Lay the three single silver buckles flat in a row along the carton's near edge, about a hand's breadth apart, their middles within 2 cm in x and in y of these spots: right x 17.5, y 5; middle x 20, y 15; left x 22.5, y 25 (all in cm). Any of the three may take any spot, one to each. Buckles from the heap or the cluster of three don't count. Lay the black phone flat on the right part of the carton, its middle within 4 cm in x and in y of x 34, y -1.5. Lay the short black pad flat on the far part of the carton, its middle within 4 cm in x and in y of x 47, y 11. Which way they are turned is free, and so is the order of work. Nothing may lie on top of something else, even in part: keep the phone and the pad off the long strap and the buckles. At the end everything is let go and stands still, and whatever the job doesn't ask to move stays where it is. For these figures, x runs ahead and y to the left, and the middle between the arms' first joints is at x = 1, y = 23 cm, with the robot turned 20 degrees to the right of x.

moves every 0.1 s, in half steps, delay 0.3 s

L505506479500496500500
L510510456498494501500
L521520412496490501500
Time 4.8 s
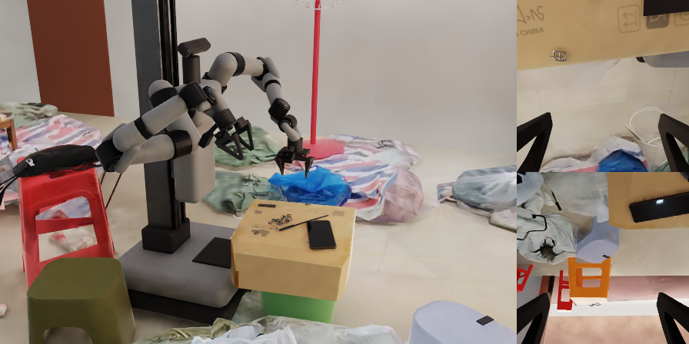C520 R492626629554583483531500595089e399622617 L534678725500600500406500535089e504592795

L525528387496486501500
L523532362495486504500e573578383
L520532355495484504500e558572371
L528528354496484499500
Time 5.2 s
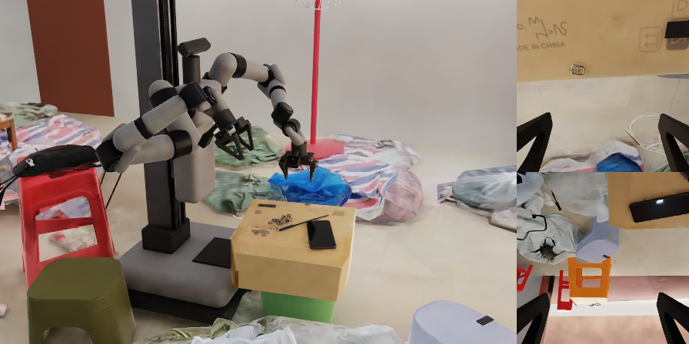C520 R492626629554583483531500595089e399622617 L538680715502600500404502528089e511599787

L526526353494484500500
L523530356494484502500
L523530358494484502500
L517524377494486502500
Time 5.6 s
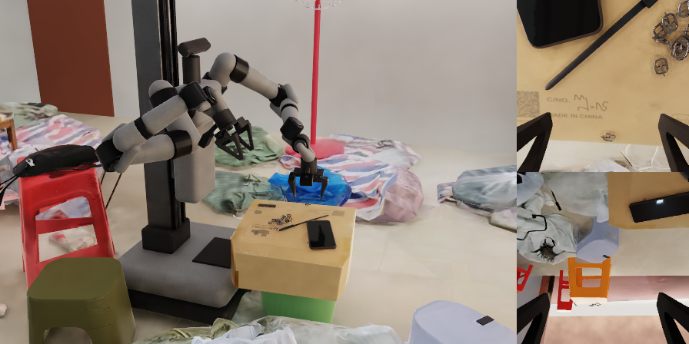C520 R492626629554583483531500595089e399622617 L545687689500600498401501515089e522613763

L510520397496488501500
L505516426498494501500
L503514448498496501500
L499516468
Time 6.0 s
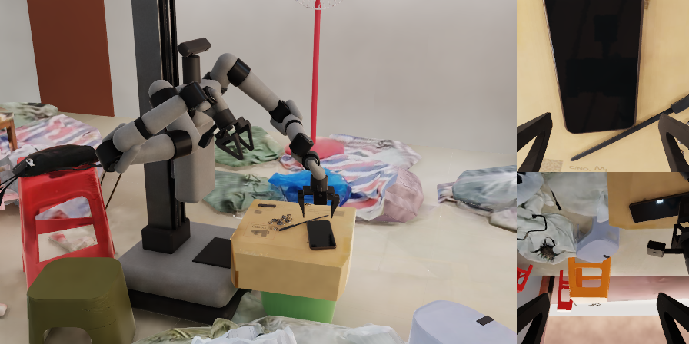C520 R492626629554583483531500595089e399622617 L551694665500600496400500503089e522622738

L499524485
L498518494
L501506496e501494497
L501496491e503488497
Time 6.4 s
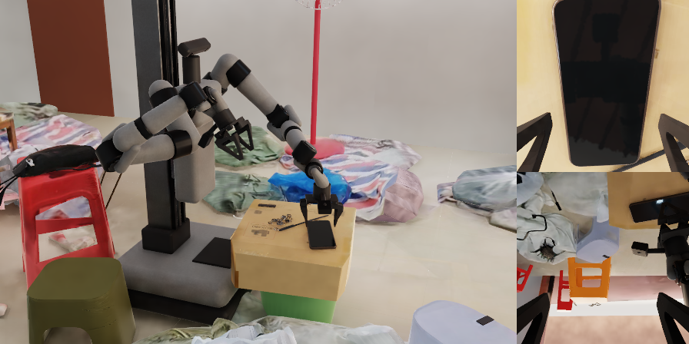C520 R492626629554583483531500595089e399622617 L552697657500600496400500500089e520623728

L502496493
L499496492
L498498494
L499500496
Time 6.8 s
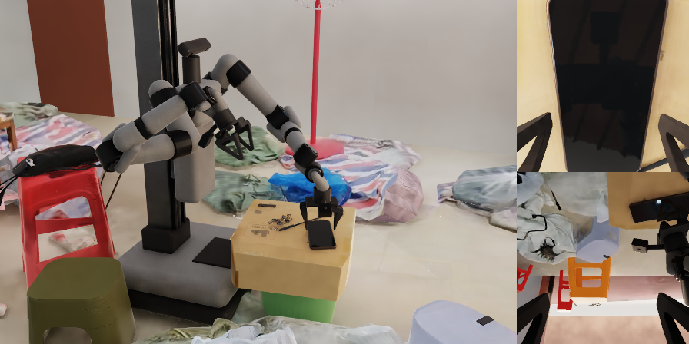C520 R492626629554583483531500595089e399622617 L552699658500600496400499499089e519624728

hold
hold
hold
hold
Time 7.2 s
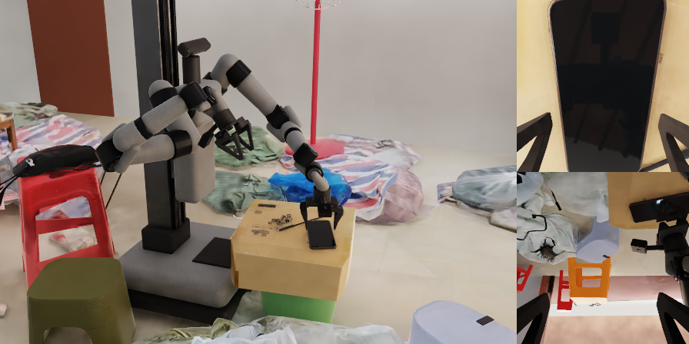C520 R492626629554583483531500595089e399622617 L552699657500600495400500500089e519623727

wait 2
L499502498
L500506494
L500510494498502501500
L500510494
L501510496
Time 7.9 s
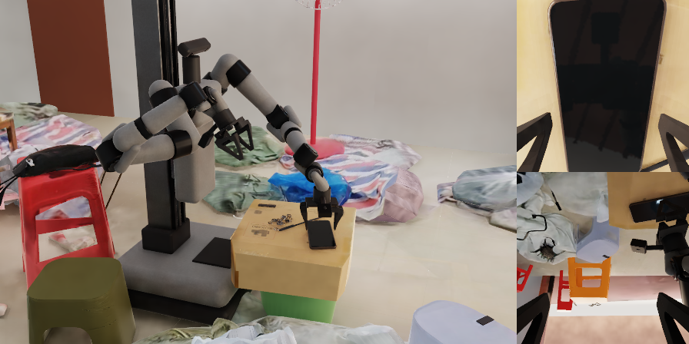C520 R492626629554583483531500595089e399622617 L552699657500600495400500500089e519623727

L499512498
L499512498
L500510500
L501510502
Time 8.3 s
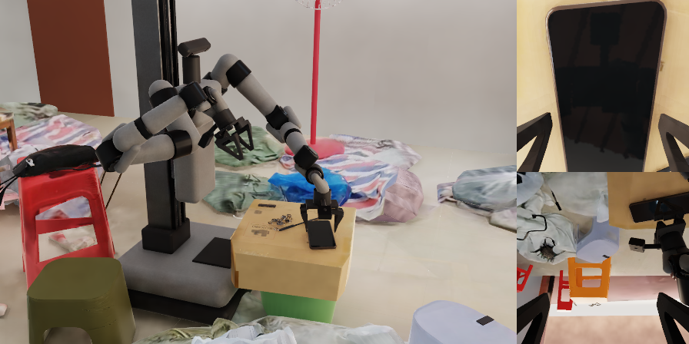C520 R492626629554583483531500595089e399622617 L552701655499600495400499501089e519624726

L502510499
L502512499
L500512500e499496496
L500512500e501496496
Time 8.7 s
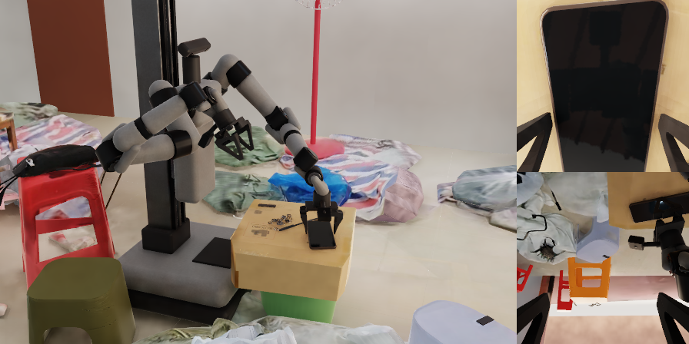C520 R492626629554583483531500595089e399622617 L552703655499600495400499501089e518624726

L501510502
L501512502
L501514502
L499518503
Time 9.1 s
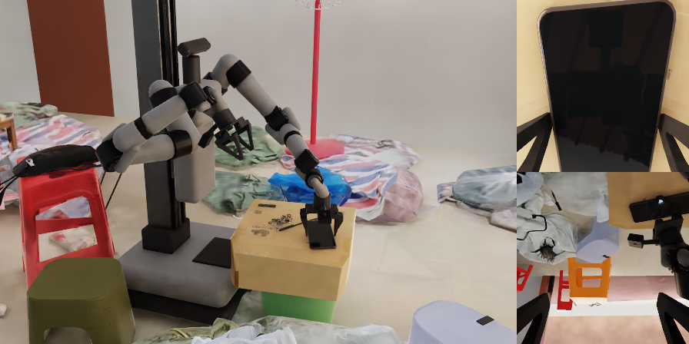C520 R492626629554583483531500595089e399622617 L552704655500600494400500501089e518624725

L498522505
L500500500
L500500500
L501492502
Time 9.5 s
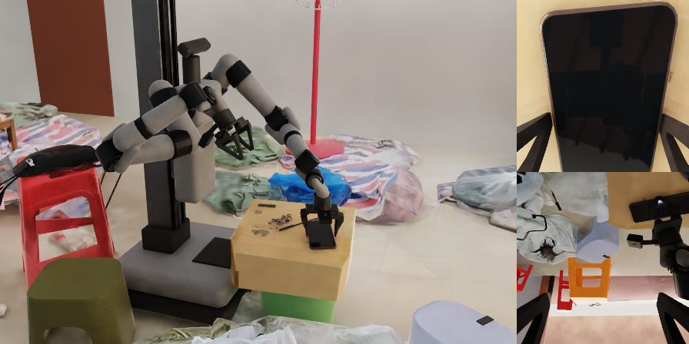C520 R492626629554583483531500595089e399622617 L552704654500600494400500501089e518624724

L501494502
L501496504
L499500504
L499500504
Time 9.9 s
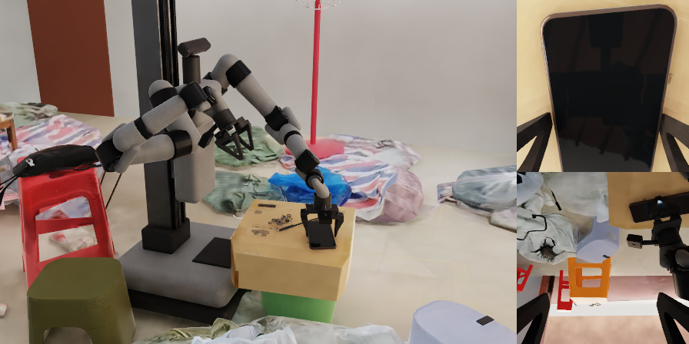C520 R492626629554583483531500595089e399622617 L552704654500600494400500501089e518624724

L499500504
L499500504500500500471
L499502504499500498471
L501502504500500500476
L501500502500498500476
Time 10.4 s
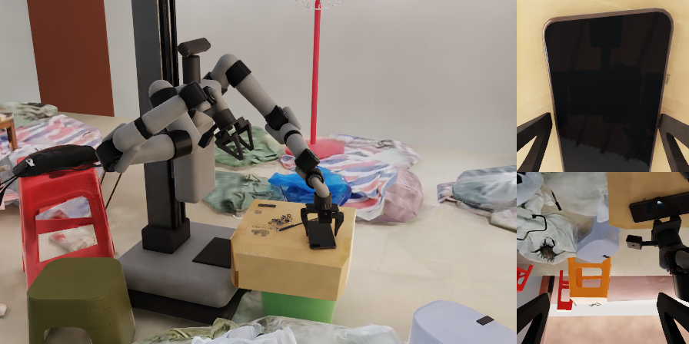C520 R492626629554583483531500595089e399622617 L552703654500600494400500501087e518623724

L500500500500500500476
L500480500
L500460500
L502466499
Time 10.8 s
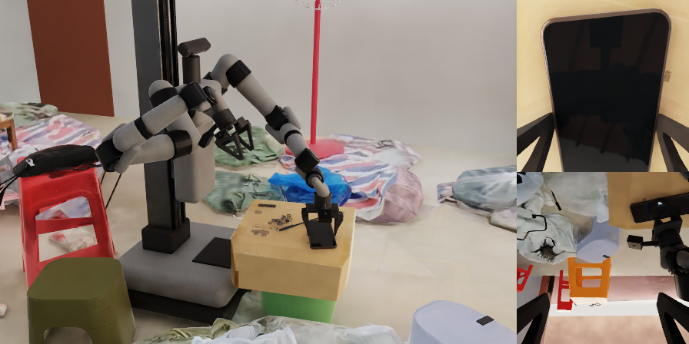C520 R492626629554583483531500595089e399622617 L552703654500600494400500502084e518623725

L506484500
hold
hold
hold
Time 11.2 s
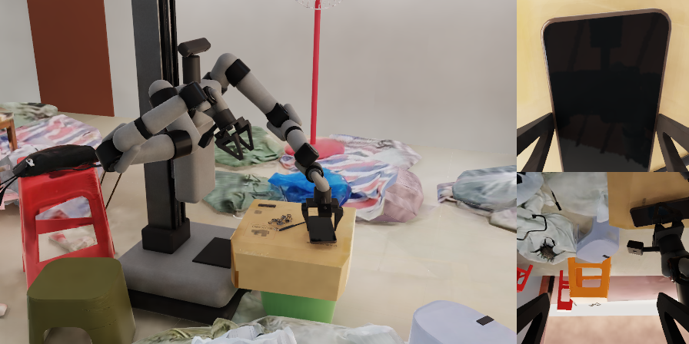C520 R492626629554583483531500595089e399622617 L552699654500600493400500502084e519621725

hold
L493490498501520502490
L486482497501540502490
L483480487498552501490
L480482486498554501490
L474490488499556503490
L474492488499556503490
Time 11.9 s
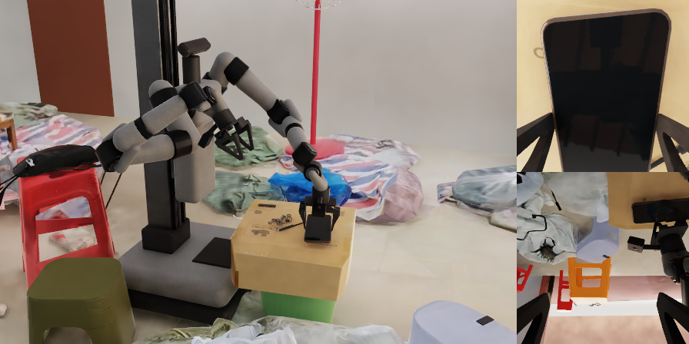C520 R492626629554583483531500595089e399622617 L549698654497600495402498520084e520617727

L474494488500558500490
L472494487499560503490
L469496486499560503490
L470500487501560502490
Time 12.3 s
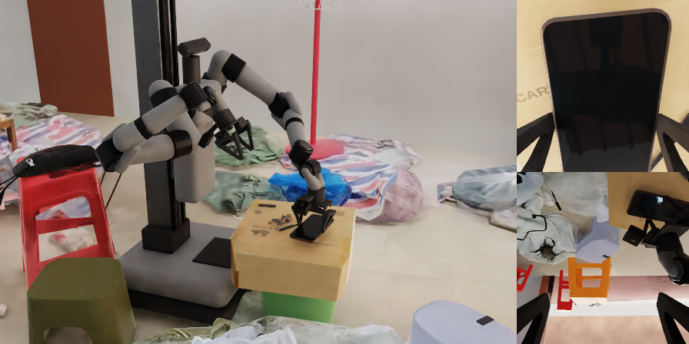C520 R492626629554583483531500595089e399622617 L543697652492600497418495556084e522612729

L468506488501562502490
L469510486499562503490
L471514485499552503490
L476522487499540503490
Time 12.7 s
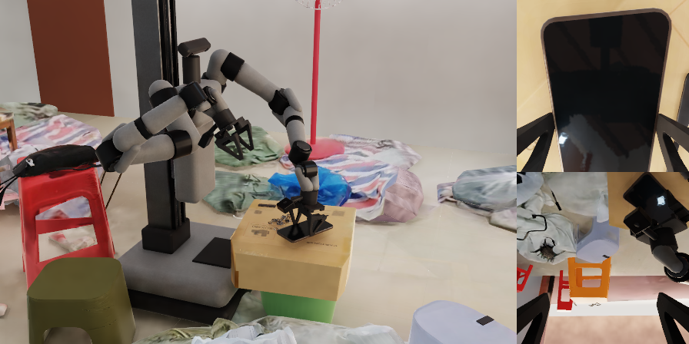C520 R492626629554583483531500595089e399622617 L536697650489599501449493586084e522609729

L485524493501520502490
L488522496501506502490
L490512495
L492508495
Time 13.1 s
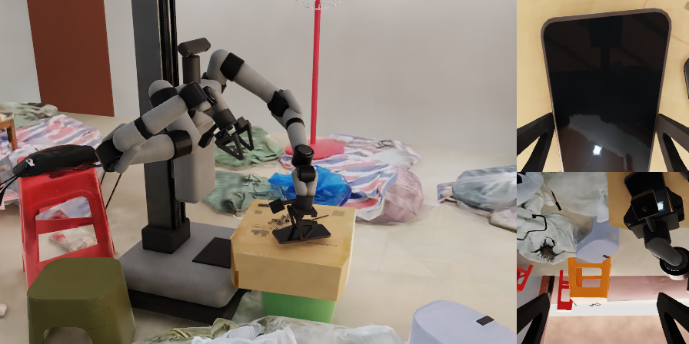C520 R492626629554583483531500595089e399622617 L533700648489599504479493597084e521610727

L494504494498504501514
L494502494498504501506
L494500494498504501506
L494500494
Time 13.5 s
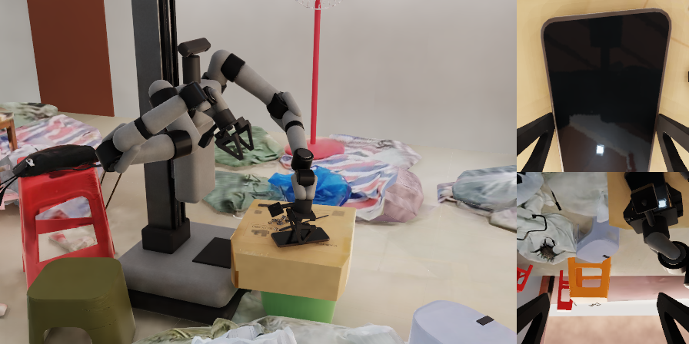C520 R492626629554583483531500595089e399622617 L532702648489599505479492598084e520611726

L495502493
L496502495
hold
hold
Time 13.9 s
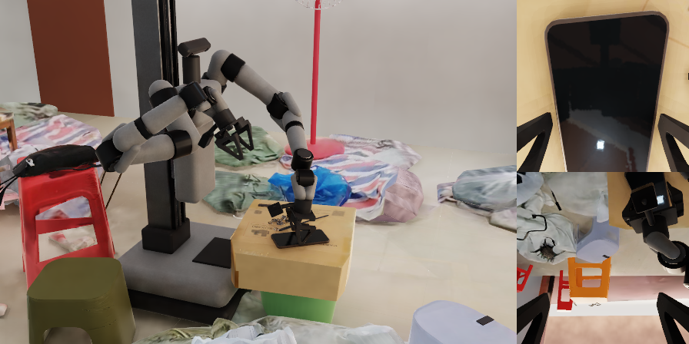C520 R492626629554583483531500595089e399622617 L532702648489599505481492598089e520611726

hold
L495480504500506500500
L493460509499512498500
L473456542500534494460
L454464578502552489460
L451482583502552489460
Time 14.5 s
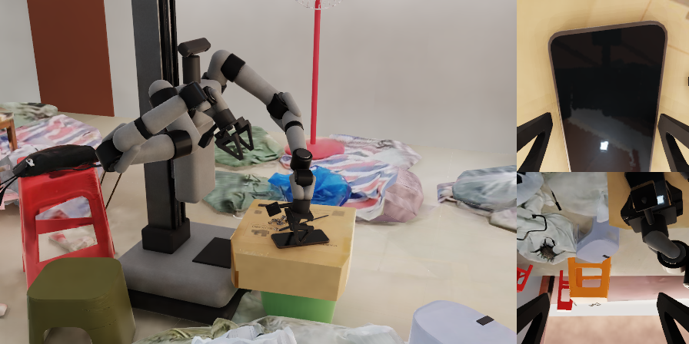C520 R492626629554583483531500595089e399622617 L530701647488599504484494599089e520610727

L464490570500542489479
L480496550499528492495
L484502538501518496500
L497512520501506496500
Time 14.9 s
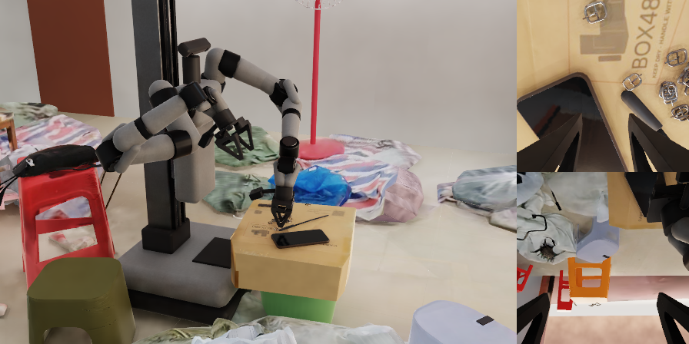C520 R492626629554583483531500595089e399622617 L518695659496600507518494598035e523601735

L503522509
L503518503
L501510504
hold
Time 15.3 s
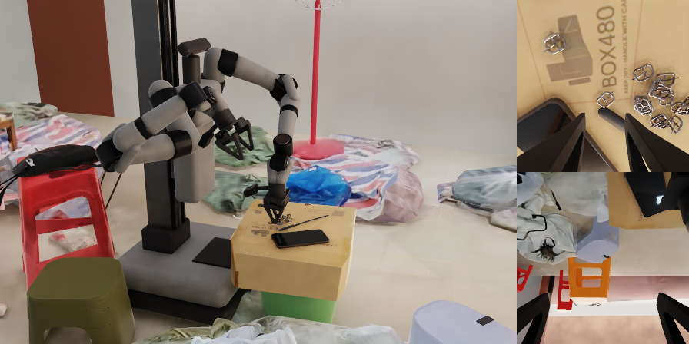C520 R492626629554583483531500595089e399622617 L515696665500600507529494595033e523598739

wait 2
L496500499500490500500
L489500500499482498500
L488510502500488500500
L494522506
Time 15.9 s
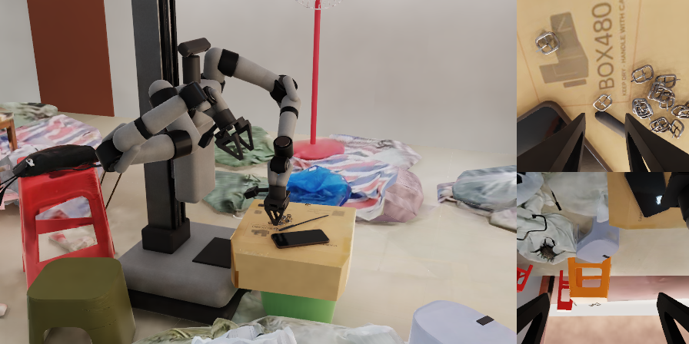C520 R492626629554583483531500595089e399622617 L516698666500600507528494596033e523599739

L502516506
L501506502
hold
hold
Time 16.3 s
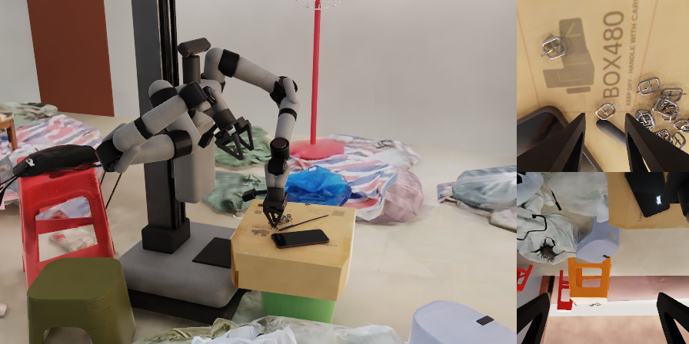C520 R492626629554583483531500595089e399622617 L514700666500600507522494597033e523601739

hold
L502504499
L502508499
L500510500
L500512500
L501512502
L501512502
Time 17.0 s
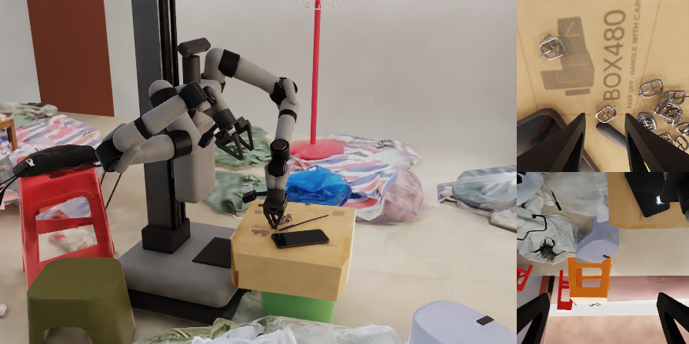C520 R492626629554583483531500595089e399622617 L514701666500600506522494597033e523601739

L499512503
L498510501
L498510501
L500512500
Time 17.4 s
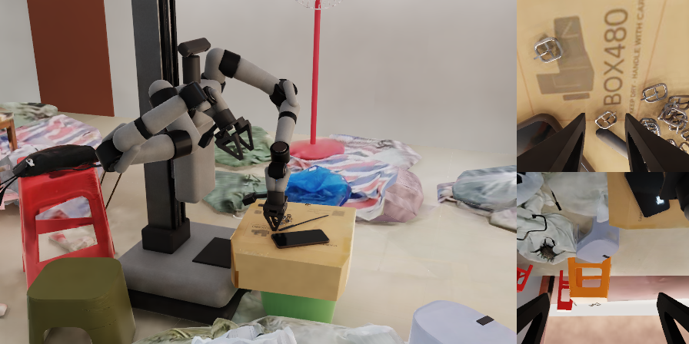C520 R492626629554583483531500595089e399622617 L514703666500600506522494597033e523603738

L500500500
hold
hold
hold
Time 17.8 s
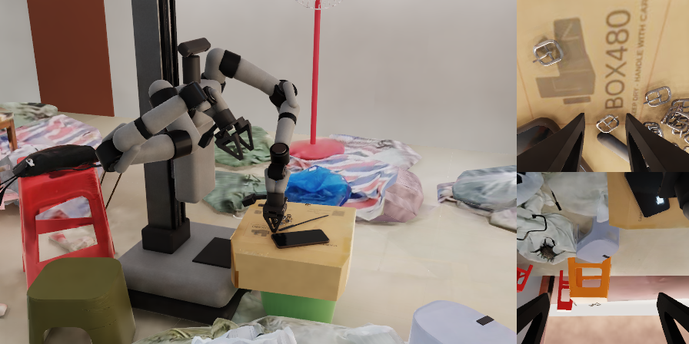C520 R492626629554583483531500595089e399622617 L514704665500600507522494597034e523603738

L502502499500500500466
L502502499500500500466
L501502502500500500482
L500502500500500500483
L500482500500500500484
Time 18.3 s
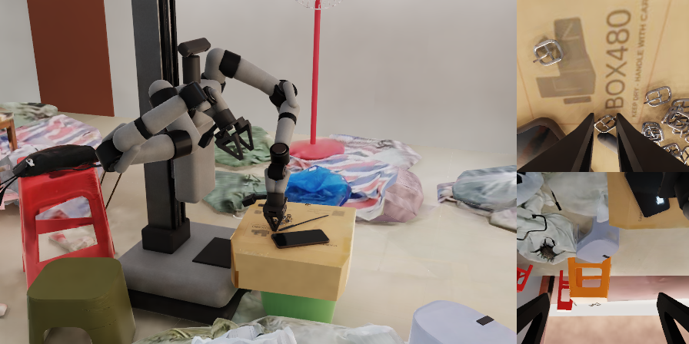C520 R492626629554583483531500595089e399622617 L514704665500600507522494597018e523603738

L500460500500500500484
L500466500
L513484500
L510496505
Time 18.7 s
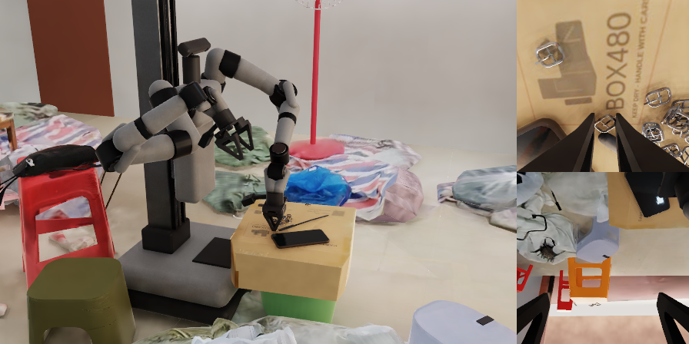C520 R492626629554583483531500595089e399622617 L513702665499600506523494597017e523603738

L508496504
L505498502
L503498503
L504498501
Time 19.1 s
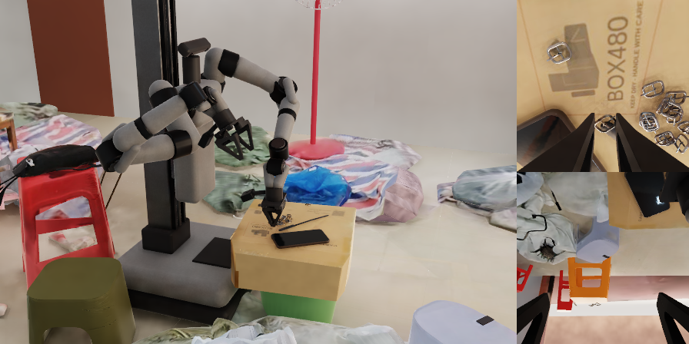C520 R492626629554583483531500595089e399622617 L513699665500600506523494597017e523600739

L504498501
hold
hold
hold
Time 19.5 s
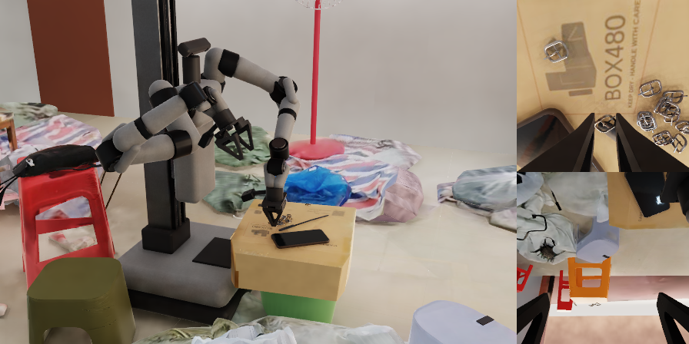C520 R492626629554583483531500595089e399622617 L513699665500600506523494597017e523600739

hold
L489486500501516502490
L478474499501532502490
L457476494499548503490
L437484491499560503490
L422496490499566504490
L416502492499566504490
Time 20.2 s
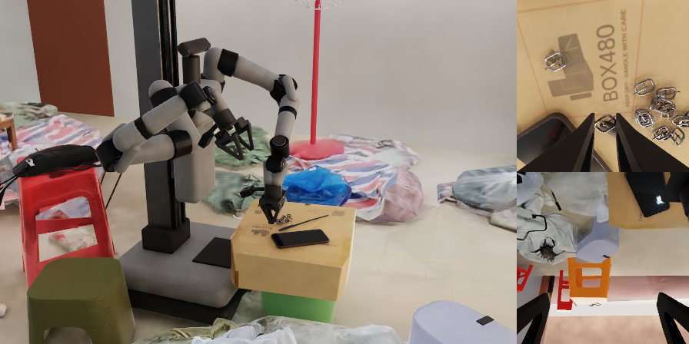C520 R492626629554583483531500595089e399622617 L511697666499600507535493593017e522598738

L428514494499560504490
L436520493499556504490
L459526498499538503490
L468528501501522502490
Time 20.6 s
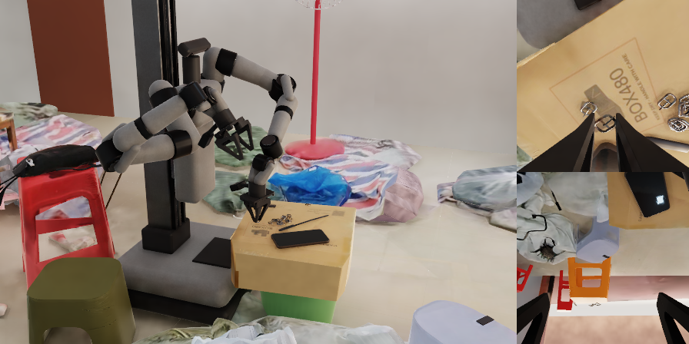C520 R492626629554583483531500595089e399622617 L497695664500600507572495570017e521598732

L484526504501510502490
L491522503
L491516503
L491512503
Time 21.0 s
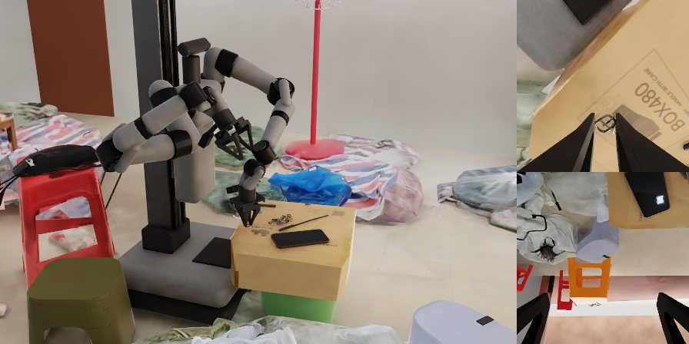C520 R492626629554583483531500595089e399622617 L491699663501600506585496553017e520600727

L491508503501504502514
L493506505501504502514
L493504505501504502513
L493504505
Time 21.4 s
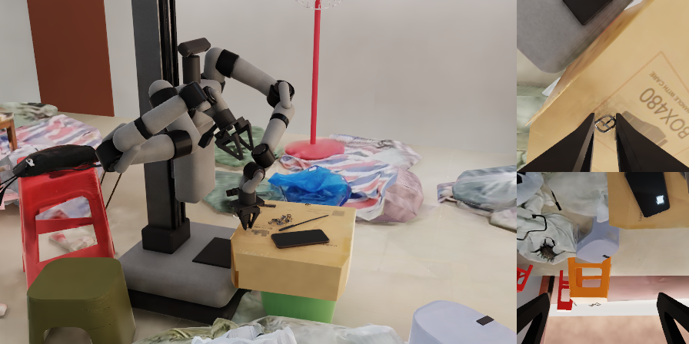C520 R492626629554583483531500595089e399622617 L491702663500600506585496552017e520602726

L493504505
L494504502
L496502501
hold
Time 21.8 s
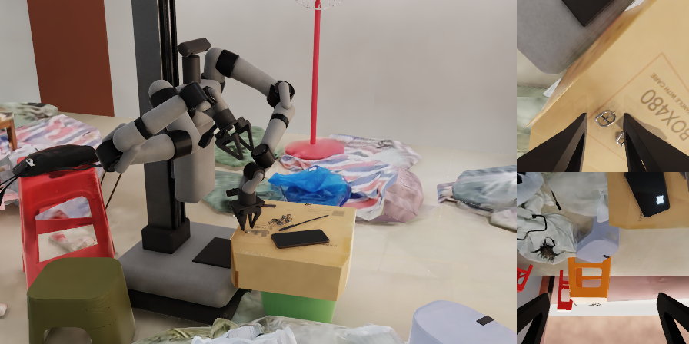C520 R492626629554583483531500595089e399622617 L491702663500600506586497552030e520602726

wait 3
L504484499500498500500
L506466498502496499500
L526462489501490497500
L551466477499484496500
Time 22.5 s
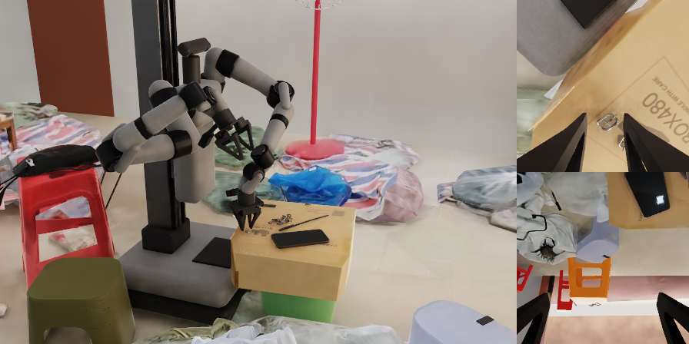C520 R492626629554583483531500595089e399622617 L490702664500600506586497551030e520602726

L551482482501484496500
L542494487501490497500
L519510493
L506520494
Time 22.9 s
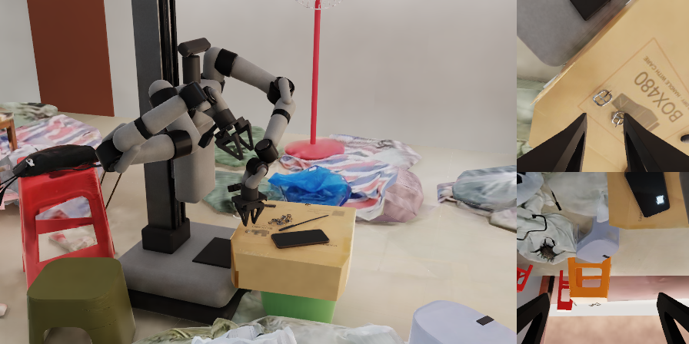C520 R492626629554583483531500595089e399622617 L494697661499600506583497556030e520599726

L494514494
L496504495
L503498497
L501498497
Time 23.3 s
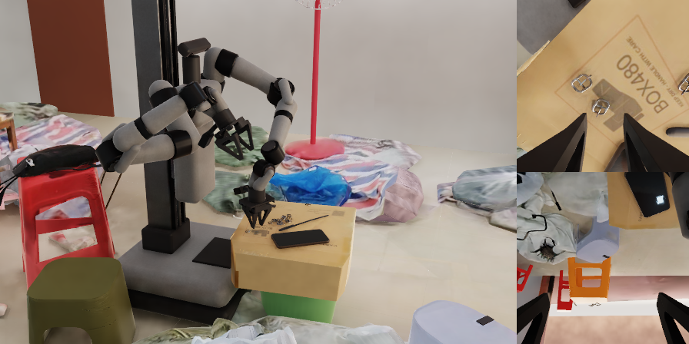C520 R492626629554583483531500595089e399622617 L498699660500600507581496558030e520600726

L501498497
L503498497
hold
L501502496499496498500
L501508496499494498500
L499510496499494498500
L498512501
L501514502
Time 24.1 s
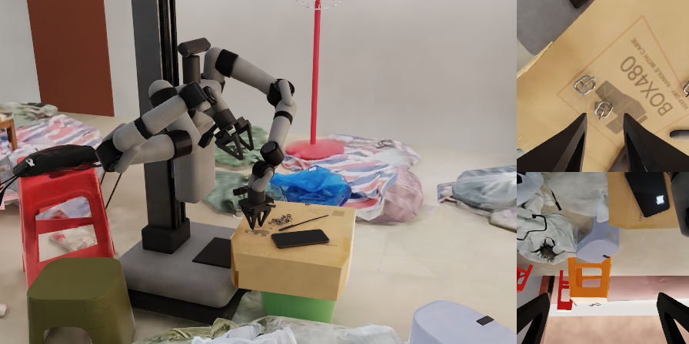C520 R492626629554583483531500595089e399622617 L498699660500600507581496559030e520600725

L501514502
L498510501
L500510500
L502512499
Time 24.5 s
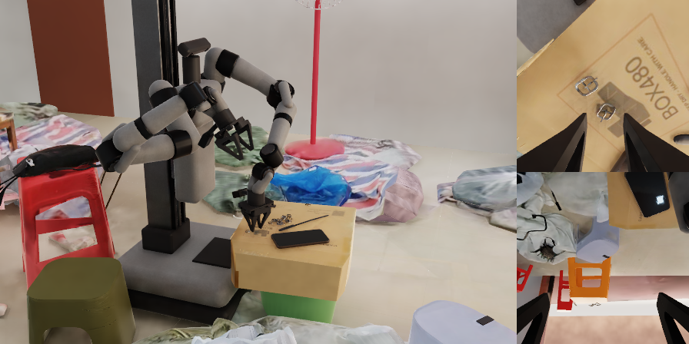C520 R492626629554583483531500595089e399622617 L498701660500600507579496561030e520601725

L500514500
L497512499
L499512498
L500512500
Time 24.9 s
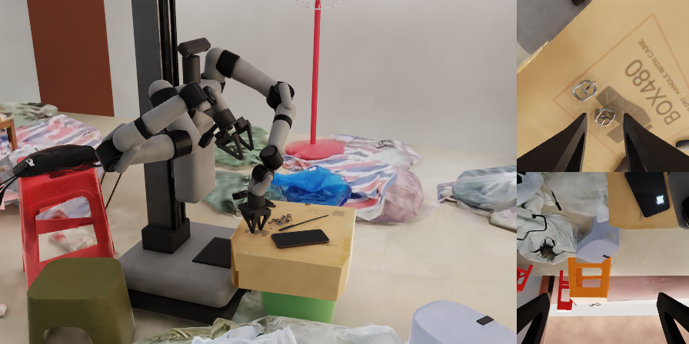C520 R492626629554583483531500595089e399622617 L498703660501600507579495561030e519603725

L500512500
L500500500
hold
L501500502
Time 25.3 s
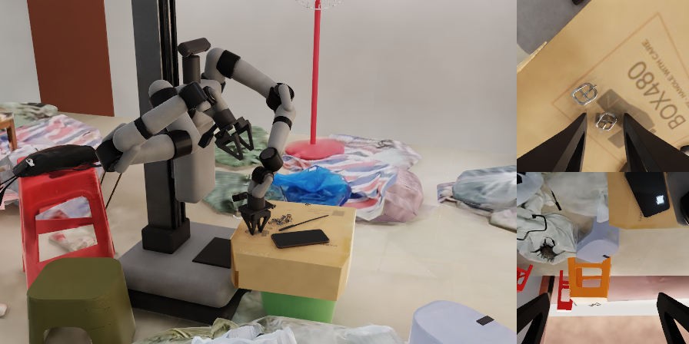C520 R492626629554583483531500595089e399622617 L498704660501600507580495560030e519604725

hold
L500500500500500500469
L498502501500500500469
L500502500500500500484
L500502500500500500485
L500480500500500500485
L501460502
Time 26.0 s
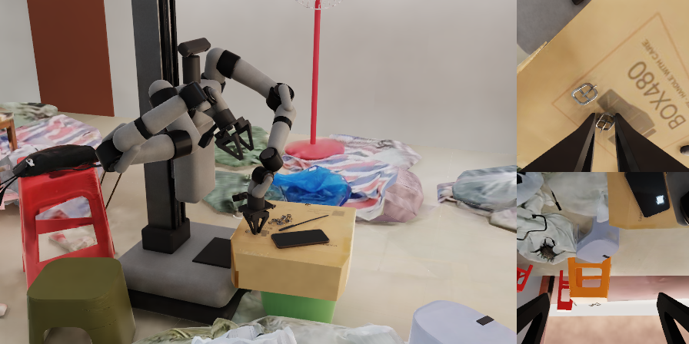C520 R492626629554583483531500595089e399622617 L498704660500600507580495560016e519603725

L504466501
L512486498
L506496500
L504498499
hold
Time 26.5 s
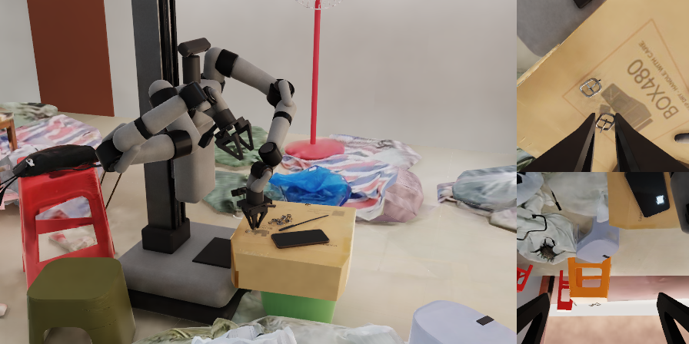C520 R492626629554583483531500595089e399622617 L497700660500600506580496560016e520600725

L504498499
L502496499
hold
hold
hold
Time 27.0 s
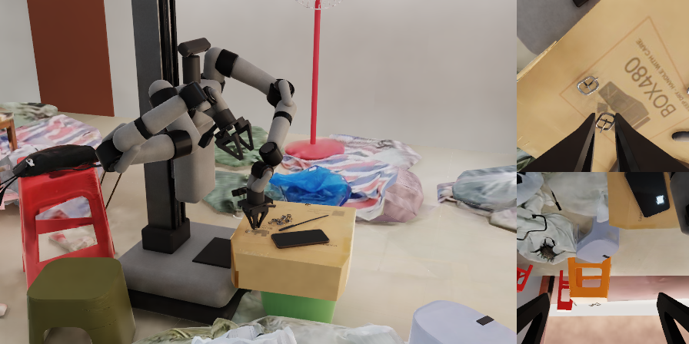C520 R492626629554583483531500595089e399622617 L498699660500600507580496560016e520600726

hold
L498486513500496500490
L499472528500490500490
L500472572499482498490
L499480611501476496490
L499502626504476499490
L502510606500476500490
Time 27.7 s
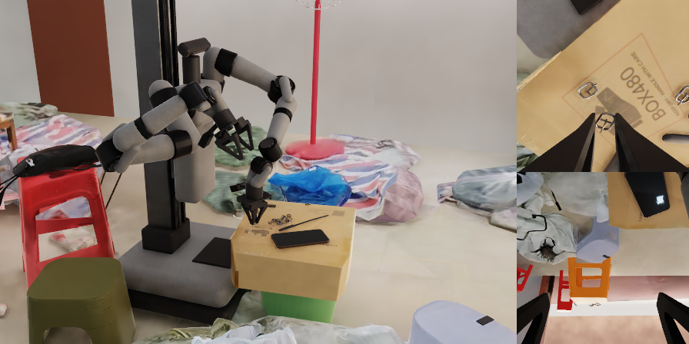C520 R492626629554583483531500595089e399622617 L496695664500600506577497564016e520597730

L503520567499484498490
L502528542499492498490
L498526513
L496526508
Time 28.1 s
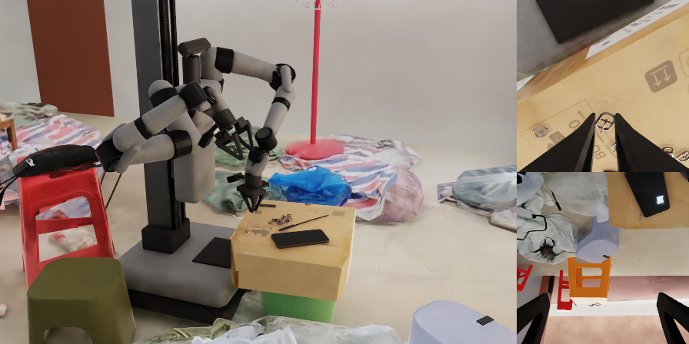C520 R492626629554583483531500595089e399622617 L496695685499600507566495575016e522590746

L494520502
L498516501
L494510500500500500514
L494506502500500500514
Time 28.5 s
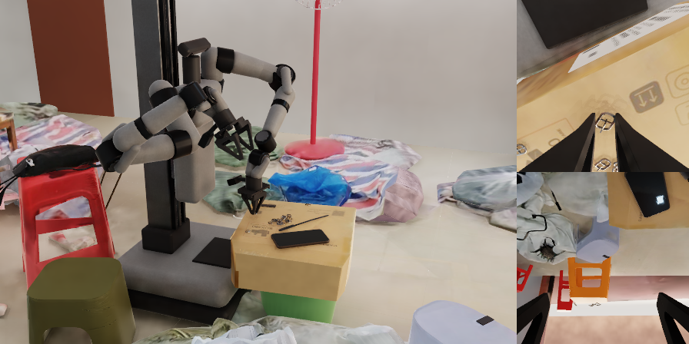C520 R492626629554583483531500595089e399622617 L496699689500600507564495577016e522591749

L494504502501502502512
L494504502
L496504501
L494502502
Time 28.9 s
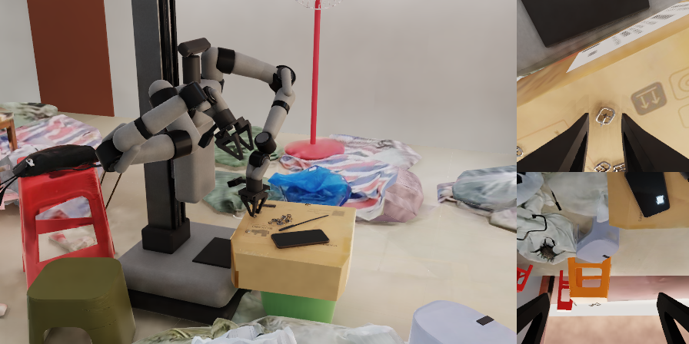C520 R492626629554583483531500595089e399622617 L497700688501600507563495577027e522592749

L494502502
L496502501
hold
hold
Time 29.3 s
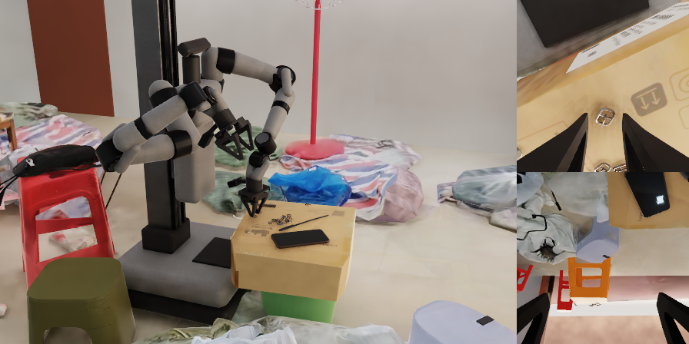C520 R492626629554583483531500595089e399622617 L497701688500600507563494577028e522592749

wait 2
L502480506499494498500
L506460511497488499500
L533456550495464498506
L562466584494444494507
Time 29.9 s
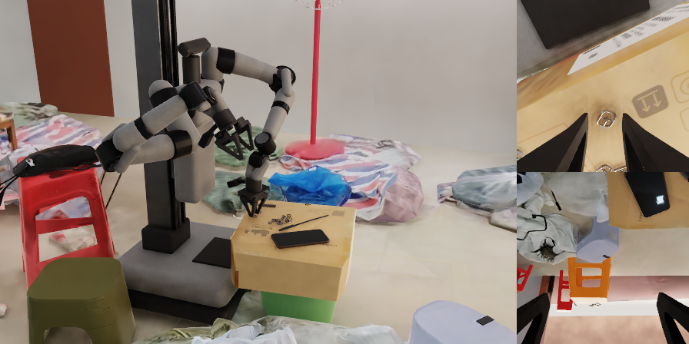C520 R492626629554583483531500595089e399622617 L496700689500600507564495577028e521592750

L566484595494442494500
L554492580494452496500
L538496552495468498500
L528500537497478497500
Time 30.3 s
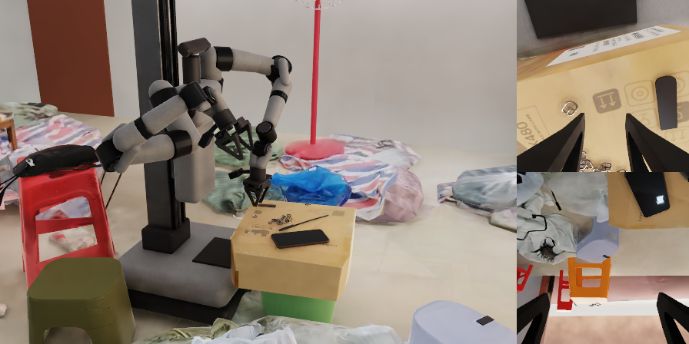C520 R492626629554583483531500595089e399622617 L501694700499600503543498590034e518585762

L517512517499488496500
L510522505
L506516500e504518505
L502506499e501512508
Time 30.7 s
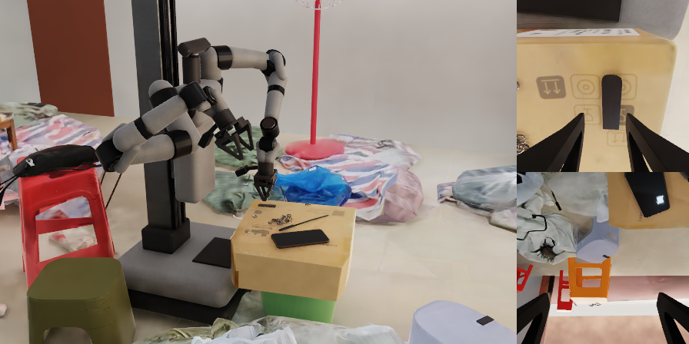C520 R492626629554583483531500595089e399622617 L507695710499600500524500597034e513581773

L504498499
L509494497
L508496497
L508496497
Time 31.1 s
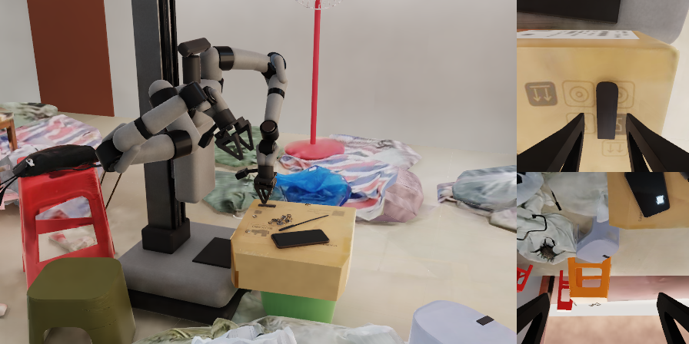C520 R492626629554583483531500595089e399622617 L506697711499600500523500597034e514584774

L506498498
L504498499
L504498499
hold
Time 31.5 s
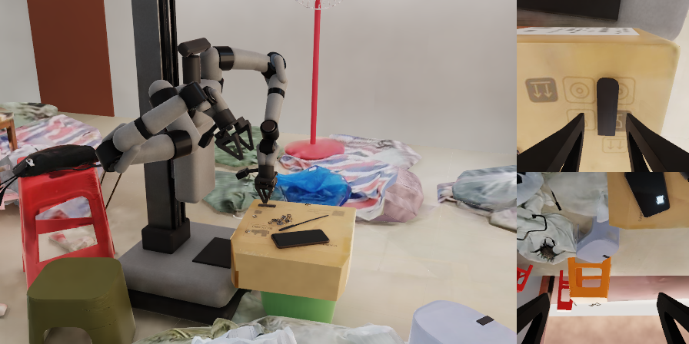C520 R492626629554583483531500595089e399622617 L507697711500600500523500597034e514584774

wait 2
L503504501
L503508501
L501510502
L501512502
L498512501
L497514499
L497512499
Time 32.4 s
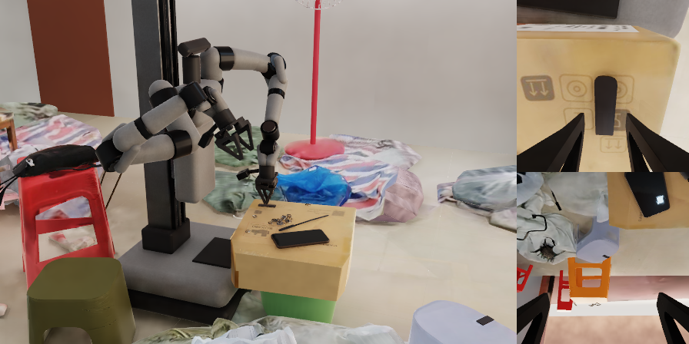C520 R492626629554583483531500595089e399622617 L508698711501600500522499597034e514584774

L497510499
L497510499
L496512499
L496514499
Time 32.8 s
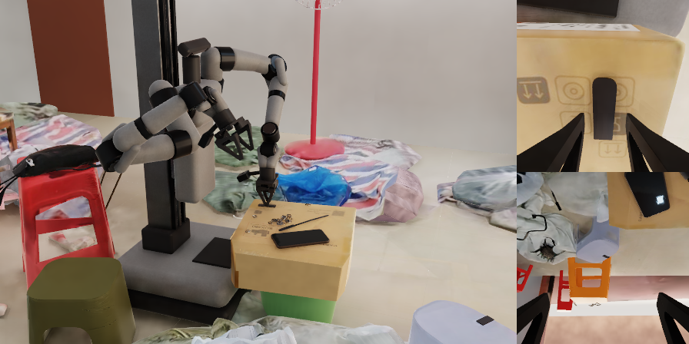C520 R492626629554583483531500595089e399622617 L508700711501600501522499598034e514586774

L496514499
L494514500e503518503
L494514500e502518506
L500500500500500500500
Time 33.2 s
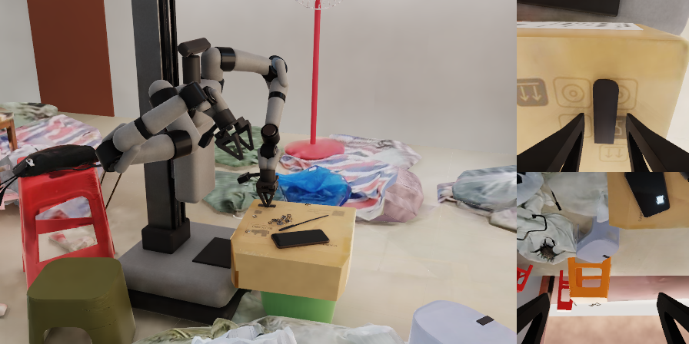C520 R492626629554583483531500595089e399622617 L509701711501600500522500598034e515587773

hold
L498500501
hold
L500500500500500500466
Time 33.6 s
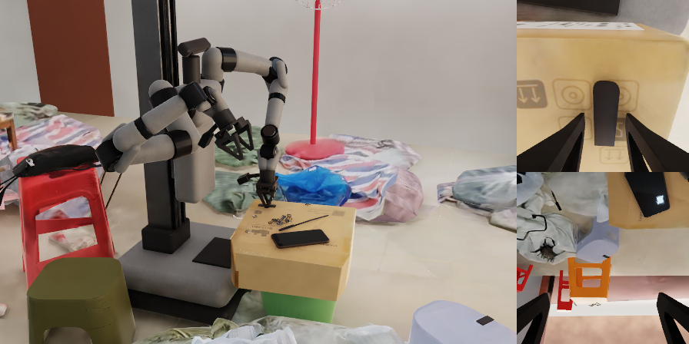C520 R492626629554583483531500595089e399622617 L509702711501600500522499598034e515588774

L500502500500500500466
L500502500500500500480
L496502501
L496482501
L498460501
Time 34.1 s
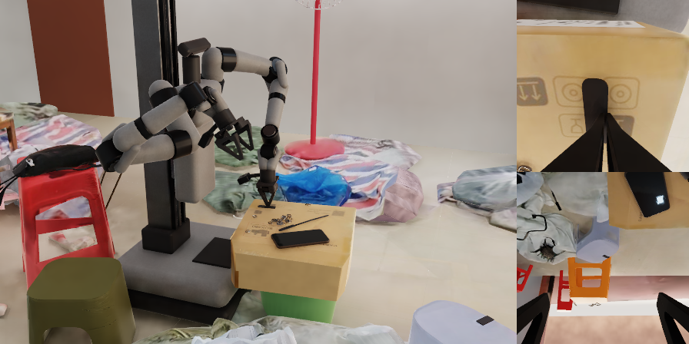C520 R492626629554583483531500595089e399622617 L509701710502600500522499598001e515588774

L501468502
L505486502
hold
hold
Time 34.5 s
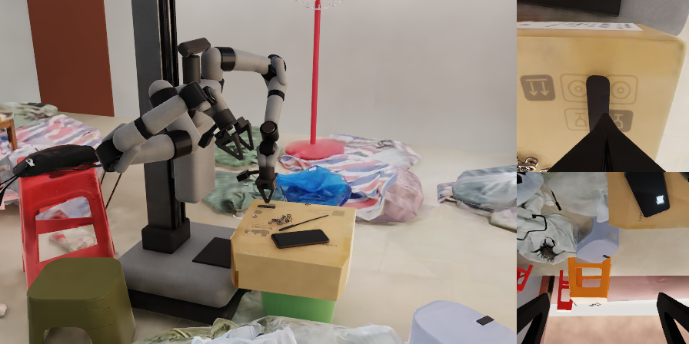C520 R492626629554583483531500595089e399622617 L508698710502600500522500598000e514586775

hold
hold
hold
hold
hold
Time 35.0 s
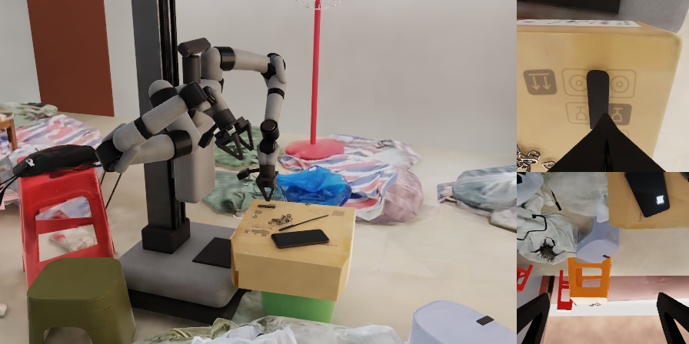C520 R492626629554583483531500595089e399622617 L509697710502600500522500598000e513585776

L499502496499498503535
L497504492499498504535
L497504491499498503526
L493506492501500502507
L491506493
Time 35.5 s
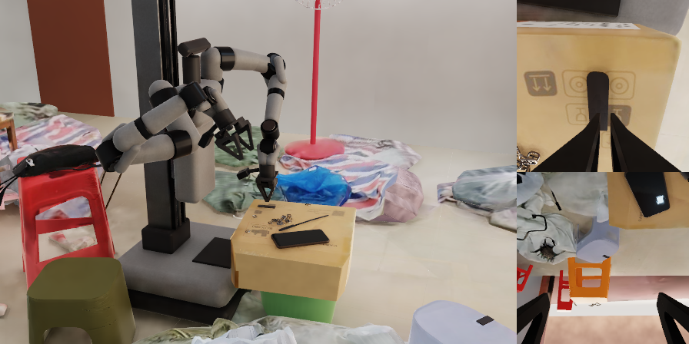C520 R492626629554583483531500595089e399622617 L509697710501600500521500598018e513585776

L495502493
hold
hold
hold
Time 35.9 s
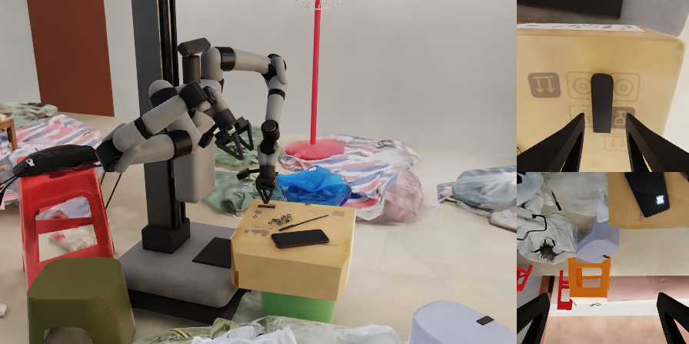C520 R492626629554583483531500595089e399622617 L508697710500600500521500598034e514586775

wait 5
L500506500
L499510498
L499510498
L499510498
L499510498
L499510498
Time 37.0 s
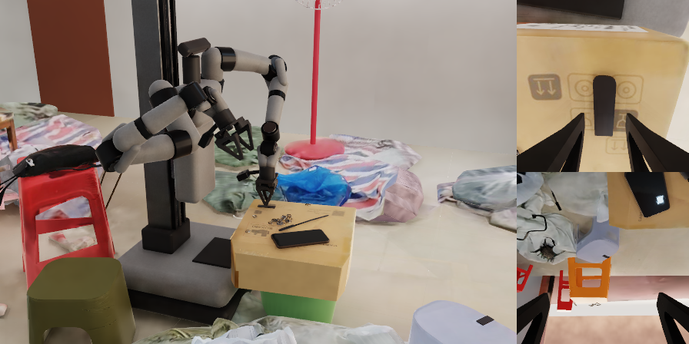C520 R492626629554583483531500595089e399622617 L508698709499600501521499598034e514587774

L500508500
L500508500
L500510500
L497512499
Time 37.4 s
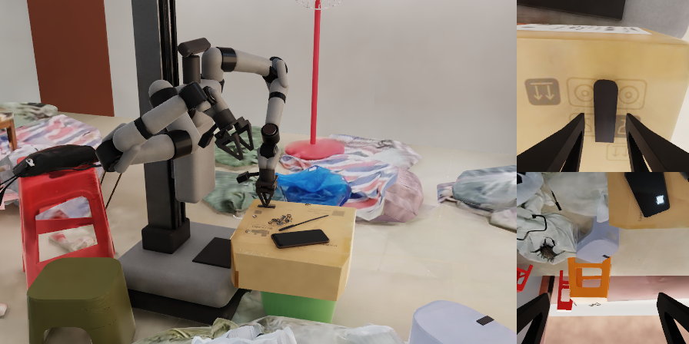C520 R492626629554583483531500595089e399622617 L508700709499600501521499598034e515588774

L498512501
L497510499
L500500500
hold
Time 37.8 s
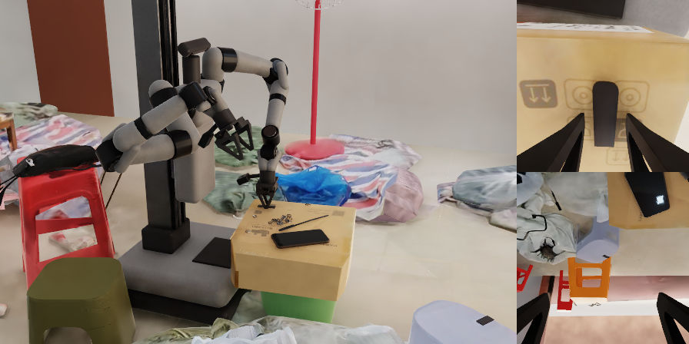C520 R492626629554583483531500595089e399622617 L508702709500600501520499598034e516589773

L498500501
L497498503
L499496503
L499496503
L497500503500500500466
L499500503500500500466
L499500503500500500481
L499500503500500500483
L499480503500500500484
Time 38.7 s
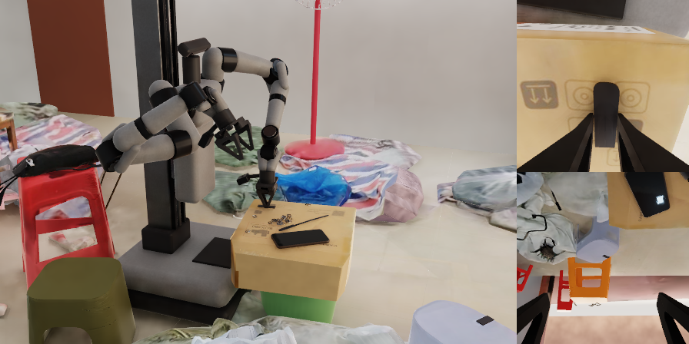C520 R492626629554583483531500595089e399622617 L508702709499600501520499598018e516589773

L499458503500500500483
L503468501
L503490503
hold
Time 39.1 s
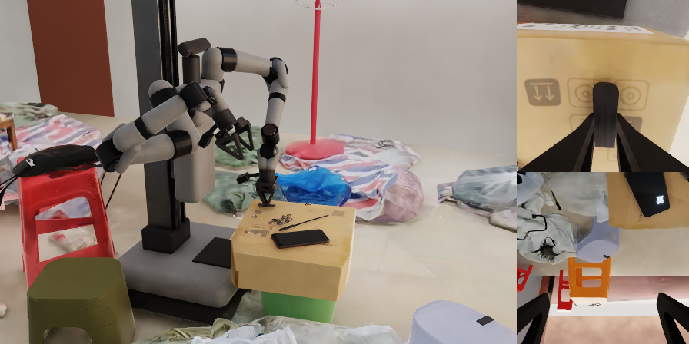C520 R492626629554583483531500595089e399622617 L508699709500600500520500598017e515588774

hold
L508482497
L516464492
L560466466502498499490
L590478444
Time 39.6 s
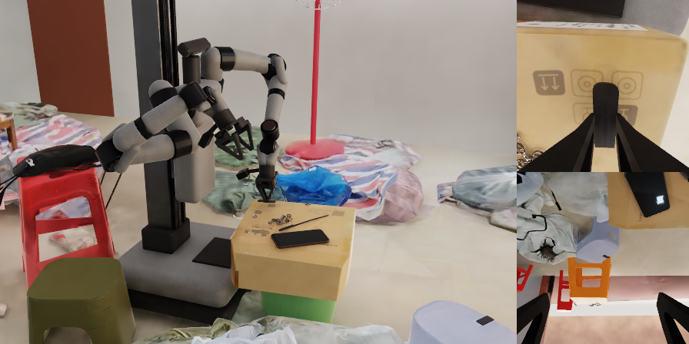C520 R492626629554583483531500595089e399622617 L508696709500600501520499598017e514585774

L613494430503500497490
L598506429505502502490
L596510425
L598508424503500501490
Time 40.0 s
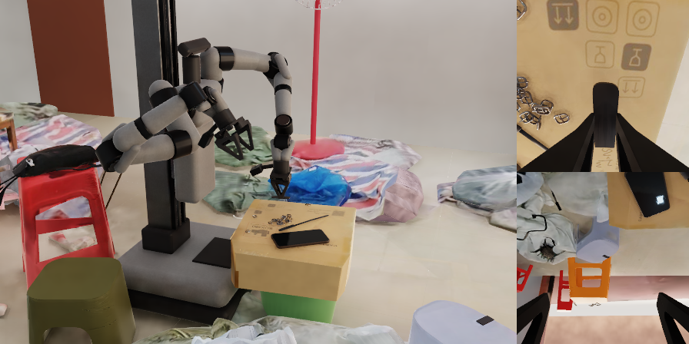C520 R492626629554583483531500595089e399622617 L523690702501600502518498598017e516584771

L596512425503500503490
L595514421503500503490
L576528432
L554540442
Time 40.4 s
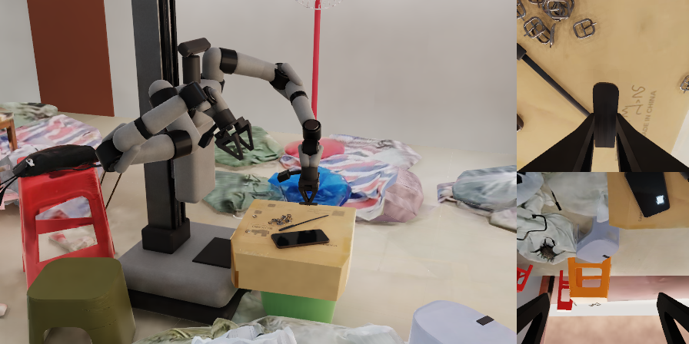C520 R492626629554583483531500595089e399622617 L547691688501600505517495598017e522592756

L519548465501504504490
L501546478
L493534486
L494524489
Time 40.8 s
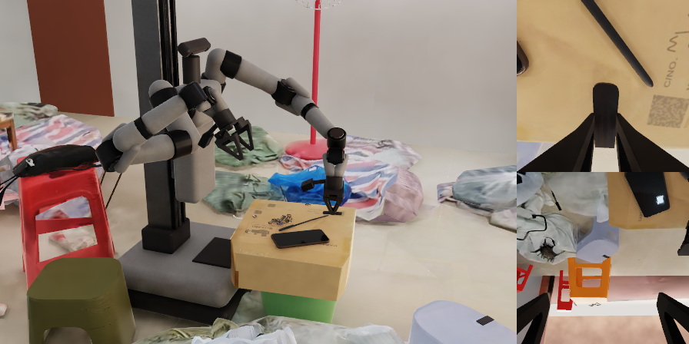C520 R492626629554583483531500595089e399622617 L564695678501600507516493598017e524603739

L495516491
L495512493
L495506493500500500515
L495502493500500500515
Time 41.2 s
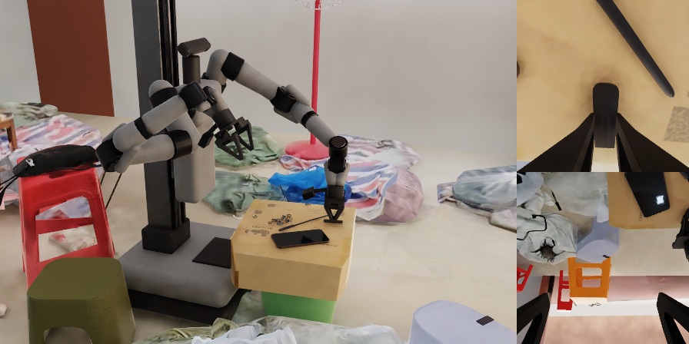C520 R492626629554583483531500595089e399622617 L564702676500600508516492598017e523607734

L495500493498500501513
L497502497
L497500497
hold
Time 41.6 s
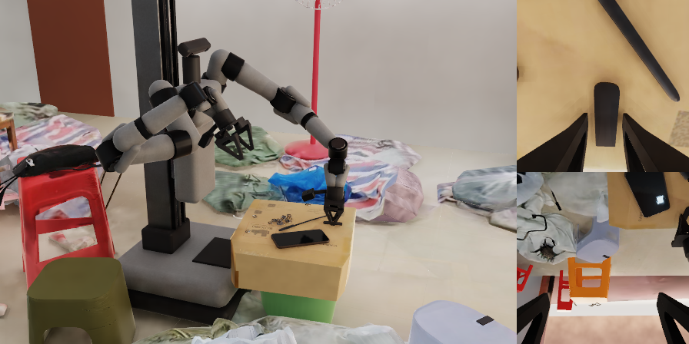C520 R492626629554583483531500595089e399622617 L564703676500600508517492598029e523608734

hold
hold
hold
L500484500500502500500
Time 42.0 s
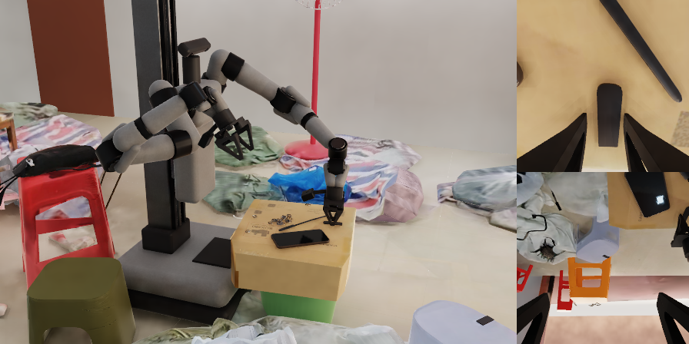C520 R492626629554583483531500595089e399622617 L564702675500600507517493598030e523608734

L500464500
L489448536500510500500
L483440572499516498500
L477462608497516497500
L473480625497514497500
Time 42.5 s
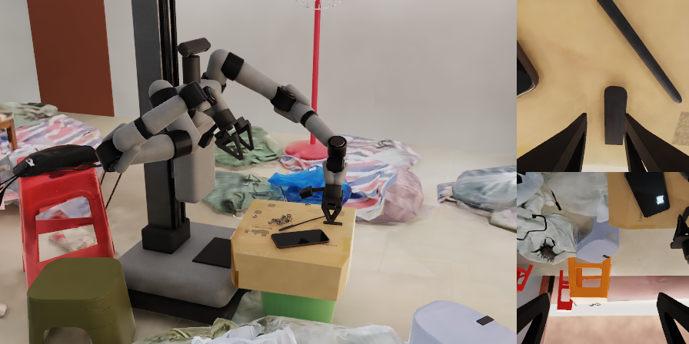C520 R492626629554583483531500595089e399622617 L561699675498600506520495598030e523606737

L467490627497516499500
L467492620497516497500
L474494594497514497500
L480500575497510499500
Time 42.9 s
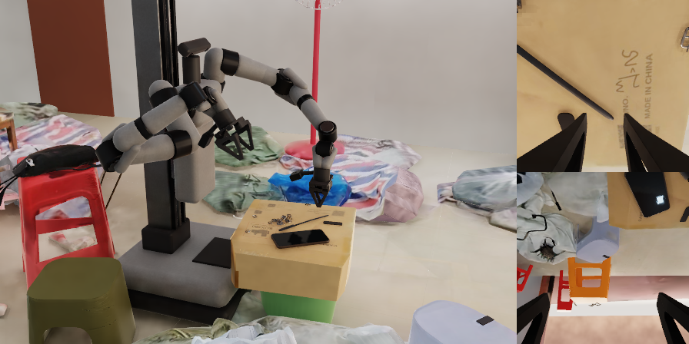C520 R492626629554583483531500595089e399622617 L553693694498600503533498594030e523595755

L488508549498508501500
L489514534500506500500
L496522518
L495530510
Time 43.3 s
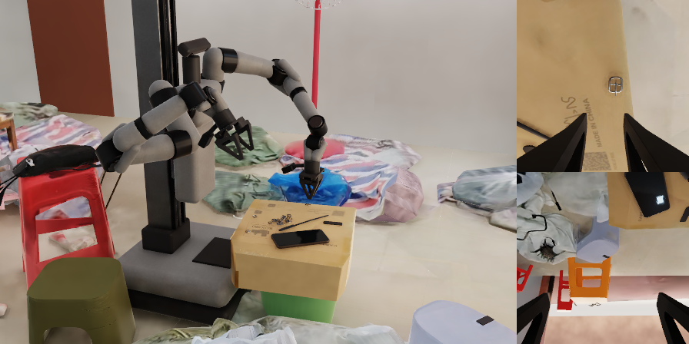C520 R492626629554583483531500595089e399622617 L547693710500600500541500591030e519589769

L497522503
L499510503
hold
hold
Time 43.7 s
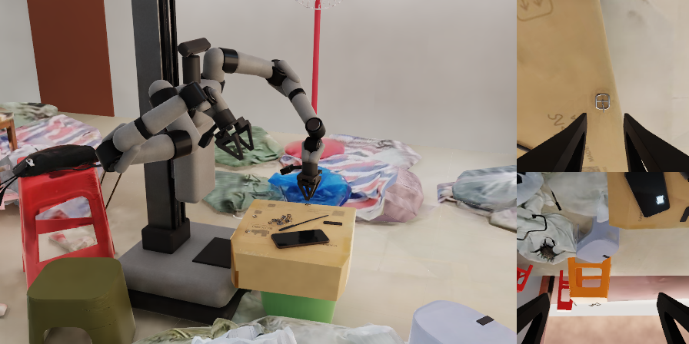C520 R492626629554583483531500595089e399622617 L546696714500600500542500591030e518590771

hold
L500504500
L497508499
L495510498
L493510498
L496510499
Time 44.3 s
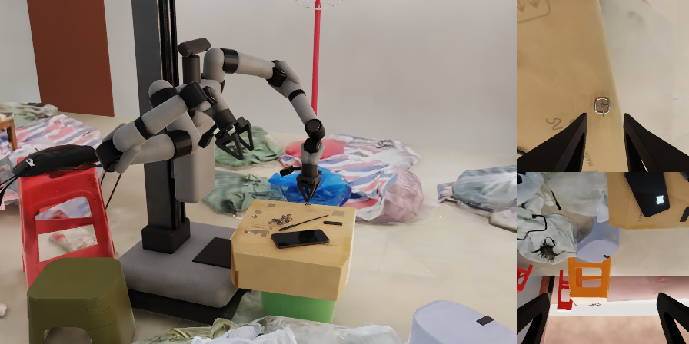C520 R492626629554583483531500595089e399622617 L546697714500600500543499590030e518591770

L498510501
L500512500
L500510500
L497510499
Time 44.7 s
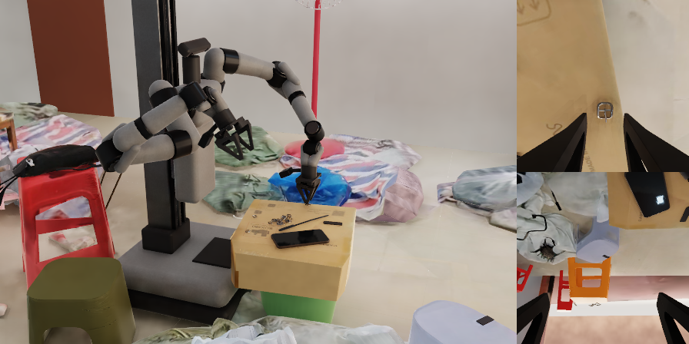C520 R492626629554583483531500595089e399622617 L545699713500600501543499590030e518592770

L497510499
L498510501
L498512501
L498512501
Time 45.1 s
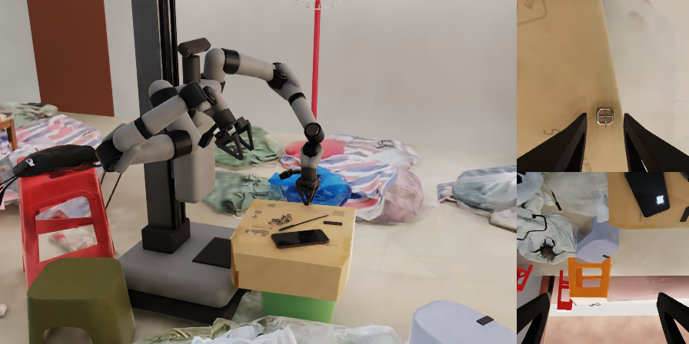C520 R492626629554583483531500595089e399622617 L545701713500600501543499590030e519593770

L498512501
L500500500
hold
L498500501
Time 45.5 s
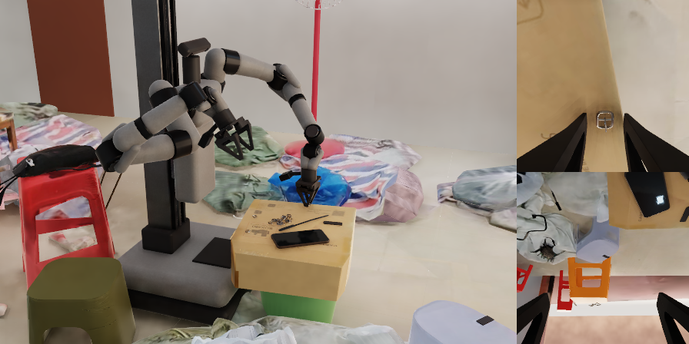C520 R492626629554583483531500595089e399622617 L545702713500600500543500590030e519594769

hold
L498500501500500500469
L500502500500500500469
L501502502500500500484
L498502501500500500489
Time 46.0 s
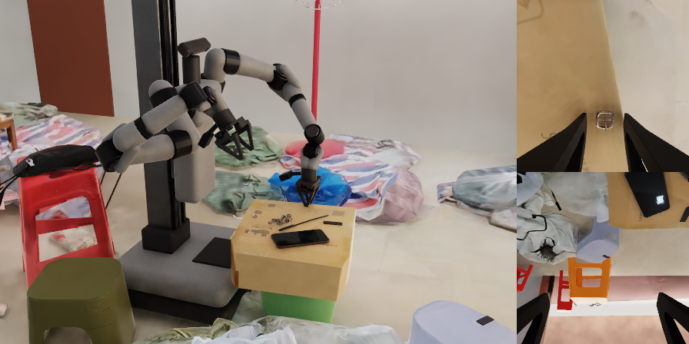C520 R492626629554583483531500595089e399622617 L546702713500600500543500591023e519594769

L498480501500500500489
L498460501500500500489
L503466501
L510482505
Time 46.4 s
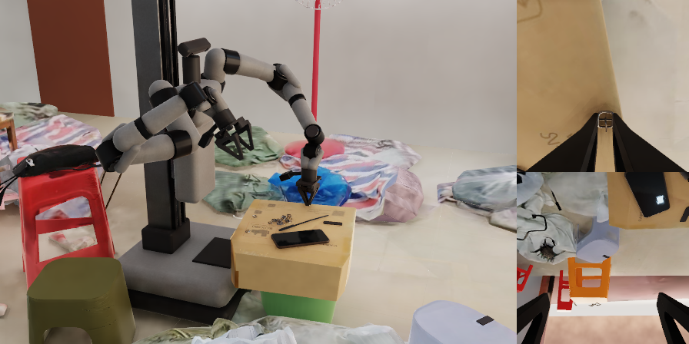C520 R492626629554583483531500595089e399622617 L545702713500600500543500590012e519593770

L502494506
L499496504
L502496506
L502496506
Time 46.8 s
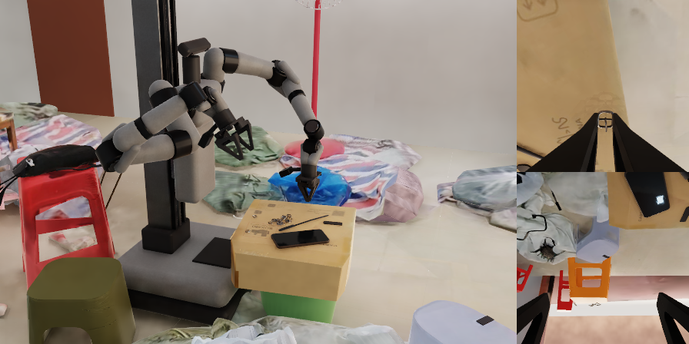C520 R492626629554583483531500595089e399622617 L546697712501600499543500590012e518590770

hold
hold
hold
hold
L494482500
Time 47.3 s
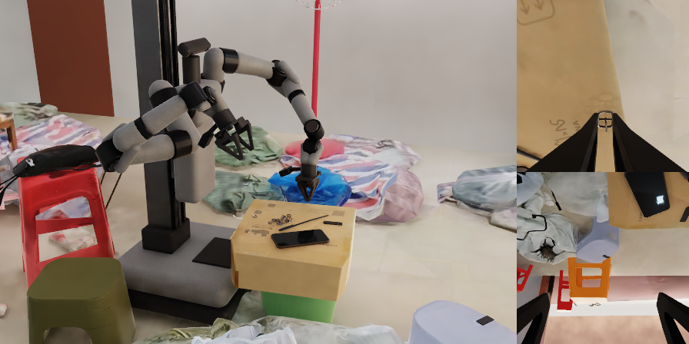C520 R492626629554583483531500595089e399622617 L545697713501600500543500590012e518590771

L487466500
L451464499500504500490
L414474503500506500490
L388488502500504500490
L387496505499502498490
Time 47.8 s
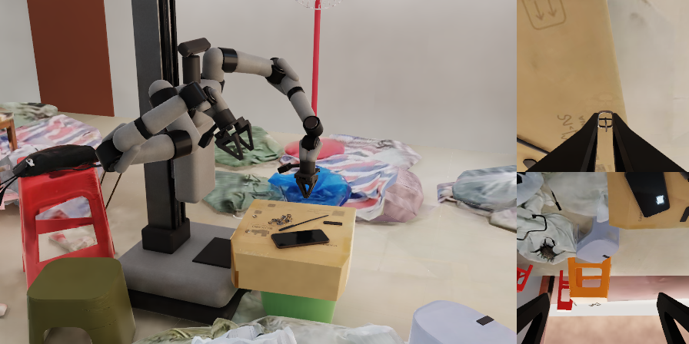C520 R492626629554583483531500595089e399622617 L542693713500600500543500590012e517588772

L387500500499504498490
L392506501
L420520501499504498490
L445530501
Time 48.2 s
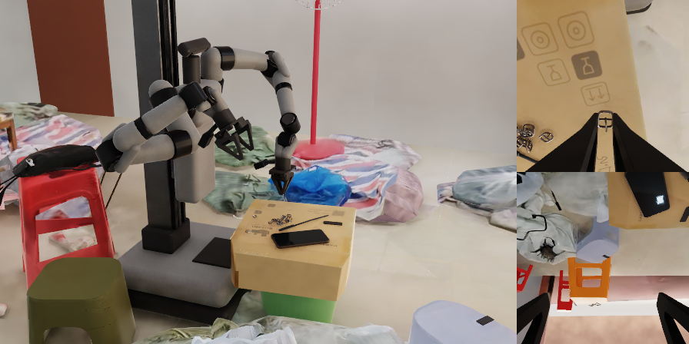C520 R492626629554583483531500595089e399622617 L518691713498600500547501588012e512583778

L474536499
L479534495
L494526494
L499522498
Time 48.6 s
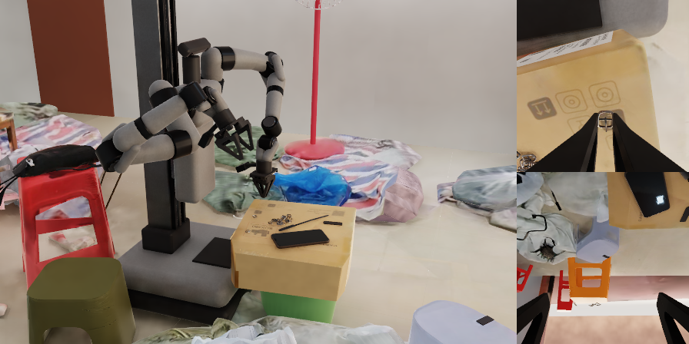C520 R492626629554583483531500595089e399622617 L504695714500600500548500588012e511584779

L499516498
L497512497
L498508494497502499515
L499504496497502499515
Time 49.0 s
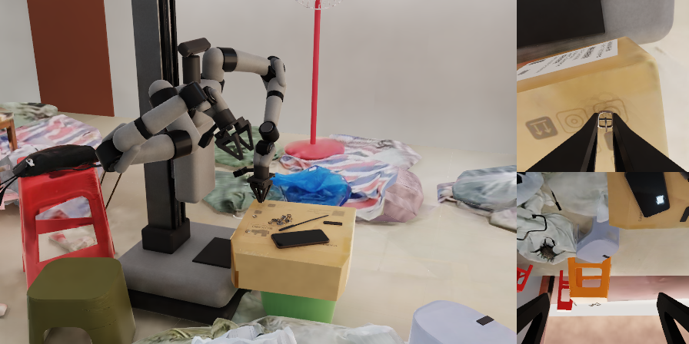C520 R492626629554583483531500595089e399622617 L502699714499600501549500587012e513588778

L499502496497500499513
hold
hold
hold
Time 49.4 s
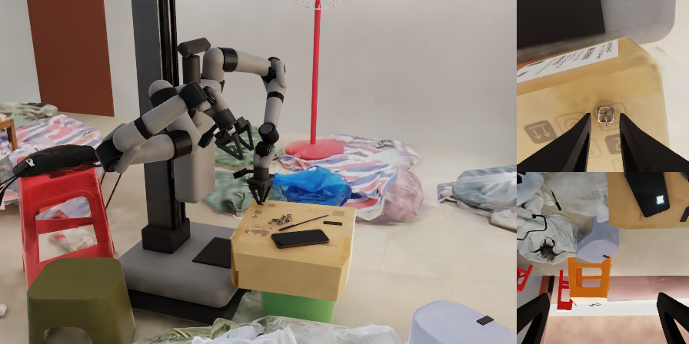C520 R492626629554583483531500595089e399622617 L502700714500600501549500587024e513589778

hold
L497482499
L499464498
L503434501
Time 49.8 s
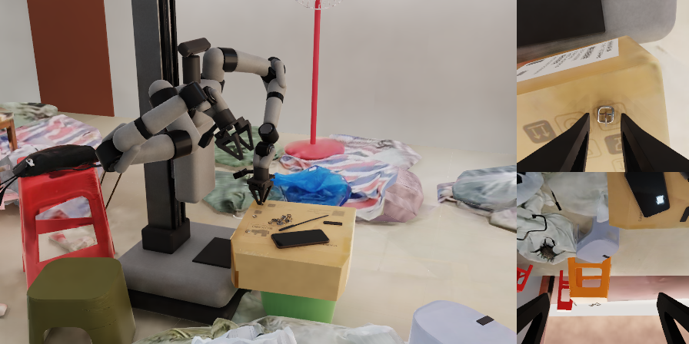C520 R492626629554583483531500595089e399622617 L502700714500600500549500587025e513588778

L508416505
L511416500
L513428502
L508460504
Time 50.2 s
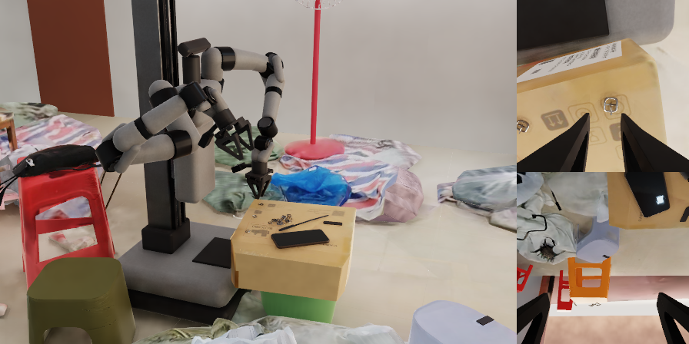C520 R492626629554583483531500595089e399622617 L501692713499600499549501587026e511583780

L509484501
L503496503
L503496503
L503496501
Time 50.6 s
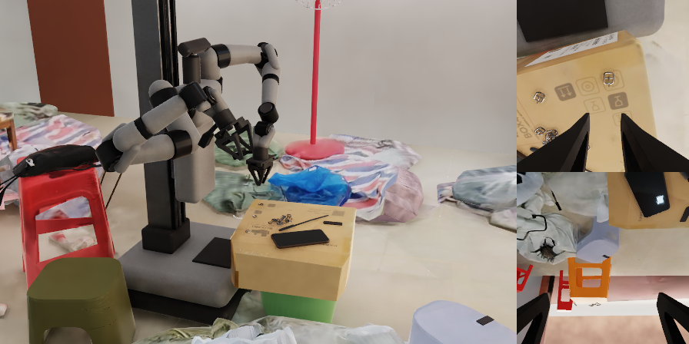C520 R492626629554583483531500595089e399622617 L502681713500600499549501587026e505576783

L503496501
L503496501
hold
hold
hold
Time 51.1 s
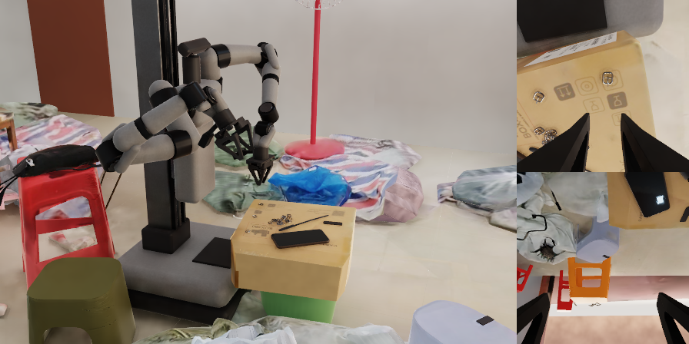C520 R492626629554583483531500595089e399622617 L502681713500600499549501587026e505576783

hold
hold
hold
hold
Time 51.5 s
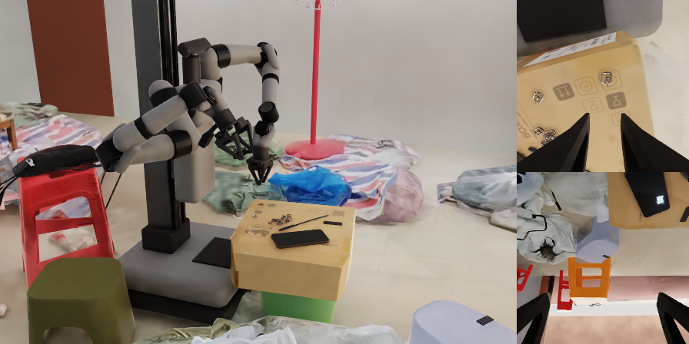C520 R492626629554583483531500595089e399622617 L502681713500600499549500587026e505575783

hold
hold
hold
hold
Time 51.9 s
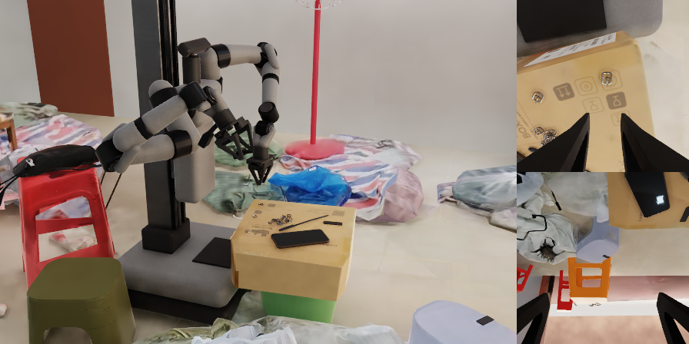C520 R492626629554583483531500595089e399622617 L502681713500600499549500587026e505575783

hold
hold
hold
hold
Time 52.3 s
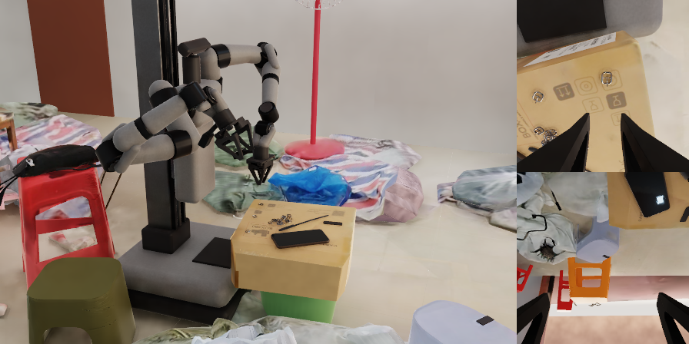C520 R492626629554583483531500595089e399622617 L502681713500600499549500587026e505575783

done
